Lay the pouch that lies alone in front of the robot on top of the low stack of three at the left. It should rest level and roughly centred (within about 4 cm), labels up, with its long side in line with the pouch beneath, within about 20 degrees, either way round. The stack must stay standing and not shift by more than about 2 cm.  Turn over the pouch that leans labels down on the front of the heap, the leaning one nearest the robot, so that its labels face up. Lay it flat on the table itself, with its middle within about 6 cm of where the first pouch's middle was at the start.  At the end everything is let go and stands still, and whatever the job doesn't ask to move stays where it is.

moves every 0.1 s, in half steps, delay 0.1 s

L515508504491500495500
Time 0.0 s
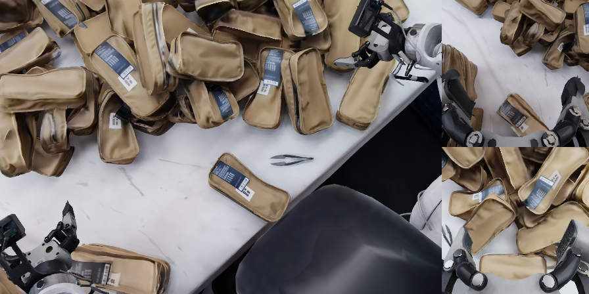C578 R563771362427560533541500591121e628754268 L418738265458561567584499554121e455746161

L528516510485500490500
L544522518476502485500e399398503
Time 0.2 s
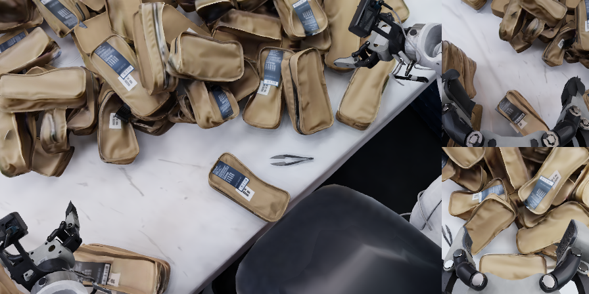C578 R563771362427560533541500591121e628754268 L421740266459565564584499554121e452744162

L555530522470502480500e367342504
L544530516465500486500
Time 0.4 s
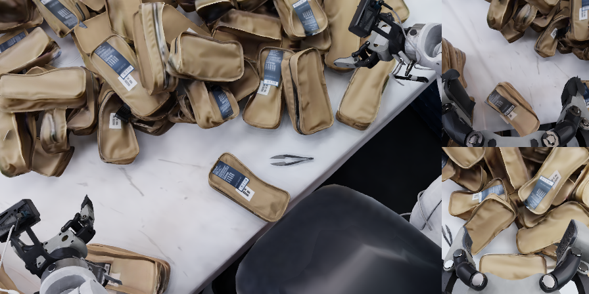C578 R563771362427560533541500591121e628754268 L428743268467574559584495554121e442734164

L547528518465500486500
L552526522464502484500e446382578
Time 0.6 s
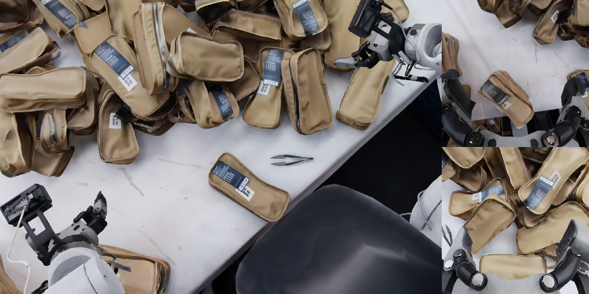C578 R563771362427560533541500591121e628754268 L434747269472583548584496554121e432719168

L546524523466502485500
L549524525467502483500
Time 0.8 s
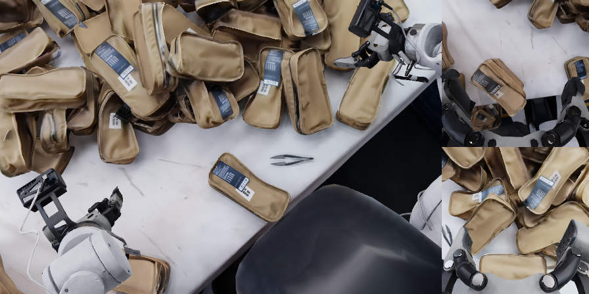C578 R563771362427560533541500591121e628754268 L440751271479591537584497554121e428709176

L553528523467500480500
L551530524467502480500
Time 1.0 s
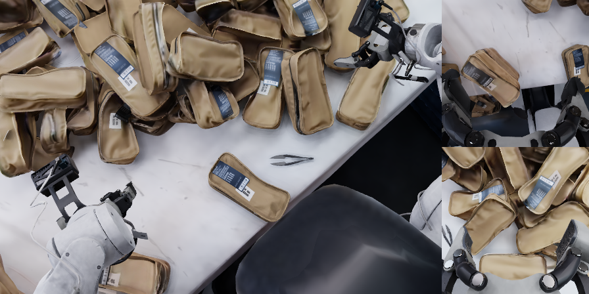C578 R563771362427560533541500591121e628754268 L446754273488596526585497553121e426702185

L527518517482502490500
L504504508
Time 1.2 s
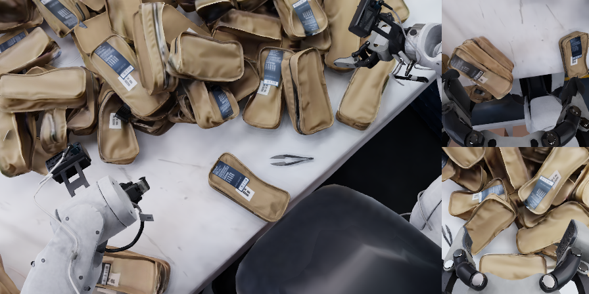C578 R563771362427560533541500591121e628754268 L451757274494599516585496552121e427698192

hold
hold
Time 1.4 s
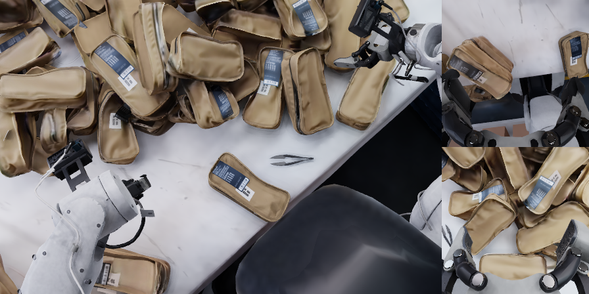C578 R563771362427560533541500591121e628754268 L451757275494599515585497552121e427697193

hold
L502500501e502498504
L509504505498502499500e501498508
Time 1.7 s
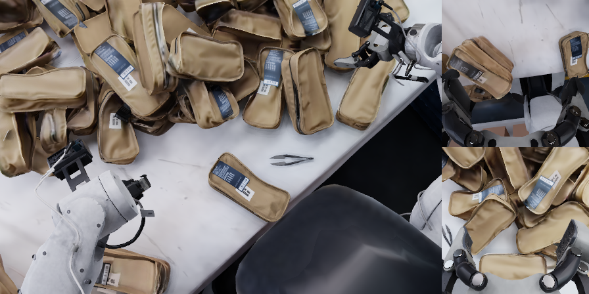C578 R563771362427560533541500591121e628754268 L451757275494599515585497552121e427697194

L519508508498504496500e503498513
L530510511499504494500e504498517
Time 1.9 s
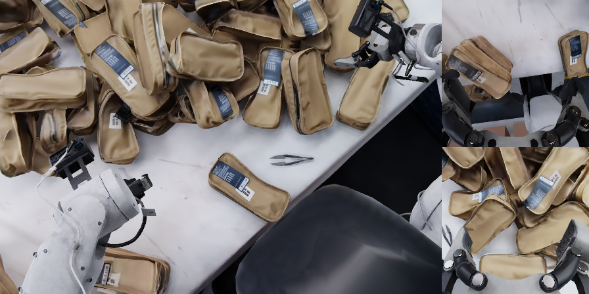C578 R563771362427560533541500591121e628754268 L453757276496599515586496552121e427697194

L538512516499506492500e505498522
L547516518499506489500e507498526
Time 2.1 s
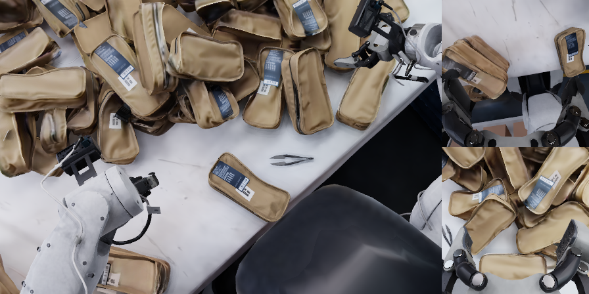C578 R563771362427560533541500591121e628754268 L456758277499599515586494550121e427697196

L553520520499508489500e509498530
L560522521499508489500e510498535
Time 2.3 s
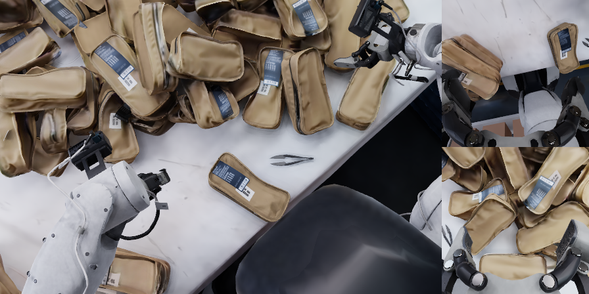C578 R563771362427560533541500591121e628754268 L462760279504599515587490548121e428697199

L566522524497508487500e512496539
L572524523499506486500e515496541
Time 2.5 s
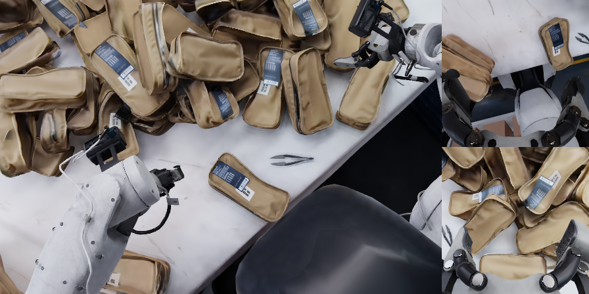C578 R563771362427560533541500591121e628754268 L469763281509599514588486545121e429697203

L575526523499506486500e517496542
L576526518496504486500e520494545
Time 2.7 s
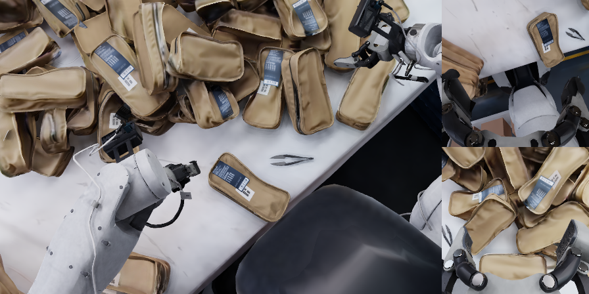C578 R563771362427560533541500591121e628754268 L477765284515598513588481544121e431696207

L578526518496502486500e521494546
L577528517496500489500e524492546
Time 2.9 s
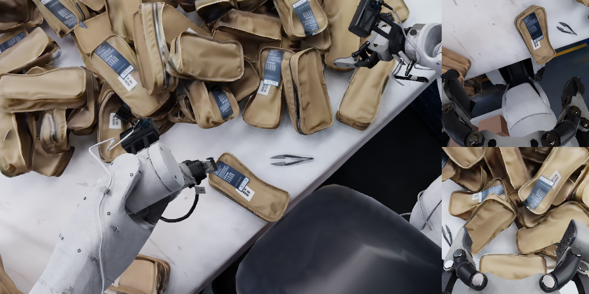C578 R563771362427560533541500591121e628754268 L485767286521597512587476543121e433696212

L575530516495498488500e527492549
L571532515493496489500e530492548
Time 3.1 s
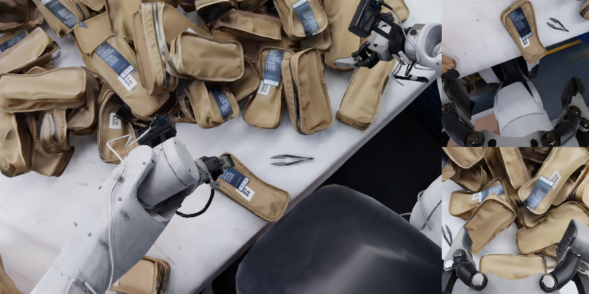C578 R563771362427560533541500591121e628754268 L494770287526596510585472544121e436695216

L565534512494494492500e531492547
L562534510494492495500e534490546
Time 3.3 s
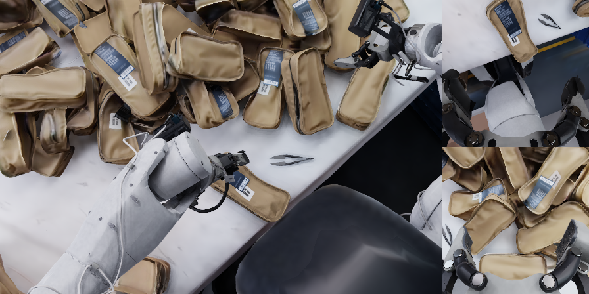C578 R563771362427560533541500591121e628754268 L502773289530595509583470547121e439694221

L555536509493490499500e537490546
L550538508492488501500e540492543
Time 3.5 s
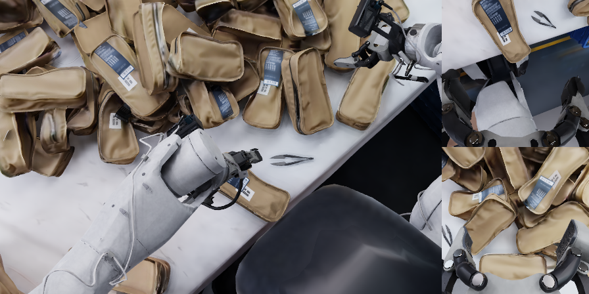C578 R563771362427560533541500591121e628754268 L508777290532595508581469550121e442693226

L542540506493486502500e539492540
L533540504493486505500e539490537
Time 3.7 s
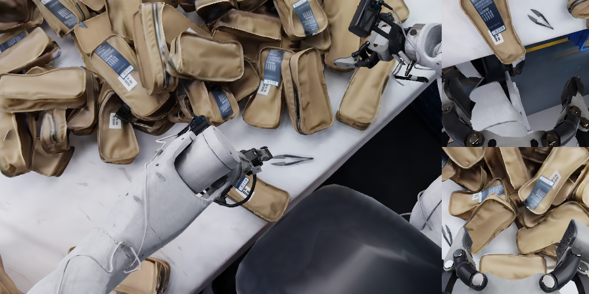C578 R563771362427560533541500591121e628754268 L514781291531595506578470556121e446693230

L526540503492486509500e542490537
L520538504494484511500e543490536
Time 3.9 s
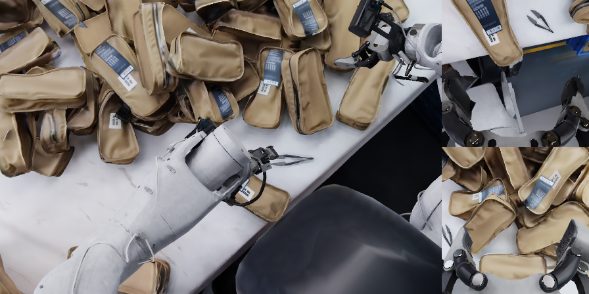C578 R563771362427560533541500591121e628754268 L517785291529595505575473561121e450692234

L512538502493484512500e541492532
L503538500493486515500e540492527
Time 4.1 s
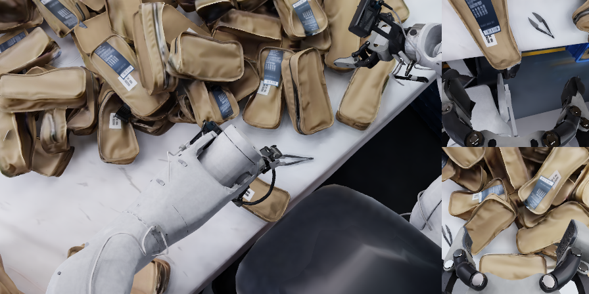C578 R563771362427560533541500591121e628754268 L519789291526596505572478566121e455691237

L500536500494486516500e539492525
L496532499496486515500e536492522
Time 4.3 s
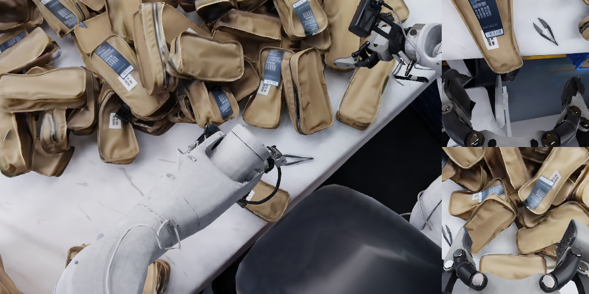C578 R563771362427560533541500591121e628754268 L520792291521598503569483571121e459690240

L491528498496486515500e534492518
L487524497496488515500e531494515
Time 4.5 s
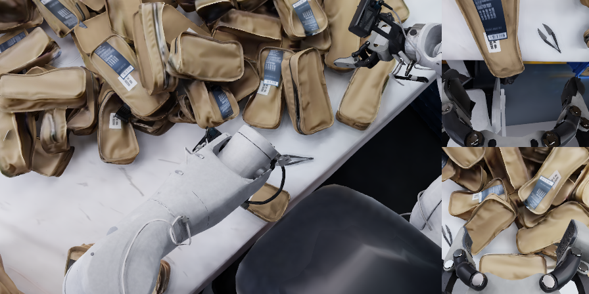C578 R563771362427560533541500591121e628754268 L519795291516599503565488575121e462689242

L488520498497490516500e530496514
L488518498499490514500e527496512
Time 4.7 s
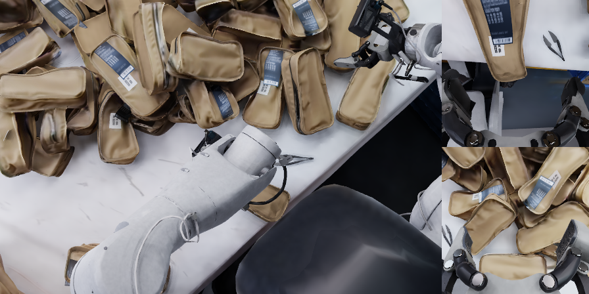C578 R563771362427560533541500591121e628754268 L518798290510599502562492578121e466689244

L490514497498492512500e522496511
L488510498498494509500e518496507
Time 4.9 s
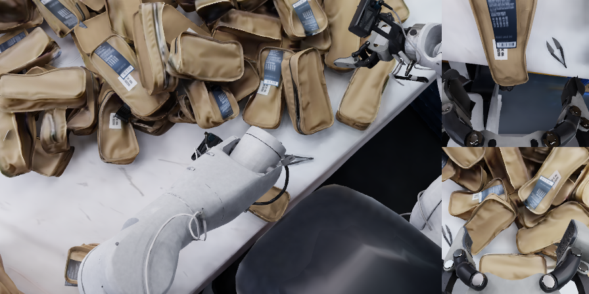C578 R563771362427560533541500591121e628754268 L517800290506600501560496580121e468688245

L493506499499496507500e513498506
L494504501e507500504
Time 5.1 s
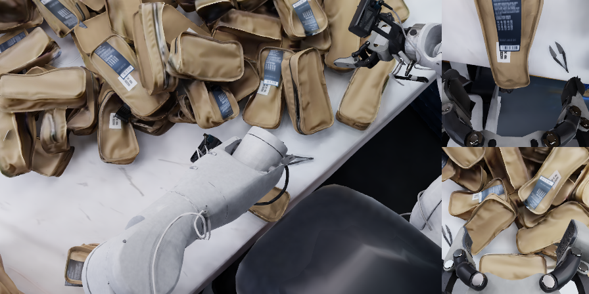C578 R563771362427560533541500591121e628754268 L516800290503600501558498581121e470688246

Le504500501
hold
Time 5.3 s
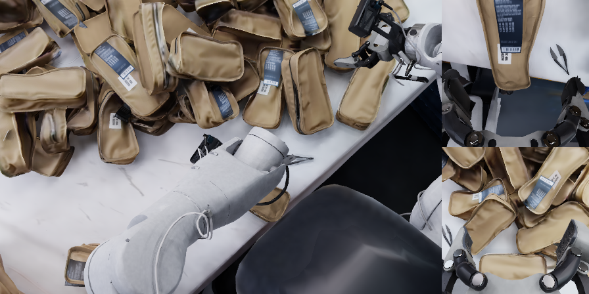C578 R563771362427560533541500591121e628754268 L516801290502600501558498582121e470688246

hold
hold
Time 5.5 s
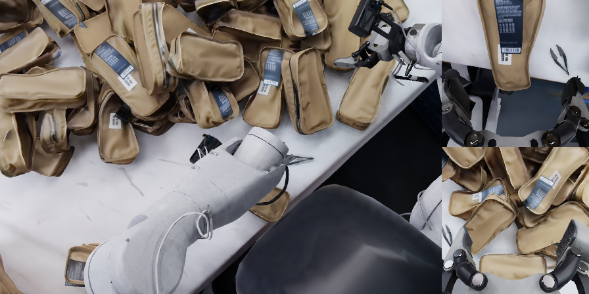C578 R563771362427560533541500591121e628754268 L516801290501600501558498582121e470688246

hold
L499526494500500500494
L498550490500500500494
L499570486497500500495
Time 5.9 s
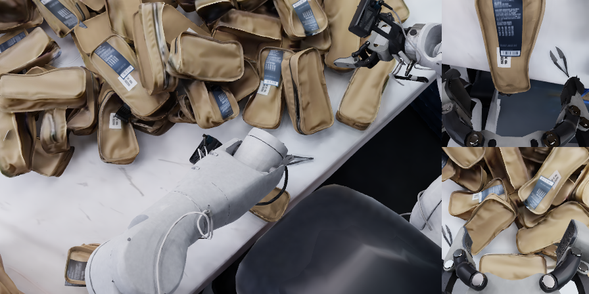C578 R563771362427560533541500591121e628754268 L515804290501600502558498582118e471690246

L500578490
L502562491
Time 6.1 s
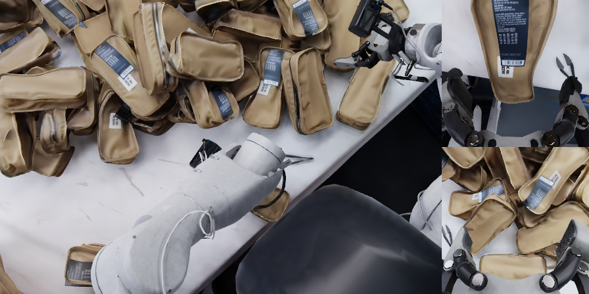C578 R563771362427560533541500591121e628754268 L515811289501600501558498582115e472695247

L502544494
L501530498
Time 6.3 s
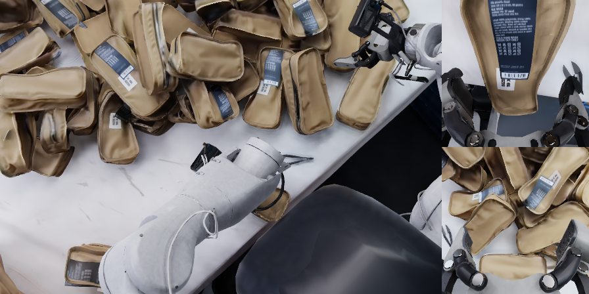C578 R563771362427560533541500591121e628754268 L515817288501600501558499582115e473699247

L501524498
L501512498500500500460
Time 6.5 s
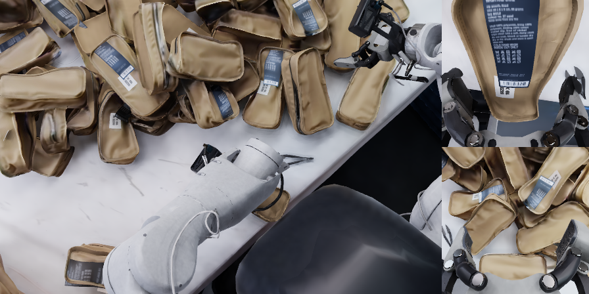C578 R563771362427560533541500591121e628754268 L515819288501600501558499582115e474701247

L501504498500500500460
L501502498500500500460
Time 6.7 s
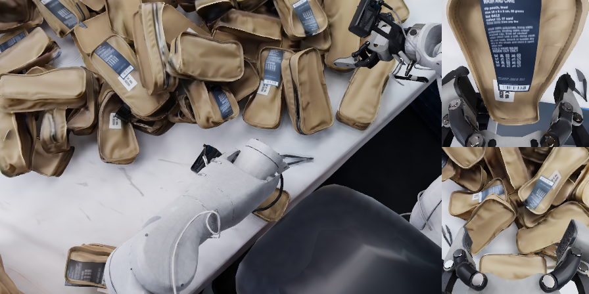C578 R563771362427560533541500591121e628754268 L515820288501600501558499582094e474702247

L503500497498500499476
L503500497498500499483
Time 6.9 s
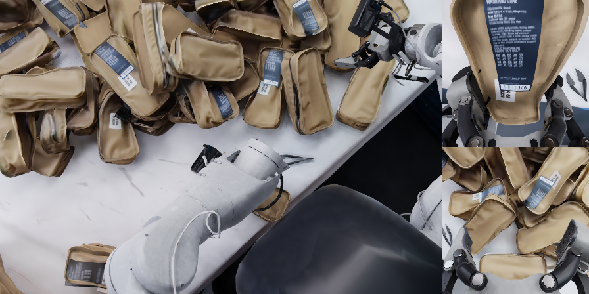C578 R563771362427560533541500591121e628754268 L515820288501600501558499582078e474702247

L503502497500500500484
L503502497500500500484
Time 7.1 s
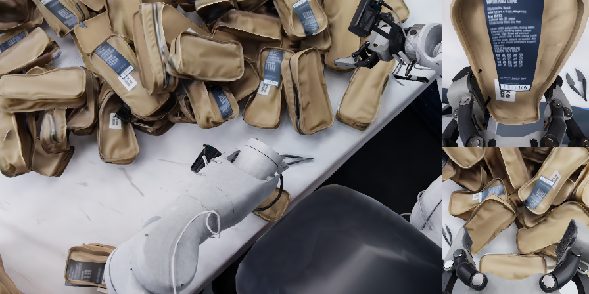C578 R563771362427560533541500591121e628754268 L515820288501600501558499582077e474702247

L501502498500500500484
hold
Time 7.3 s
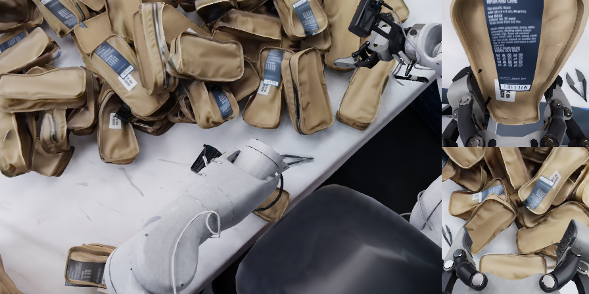C578 R563771362427560533541500591121e628754268 L515820288501600501558499582077e474702247

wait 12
L498474496
L494448492
L472420484501496498490
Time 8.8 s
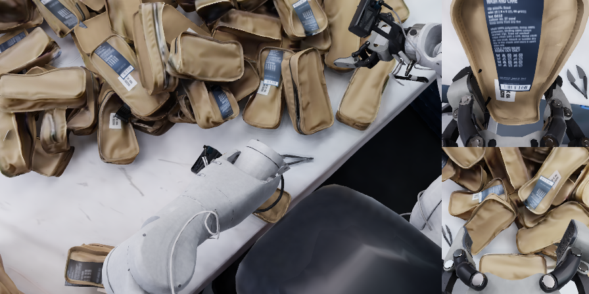C578 R563771362427560533541500591121e628754268 L515817287501600500558499582077e473699246

L452404476501492498490
L431410467502488501490
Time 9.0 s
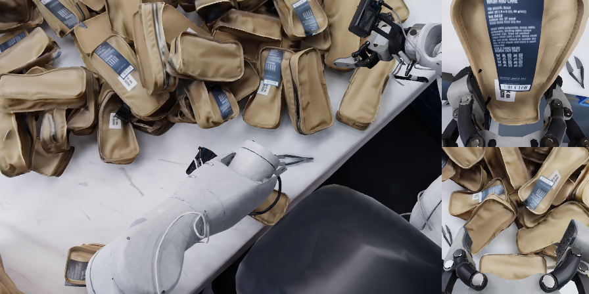C578 R563771362427560533541500591121e628754268 L512809285502600500556499583077e467692245

L422420459502488501490
L417426452500486500490e448404450
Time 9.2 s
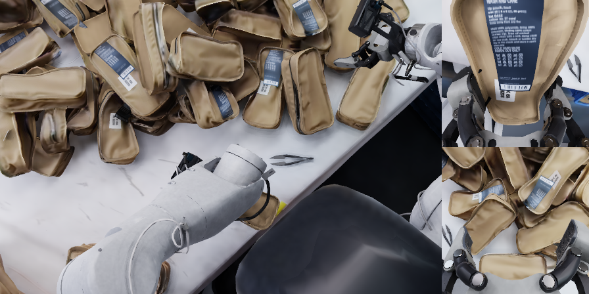C578 R563771362427560533541500591121e628754268 L505801281502600500552499585077e461684241

L419426454500484500490e459400443
L412428453502486504490
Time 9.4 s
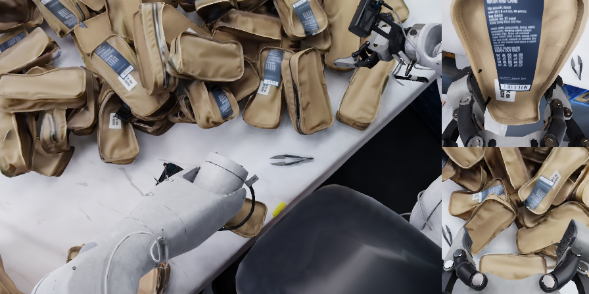C578 R563771362427560533541500591121e628754268 L497793276503600500547499588077e455675235

L413430451502486501490
L416434448500484500490
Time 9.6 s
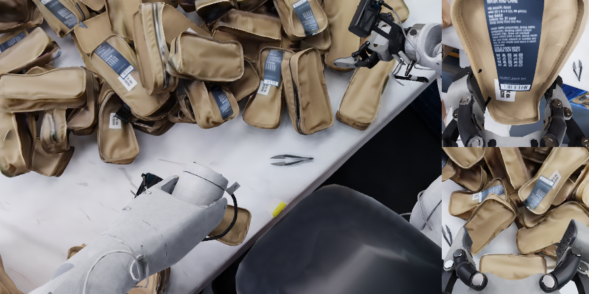C578 R563771362427560533541500591121e628754268 L488786271502600501543499590077e450667228

L411436447502484501490e476426416
L408448445502486501490e483432414
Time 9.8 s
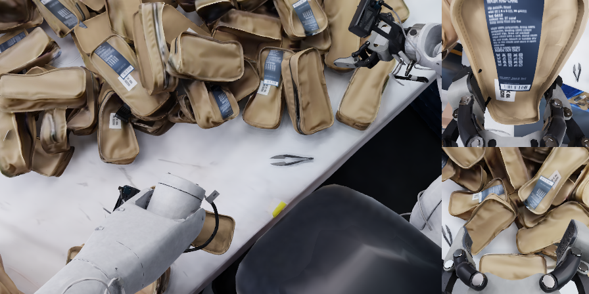C578 R563771362427560533541500591121e628754268 L480780265502600500537499593077e446660219

L399456443500486503490
L400474438499484502490
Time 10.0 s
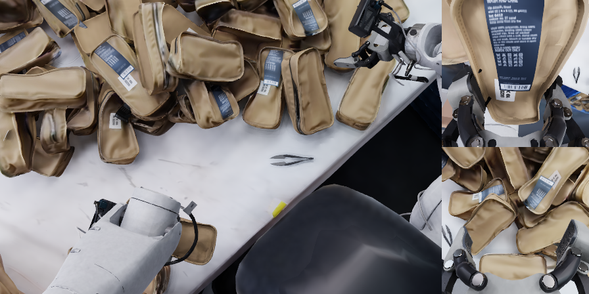C578 R563771362427560533541500591121e628754268 L471775260502600501533499594077e444654210

L400486438500484500490
L409496440500486500490e492478434
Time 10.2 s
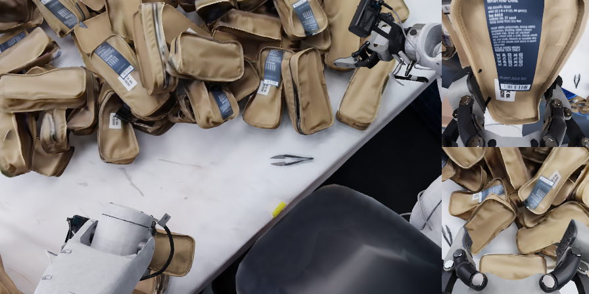C578 R563771362427560533541500591121e628754268 L460773253501600501529499596077e441652201

L417500447500486500490e504474451
L432498460500490503490
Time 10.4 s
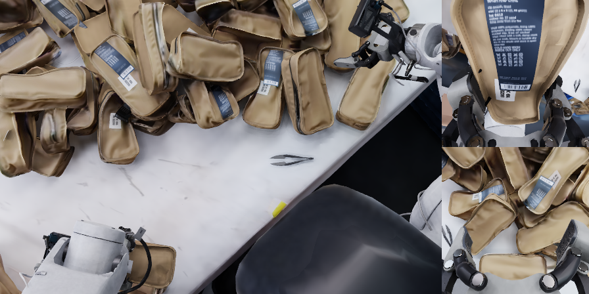C578 R563771362427560533541500591121e628754268 L452773248502600501524499597077e439651195

L449500471502492501490
L475498487
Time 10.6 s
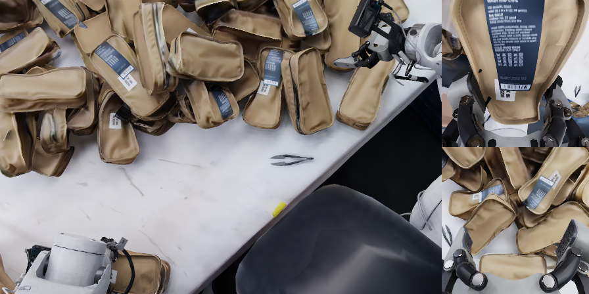C578 R563771362427560533541500591121e628754268 L446773244501600501521499598077e439650191

L491498498e509488505
Le510488510
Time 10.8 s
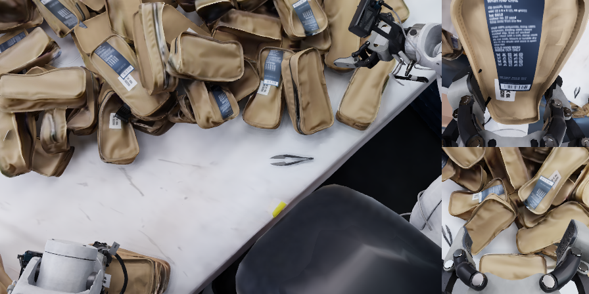C578 R563771362427560533541500591121e628754268 L444773242501600501520498598077e439650189

hold
hold
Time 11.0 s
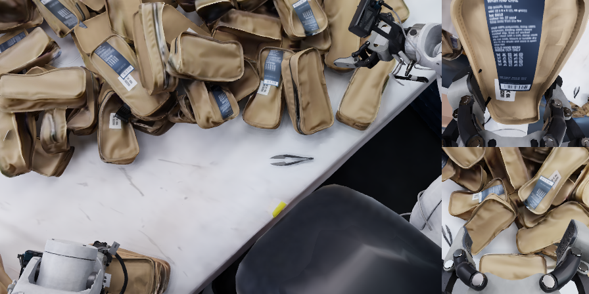C578 R563771362427560533541500591121e628754268 L444773243501600501520498598077e440649190

hold
L497510500
L497522500
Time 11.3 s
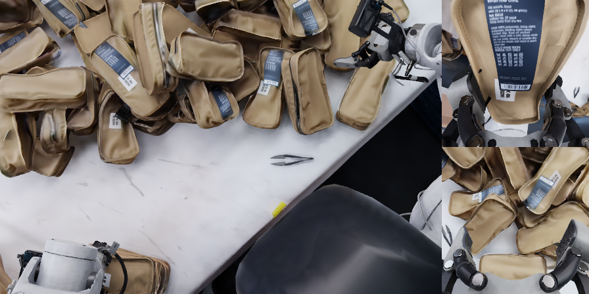C578 R563771362427560533541500591121e628754268 L443773243501600501520498598077e440649191

L500534497
L500538497498498499490e500512531
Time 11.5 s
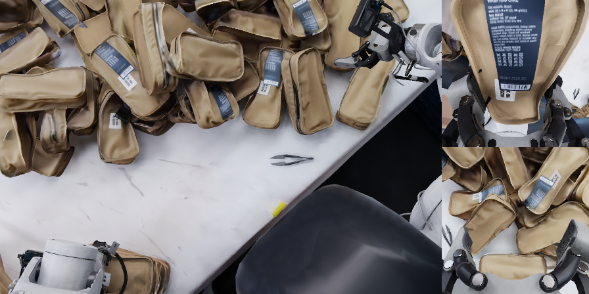C578 R563771362427560533541500591121e628754268 L443776243501600502520498598077e439650192

L500530497e503506528
L500520497
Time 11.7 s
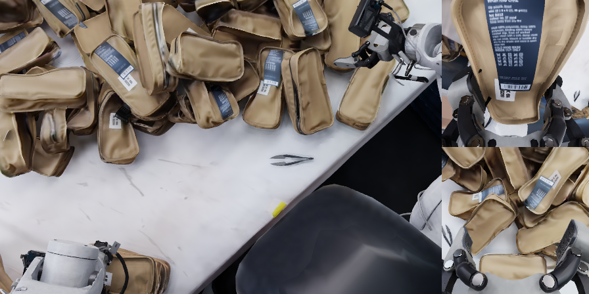C578 R563771362427560533541500591121e628754268 L443779243501600502519498598077e439652194

L501512498
L501510498
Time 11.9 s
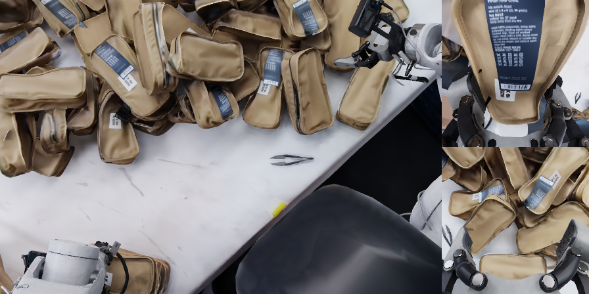C578 R563771362427560533541500591121e628754268 L443781243501600501519499598077e439652196

L500506500
hold
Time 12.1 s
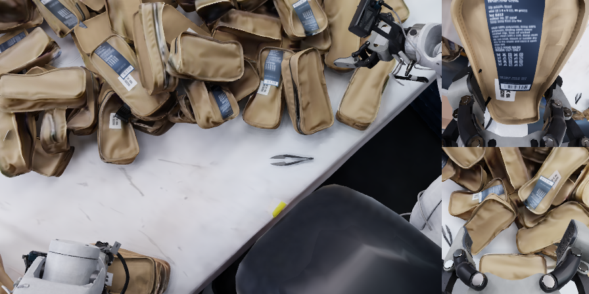C578 R563771362427560533541500591121e628754268 L443781243501600501519499598077e439653196

hold
hold
L501500498500500500528
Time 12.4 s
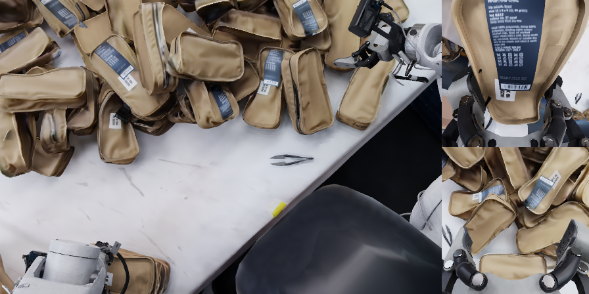C578 R563771362427560533541500591121e628754268 L443782243501600501519499598077e439653196

L500500500500500500528
L500498500500500500521
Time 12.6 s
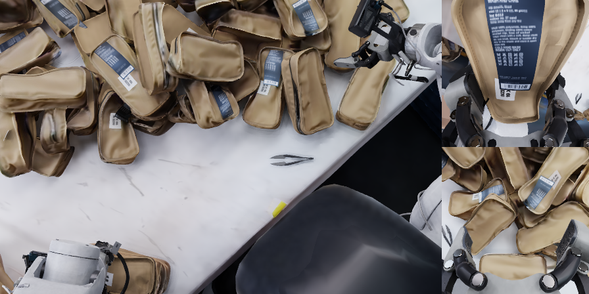C578 R563771362427560533541500591121e628754268 L443782243501600501519499598091e439653196

L500498500500500500505
L500478500
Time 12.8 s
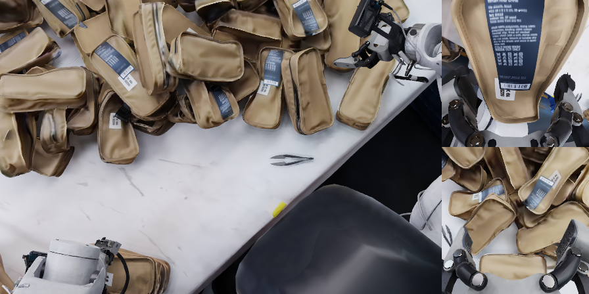C578 R563771362427560533541500591121e628754268 L443782243501600501519499598103e439652196

L500458500
L489434504
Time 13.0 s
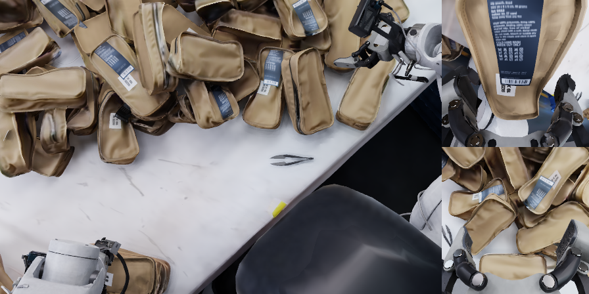C578 R563771362427560533541500591121e628754268 L443779242502600501519499598104e440651195

L483422504
L479430506e537452481
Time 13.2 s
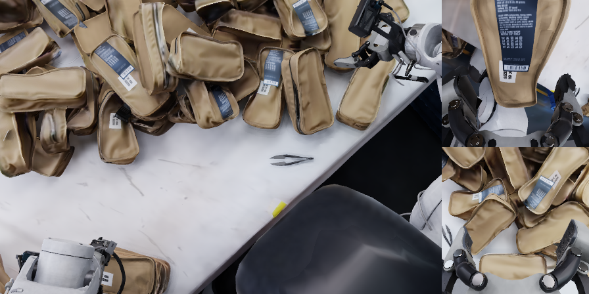C578 R563771362427560533541500591121e628754268 L442772242502600500519499598104e442647192

L481444505e538456492
L483468502
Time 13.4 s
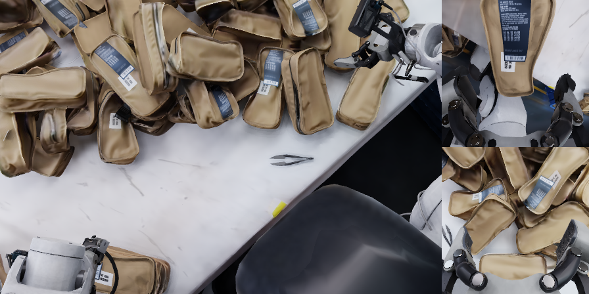C578 R563771362427560533541500591121e628754268 L441766243503600501519499598104e445643190

L490490502
hold
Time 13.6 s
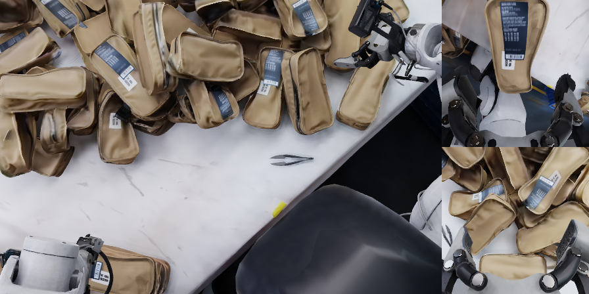C578 R563771362427560533541500591121e628754268 L440763243502600501519498598104e447641190

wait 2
R499502494494508501500
R496504489489514501500
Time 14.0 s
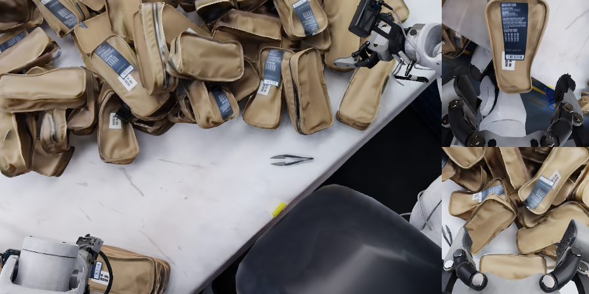C578 R563771362427560533542501591121e628754268 L439763243501600501519498598104e447641190

R492506478486522501500
R490508471482528503500
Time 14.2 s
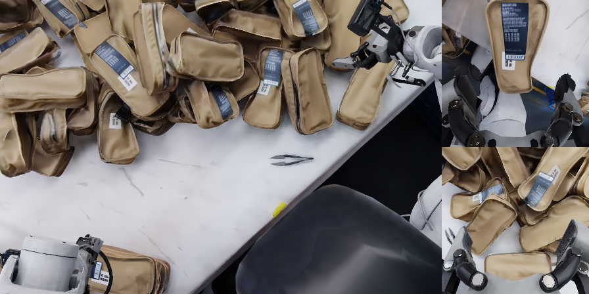C578 R563771361429561535548505587121e627755266 L439763243501600501519499598104e447641190

R490510468480528502494e504498470
R490510471479528501494e510494475
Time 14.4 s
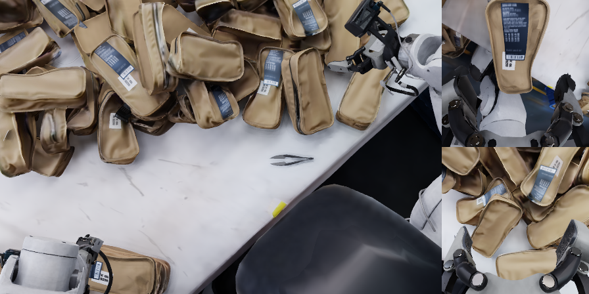C578 R561772358432563539558513581120e626756263 L439763243501600501519499598104e447641190

R493518468480528499494
R491520467480528502500
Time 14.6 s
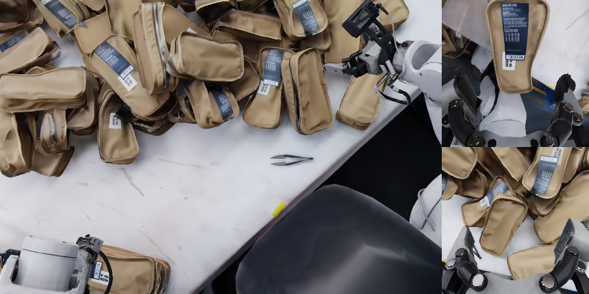C578 R561773356437566541566519572115e626755260 L439763243501600501519499598104e447641190

R488528461479530503500
R487534463479530501500e501496470
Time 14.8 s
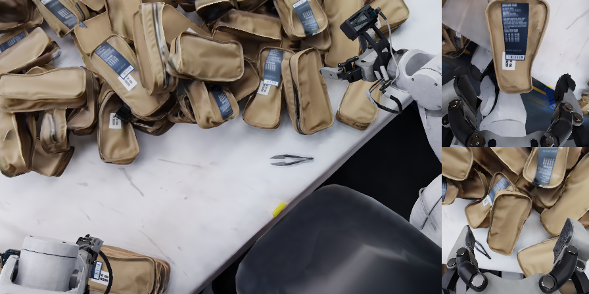C578 R560776352441568543574525563113e624756257 L439763243501600501519499598104e447641190

R485538462480526502500e509492474
R491540464484522500500
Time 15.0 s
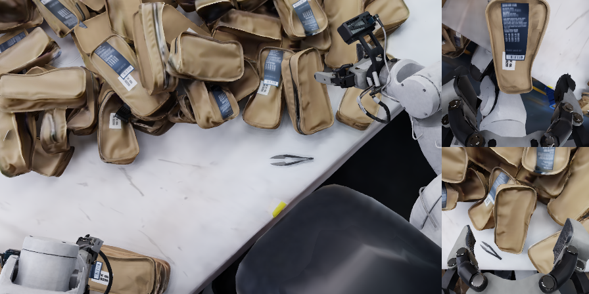C578 R558779349445571544580530552113e624756254 L439763243501600501519499598104e447641190

R491532470487518500500
R492522478489512501500
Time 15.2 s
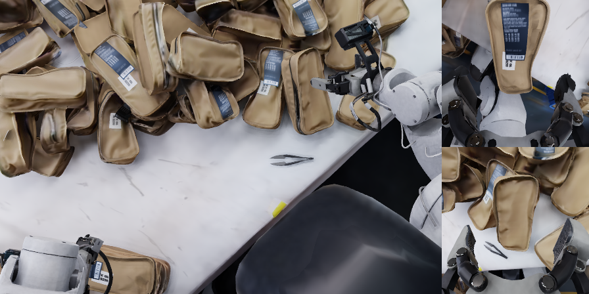C578 R558783346449574544584533543113e623756251 L439763243501600501519499598104e447641190

R496512489494506501500e505496497
R500504497e510494500
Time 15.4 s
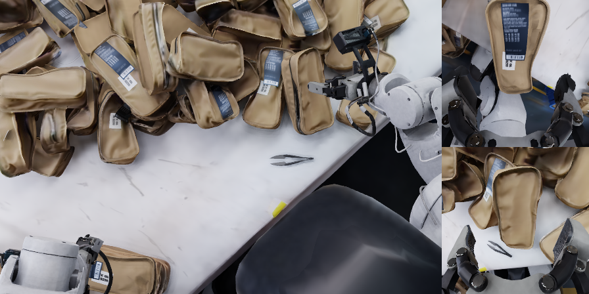C578 R557785344450575544585534539113e623756250 L439763243501600501519499598104e447641190

hold
hold
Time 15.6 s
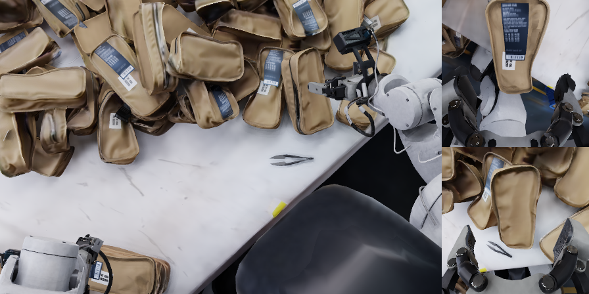C578 R557785344451575544586534538113e624756250 L439763243501600501519499598104e447641190

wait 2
R487528497497500497500
R477556497494500495500
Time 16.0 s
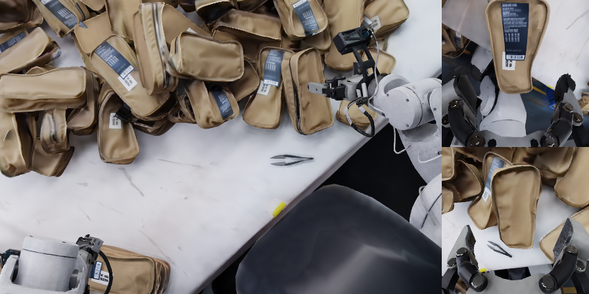C578 R557786344451575544586534538113e623756250 L439763243501600501519499598104e447641190

R468576510494500495500
R462578523
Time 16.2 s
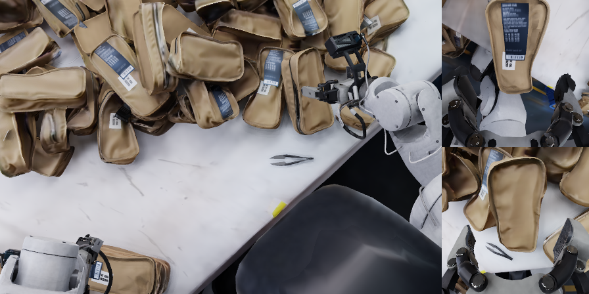C578 R554792344452577542586534538113e622757251 L439763243501600501519499598104e447641190

R470560524
R478540521
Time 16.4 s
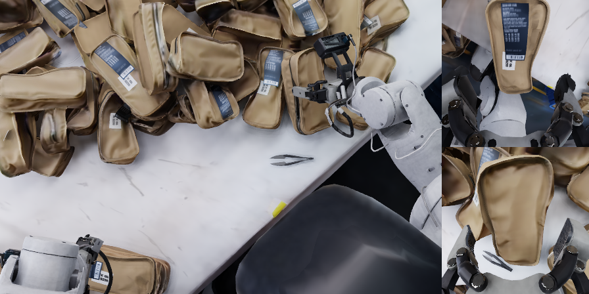C578 R550800346452578541586534537113e620759254 L439763243501600501519499598104e447641190

R486526517
R490520512
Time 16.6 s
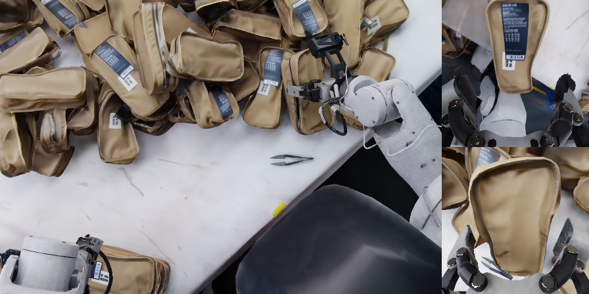C578 R548803348452578541586534537113e618760255 L439763243501600501519499598104e447641190

R495510509500500497460
R501504506500500497460
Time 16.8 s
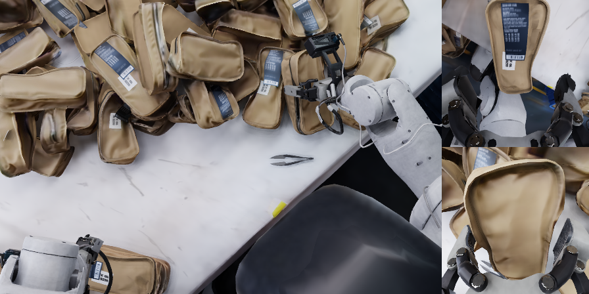C578 R547805348452578541586534537107e617760256 L439763243501600501519499598104e447641190

R502500504501500498465
R503502503501500498478
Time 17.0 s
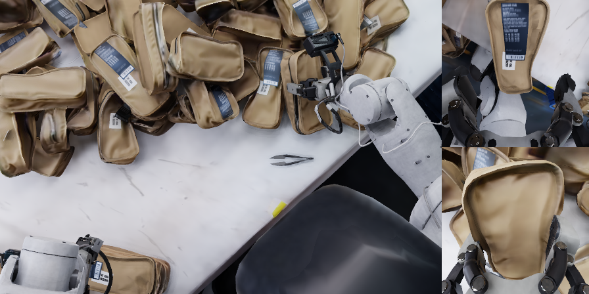C578 R547805349452578541587534537086e617760257 L439763243501600501519499598104e447641190

R503502503501500498481
R503502503501500498481
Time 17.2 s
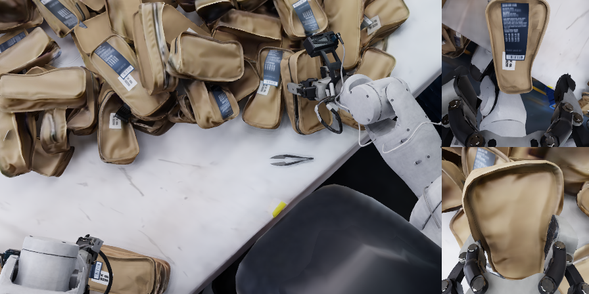C578 R547805349452578541587534537084e617760257 L439763243501600501519499598104e447641190

R503502503501500498482
hold
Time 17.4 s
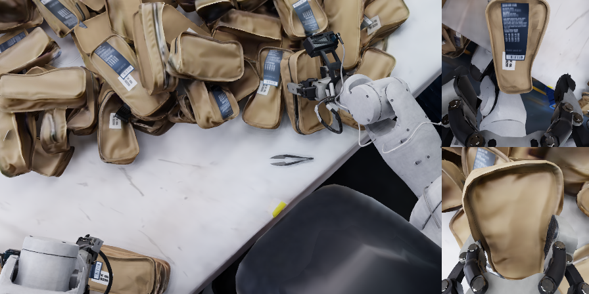C578 R547805349452578541587533537084e617760257 L439763243501600501519499598104e447641190

hold
hold
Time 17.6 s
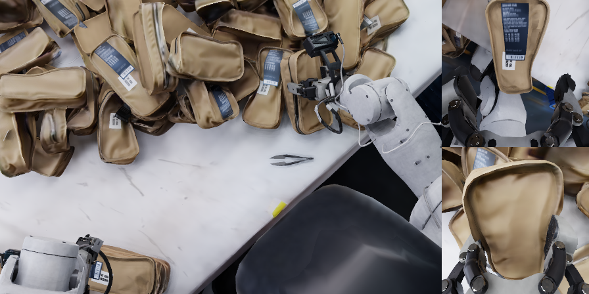C578 R547805349453578541587533538083e617760257 L439763243501600501519499598104e447641190

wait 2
R504474498 L514494511507504498500
R509446495 L528488526514506496500
R506406489499498504490 L545482543523510491505
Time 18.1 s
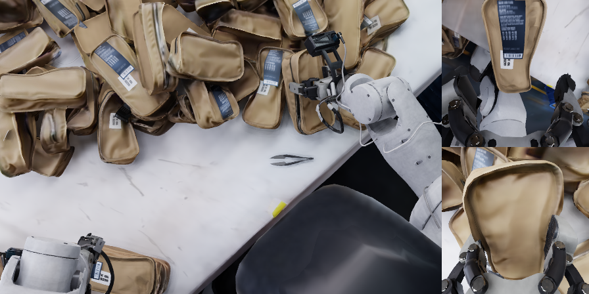C578 R548802349454579541587532537083e618760257 L441763245502600504521496598104e447641189

R502384481498496509490 L558478553529512487505
R484392476491492521490 L564476555529512487505e498500480
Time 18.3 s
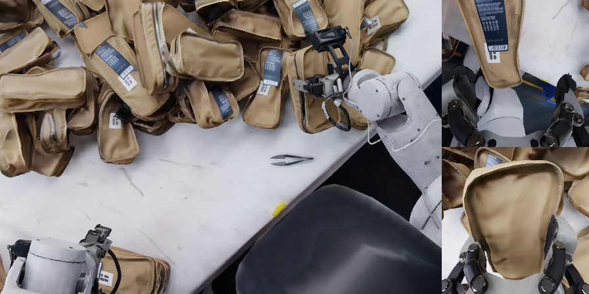C578 R549793347453579539587534537083e619760258 L446761250506599513524486596106e446641187

R467414465483488530490e519490521 L562476557529512487500e497502485
R458430466482488534490e522488521 L560476552529512487500
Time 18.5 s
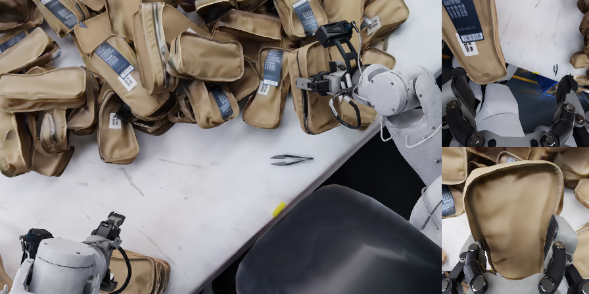C578 R547783344445576534582543537083e620759260 L452759256511597523528475593109e446641185

R461442463480486533490 L559478551529512487500
R461452463479486532490 L559484548529514487500
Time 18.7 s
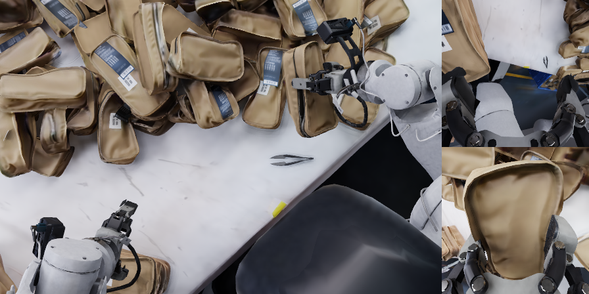C578 R543776340434571526574555538083e622758261 L458756262516593532530464588109e445642183

R457452467479488535490e504498511 L557486547529514487500
R456456469478488536490e513492513 L554488545527512486505
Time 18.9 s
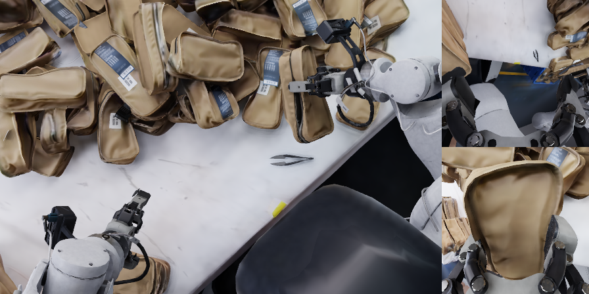C578 R539772337425564517565567536083e621759262 L464754267522589541533454582109e443644183

R463466469479488532490 L552490543527512486505
R460472473479486532490 L549494541527512486500
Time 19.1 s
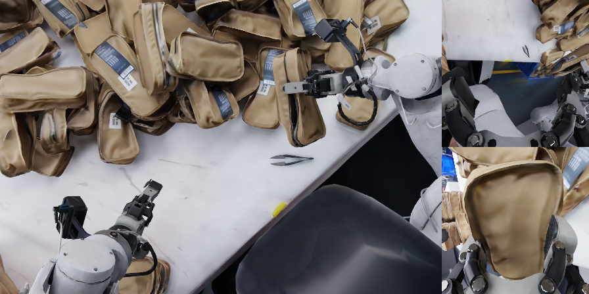C578 R535768334417556509555577533083e622758263 L470753272528583549535444575112e441646183

R456470474478486536490e497500513 L549496538527512486500
R455474476478486536490e504496517 L546500535528512485500
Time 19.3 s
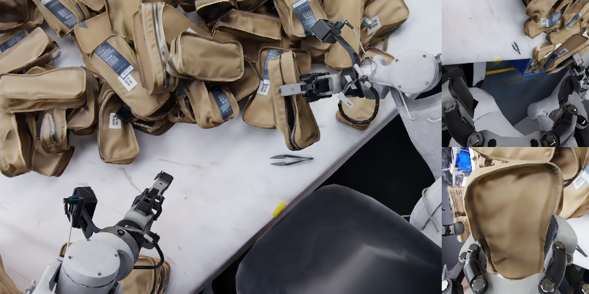C578 R531765331411545502544585529083e620759264 L475752277534576555535435567113e439649184

R461484475477486531490 L544502534527512486500
R458480478478486533490 L540504536527512486500
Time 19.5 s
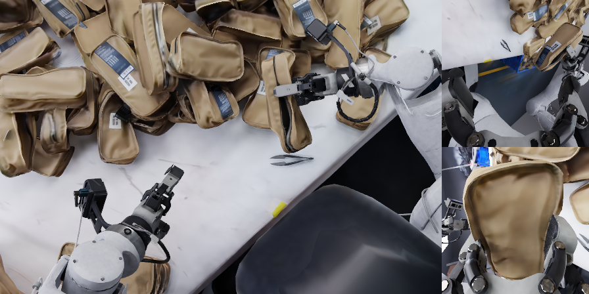C578 R528763329406535494532592524083e620759265 L480752281541568561535426558113e437653186

R455476479478486536490e490504518 L540502536529512487500
R455476479476486535490e497500523 L540506533526512488500
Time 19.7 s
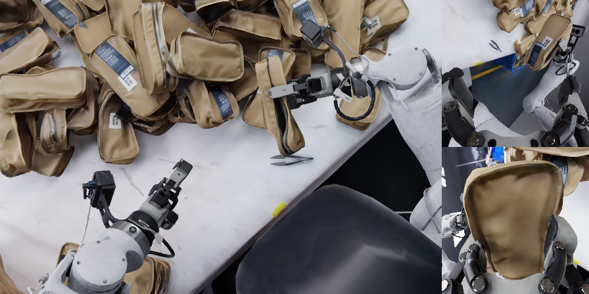C578 R523761328403522487520596518083e618760267 L484751285546559566534419548113e435657189

R461482478476486532490 L543504533527512486500
R458478478476486535490 L542504534527512486500
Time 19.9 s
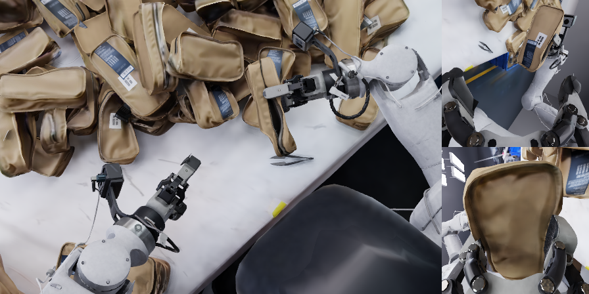C578 R520760326402510482508599510083e617761269 L488751289552550570532413538113e433662193

R458474478478486536490e476508519 L542506534526512488500
R461474481480488533490e487502525 L537504533525512489500
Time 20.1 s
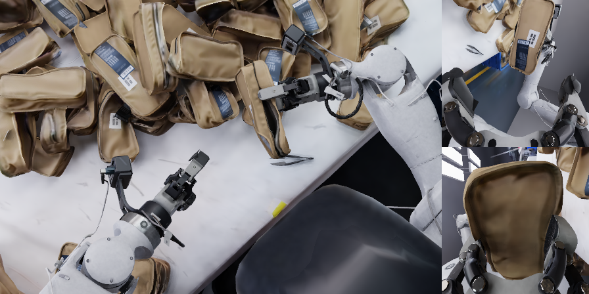C578 R516758324403496477495600502083e613762270 L492751293557540572530408527113e432667197

R467484483480488527490 L534504528522510489500
R473484488484490523490 L523504522516506490500
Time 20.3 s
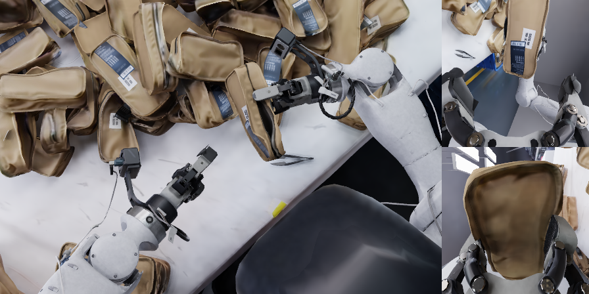C578 R512757322405484474485599495083e611762272 L496751296562531572527405517113e431672201

R479482491489494520490e492500519 L520504517512506492500
R489484494495496512490e507494516 L510502510507504498500
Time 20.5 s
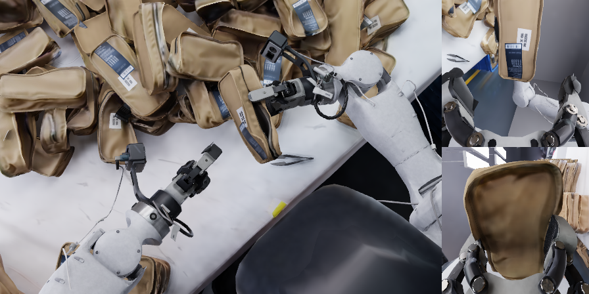C578 R510756321407476472478597490083e609763273 L499752298564525572525404511113e431675204

R497494495 L503500503
R500490500
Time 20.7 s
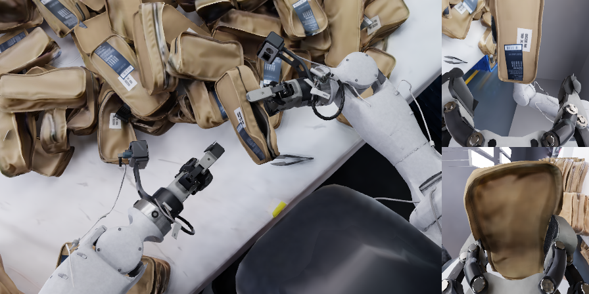C578 R509756321408473472476596488083e610763275 L500752299565524572524403509113e431677205

R501492498
R501492498
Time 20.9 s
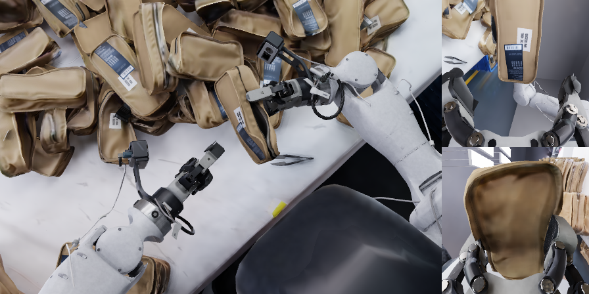C578 R509756321408473471476596488083e609763275 L500752299565524572525403509113e432677205

R500494497
R500494500
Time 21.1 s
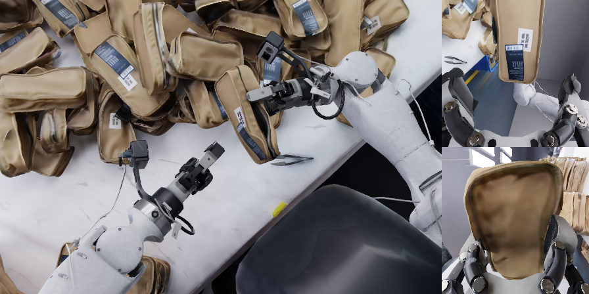C578 R509755321408473471475596488083e609763275 L500752299565524572525404509113e432677205

R500496500
hold
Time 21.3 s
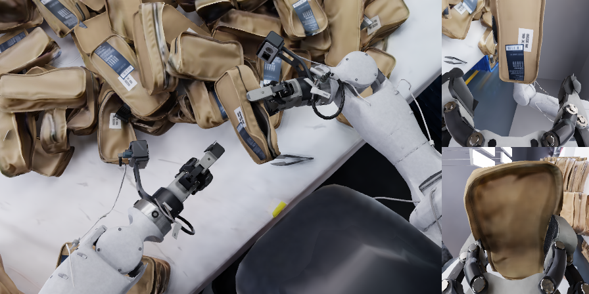C578 R509755321408472471475596488083e609763275 L500752299565523572525404509113e432677205

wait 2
L523506516
L549514532500502497500
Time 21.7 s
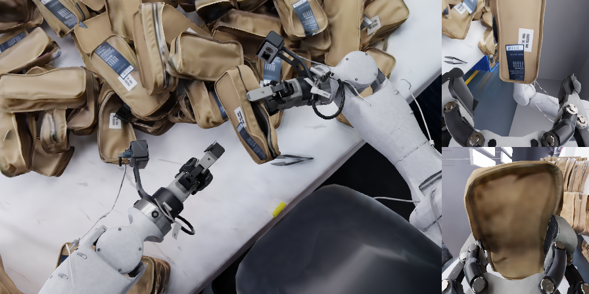C578 R509755321408472471475596488083e609763275 L500752300565523572525403509113e432677206

L573522537
L578526541
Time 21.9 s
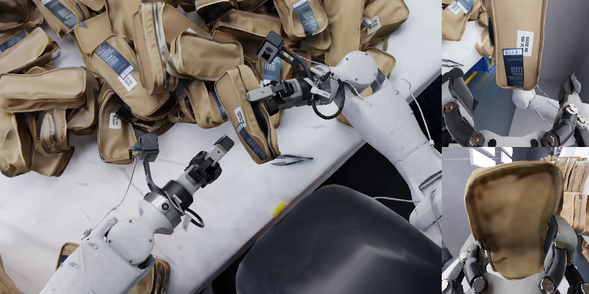C578 R509755321408472471475596488083e609763275 L506753303566523572524403509113e434679211

L565520531
L547514521
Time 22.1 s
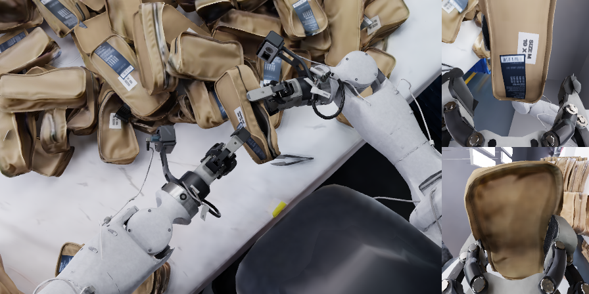C578 R509755321408472471475596488083e609763275 L513755307566523572524403509113e436682217

L530512514
L524508509
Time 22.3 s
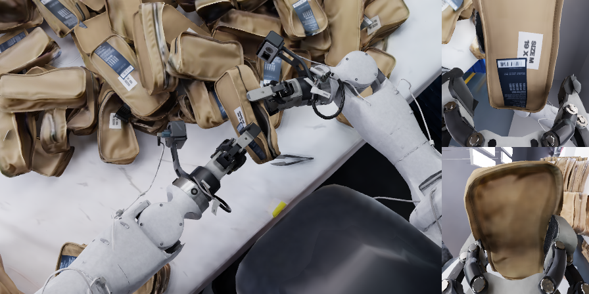C578 R509755321408472471475596488083e609763275 L517756309566522572524403509113e438683220

L512506505499502502460
L504504501499502502460
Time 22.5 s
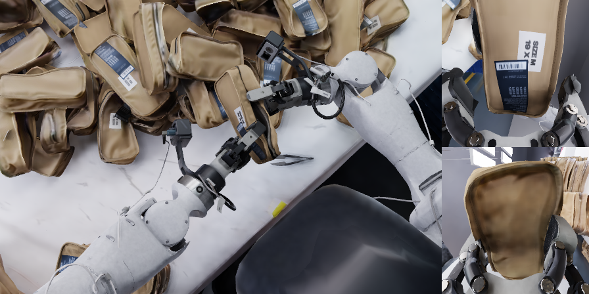C578 R509755321408472471475596488083e609763275 L519757310566523571524403509108e439684221

L502502501500500500463
L502498501500500500474
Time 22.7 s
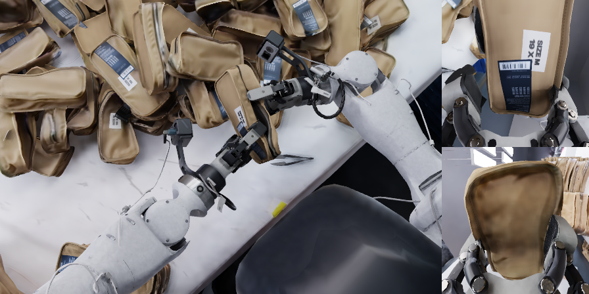C578 R509754321408472471474596488083e609763275 L519758310567523571524403509090e439684222

L502498501500500500475
L502498501500500500476
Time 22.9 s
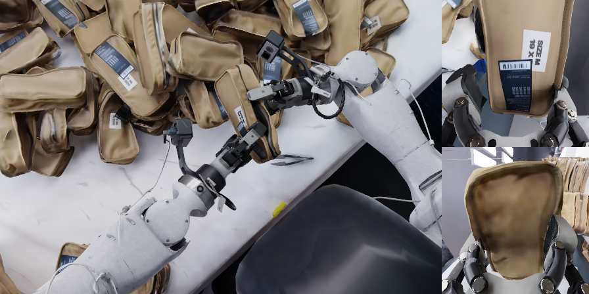C578 R509754321408472471474596488083e609763275 L519758310566523571524403509089e439684222

L502498501500500500476
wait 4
R500502497498500499532
R501502498498500499533
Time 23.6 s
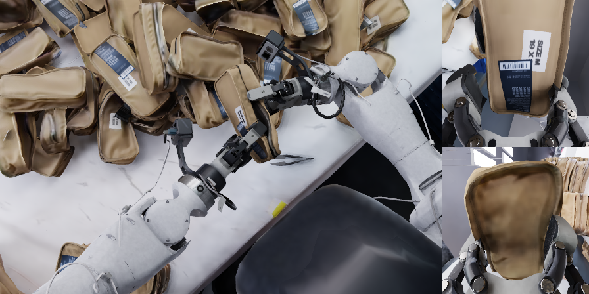C578 R509754321408472471474596488087e609763275 L519757310566523571524403509089e439684222

R502504501500500500524
R503502503500502500506e524488518
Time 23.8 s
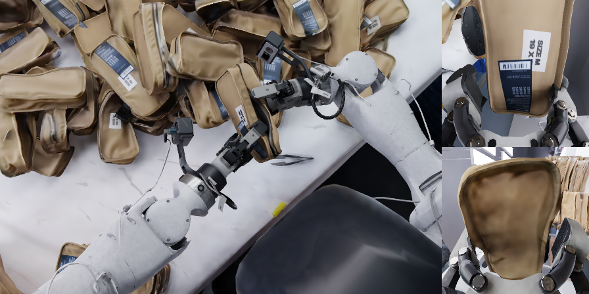C578 R509754321409472471475596488111e610762275 L519757310567523571524403509089e439684222

R525506510e540480520 L484500492498504509490
R548512514 L467494483496506517490
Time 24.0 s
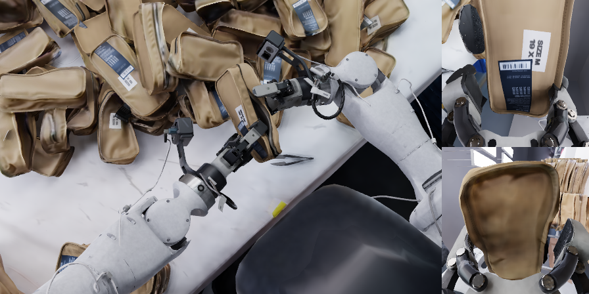C578 R510755321408472472474596488114e612761276 L519757310567524570525404509089e439683221

R571512530 L459500477496510530490
R586506543 L463512472494514539490
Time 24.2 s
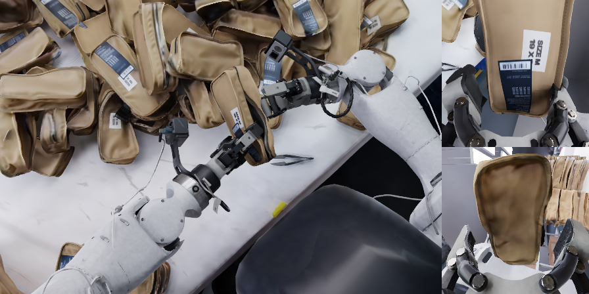C578 R515756322409472471475596488114e616759278 L515757308567531568533406510089e439678220

R590496551e554460535 L478528474494516542490
R586488556e557452541 L493542476494516542490
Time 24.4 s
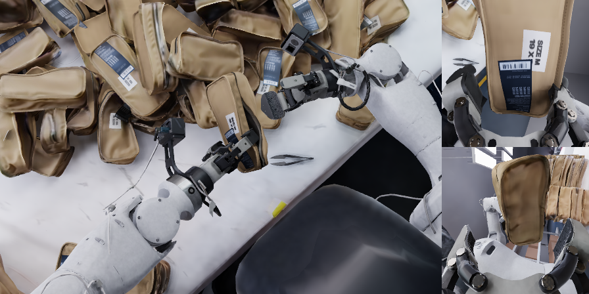C578 R524756327409472471474596488114e620757280 L512759305565542564547412510089e440672219

R577488551 L505550475493516540490
R569482549 L503550477493516540490
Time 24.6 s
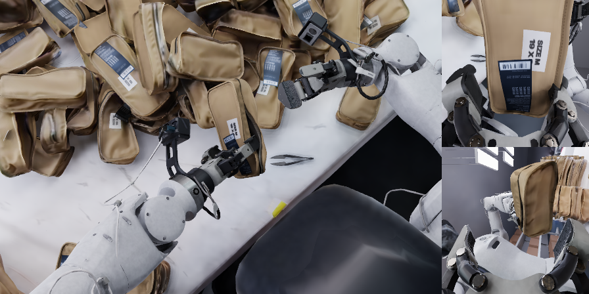C578 R533755332409472471475596488114e625753284 L512764302561553559560421509089e444668222

R552480540 L503548477491518542490
R539484532e529462531 L503548477493518543490
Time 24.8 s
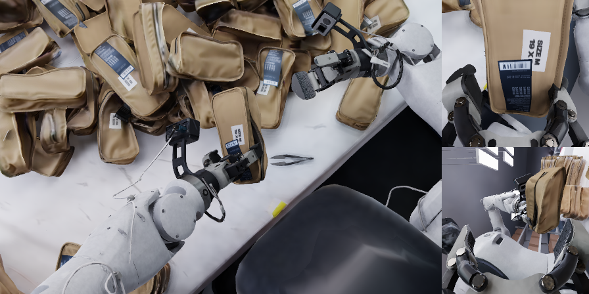C578 R539753336408473471475596488114e627750286 L512770300556564554572431507089e448665225

R522490518e528462529 L503548477494516542490
R508502506 L502550476493516540490
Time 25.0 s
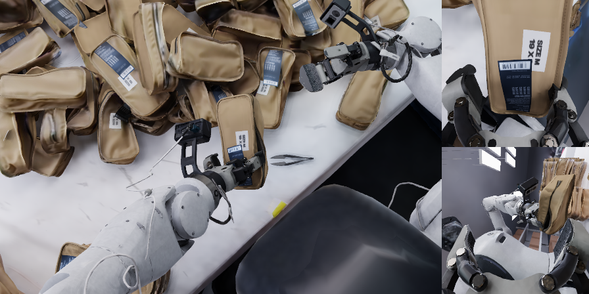C578 R542751339408472471474596489114e629747288 L512775298548573549582443504089e453662229

L503552474493518540490
R502498504 L502552476493518540490
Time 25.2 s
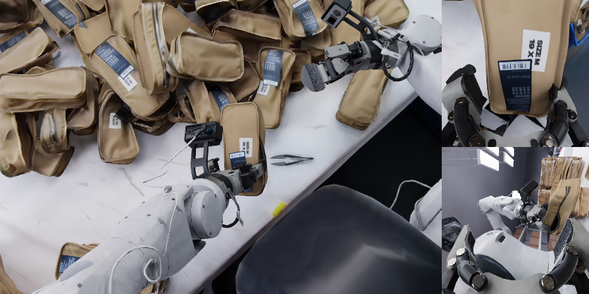C578 R542752339408473471475596488114e630745290 L512780295539581544590456500089e459661233

R502496504e516476516 L499566473493516540490
R502496504e519470521 L497578469494516542490
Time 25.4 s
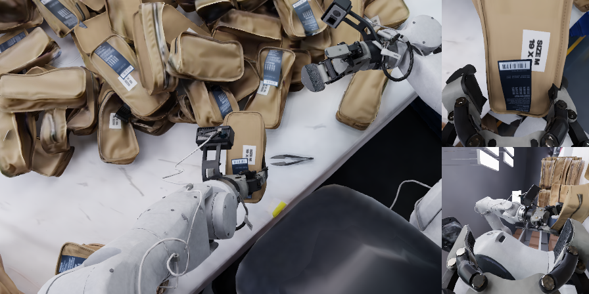C578 R542751339408472471474596488114e631745290 L511786293529587540595470496089e466661237

R501504498 L494590464494516536490e528560539
L492596462492514532490e509580533
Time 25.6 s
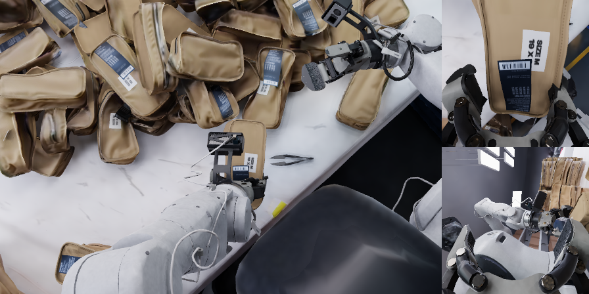C578 R542751339408472471475596488114e632742292 L510794290517591537598485490089e472664241

L498580467493506521490
Re513474519 L502562473496506515490
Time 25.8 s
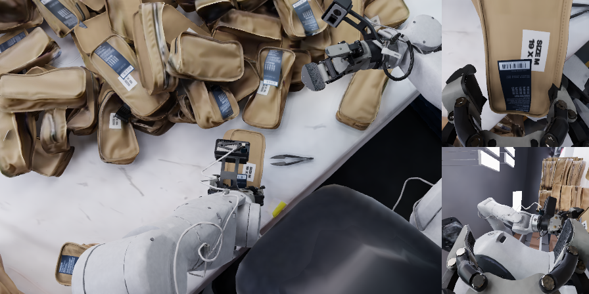C578 R542752339408472471475596488114e633742292 L509803286509593534599495487089e473671244

Re513474519 L495532488498504509490
L497512495e484518497
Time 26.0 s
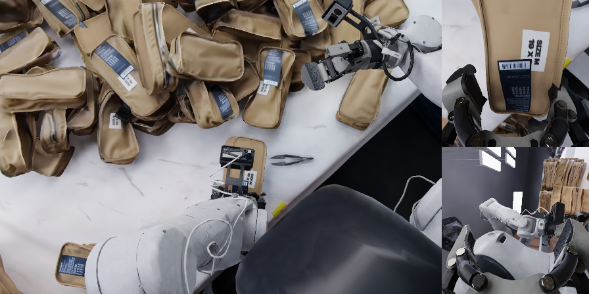C578 R542751339408472472474596488114e633741293 L509808284506594533599500485089e475675246

L497502500e478512495
hold
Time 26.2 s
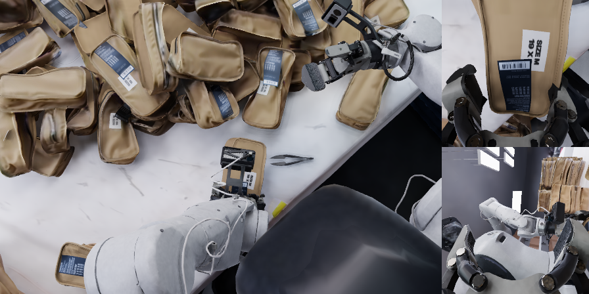C578 R542752339408473471475596488114e634740293 L509809284505594533599501484089e474677246

hold
hold
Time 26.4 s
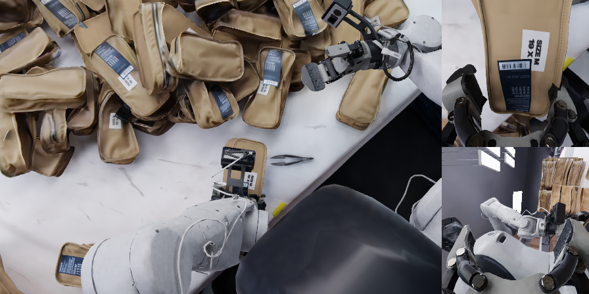C578 R542752339408472472475596488114e634740293 L509809284505594533599500484089e473677246

hold
hold
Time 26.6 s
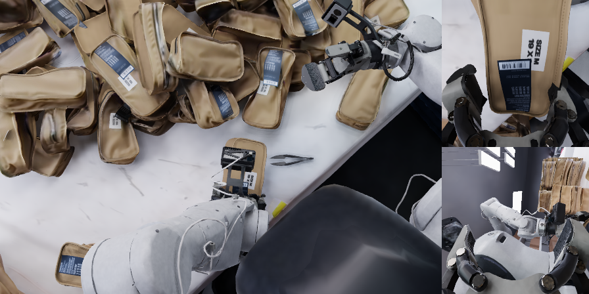C578 R542752339408472472475596488114e634739294 L509809284505594533599500484088e473677246

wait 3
L498514499
L500526500
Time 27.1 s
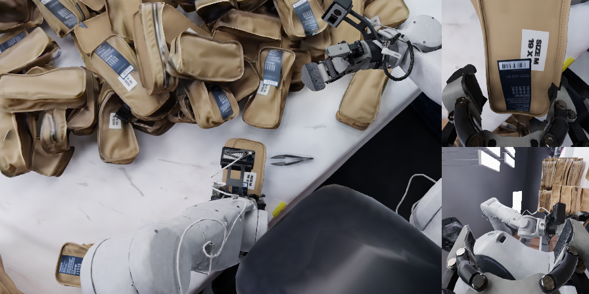C578 R542751339408472472475596488114e634739294 L509809284505594533599500484088e473678246

L500536497e476548498
L501540498e468556495
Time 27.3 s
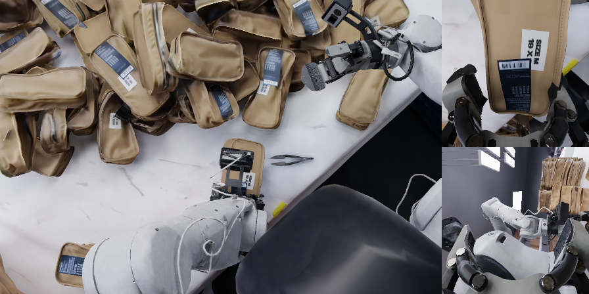C578 R542751339408472472475596488114e634739294 L508812284505594533599501484088e472681246

L504532495
L505520497
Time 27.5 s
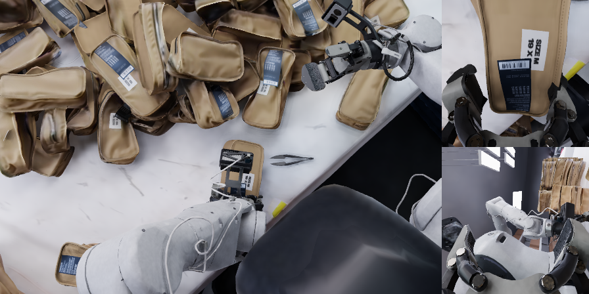C578 R542751339408472472475596488114e634739294 L508816284505594533599501484088e470686246

L500512500e478528492
L502508501e472528487
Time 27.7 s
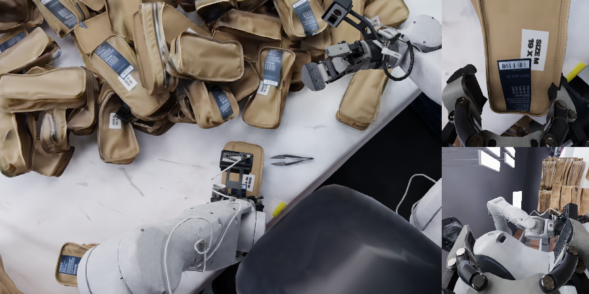C578 R542751339408472472475596488114e634739294 L508817284505594533599501484088e468688245

L506504499
L506500499
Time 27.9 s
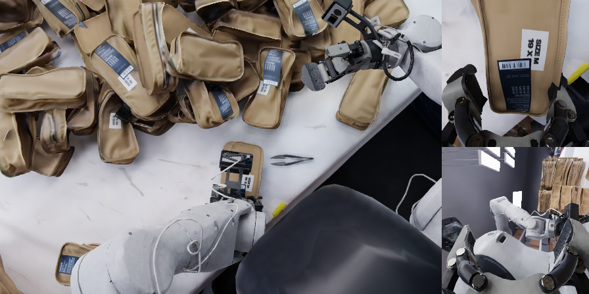C578 R542751339408472472475596488114e634739294 L508818284505594533599501484088e466691244

hold
hold
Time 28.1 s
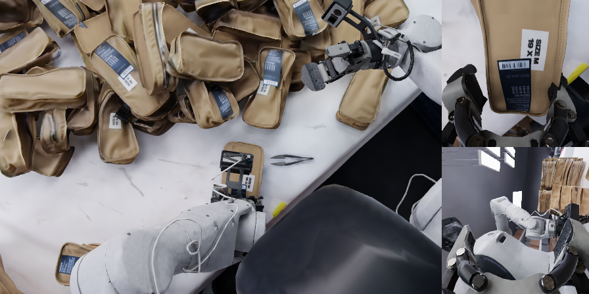C578 R542751339408472472475596488114e634739294 L509818284505594533599500484088e466691244

L502500501500500500525
L500498500500500500525
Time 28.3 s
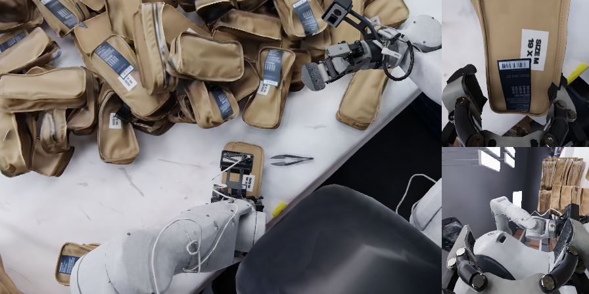C578 R542751339408472472475596488114e634739294 L509818284505594533599500484090e466691244

L500498500500500500520
L500498500500500500505e478514489
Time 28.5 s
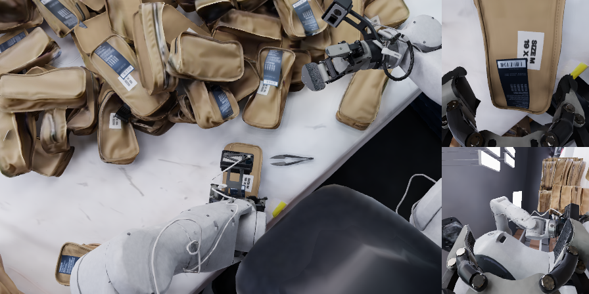C578 R542751339408472472475596488114e634739294 L509818284505594533599500484109e465691244

L499472502e469496485
L503446497
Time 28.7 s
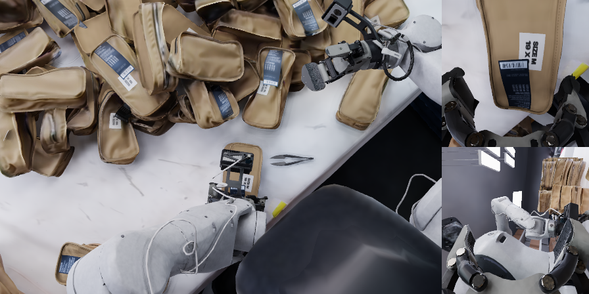C578 R542751339408472472475596488114e634739294 L508817284504594533599501484112e464691243

L494416511501500498505
L482398522500500500505
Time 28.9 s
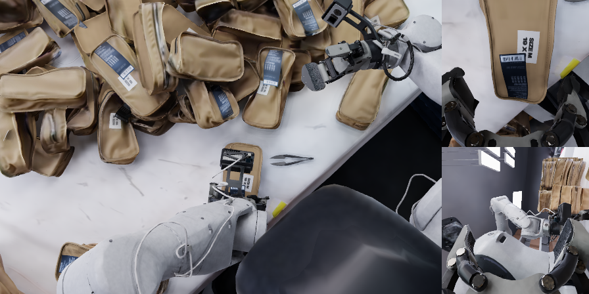C578 R542751339408472472475596488114e634739294 L509813284505594533599500484112e462689242

L480414527503500500505
L480438527
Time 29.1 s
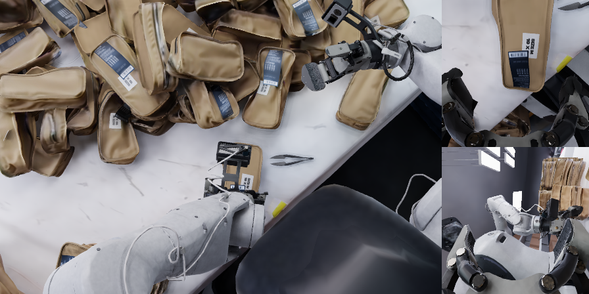C578 R542751339408472472475596488114e634739294 L506801286505594533599500485116e459680240

L488472511
L496490505
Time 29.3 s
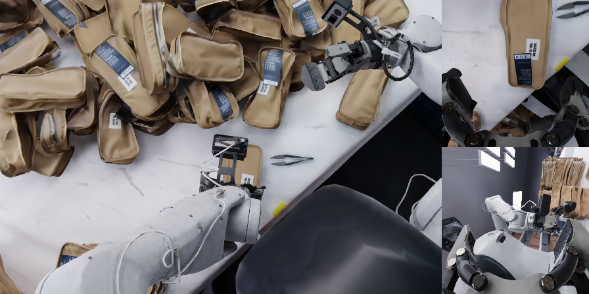C578 R542751339408472472475596488114e634739294 L505796288505594533599500485117e459676238

hold
hold
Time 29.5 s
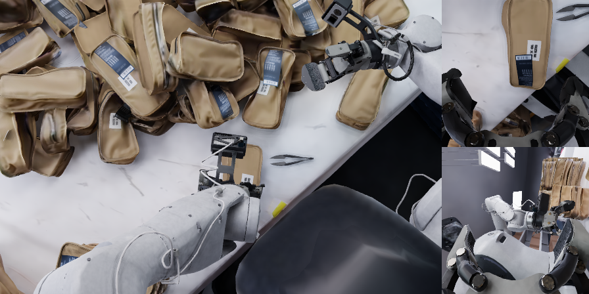C578 R542751339408472472475596488114e634739294 L505795289505594534599500485117e458675238

hold
hold
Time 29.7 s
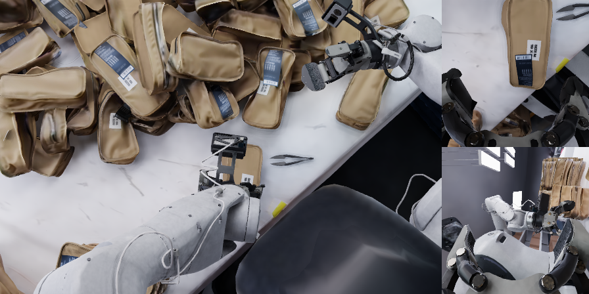C578 R542751339408472472475596488114e634739294 L505795288505594534599500485117e458675238

hold
hold
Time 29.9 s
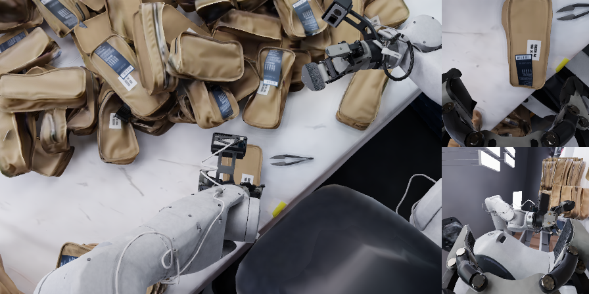C578 R542751339408472472475596488114e634739294 L505795288505594534599500485117e458675238

hold
hold
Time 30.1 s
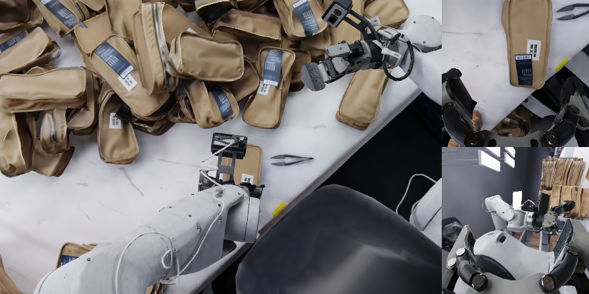C578 R542751339408472472475596488114e634739294 L505795288505594534599500485117e458675238

hold
hold
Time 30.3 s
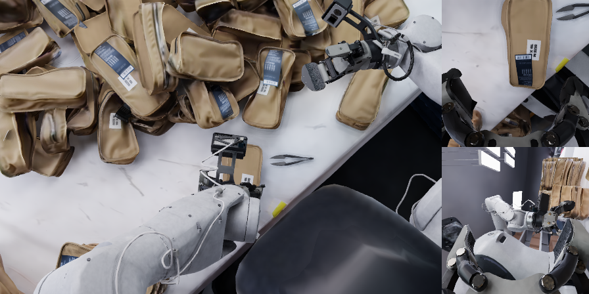C578 R542751339408472472475596488114e634739294 L505795288505594534599500485117e458675238

hold
hold
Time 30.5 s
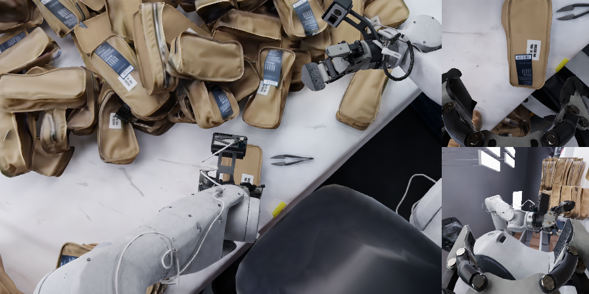C578 R542751339408472472475596488114e634739294 L505795288505594534599500485117e458675238

hold
hold
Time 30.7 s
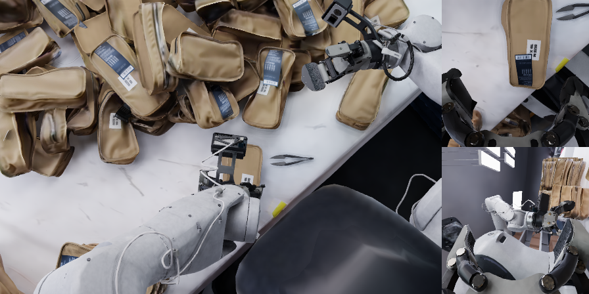C578 R542751339408472472475596488114e634739294 L505795288505594534599500485117e458675238

done
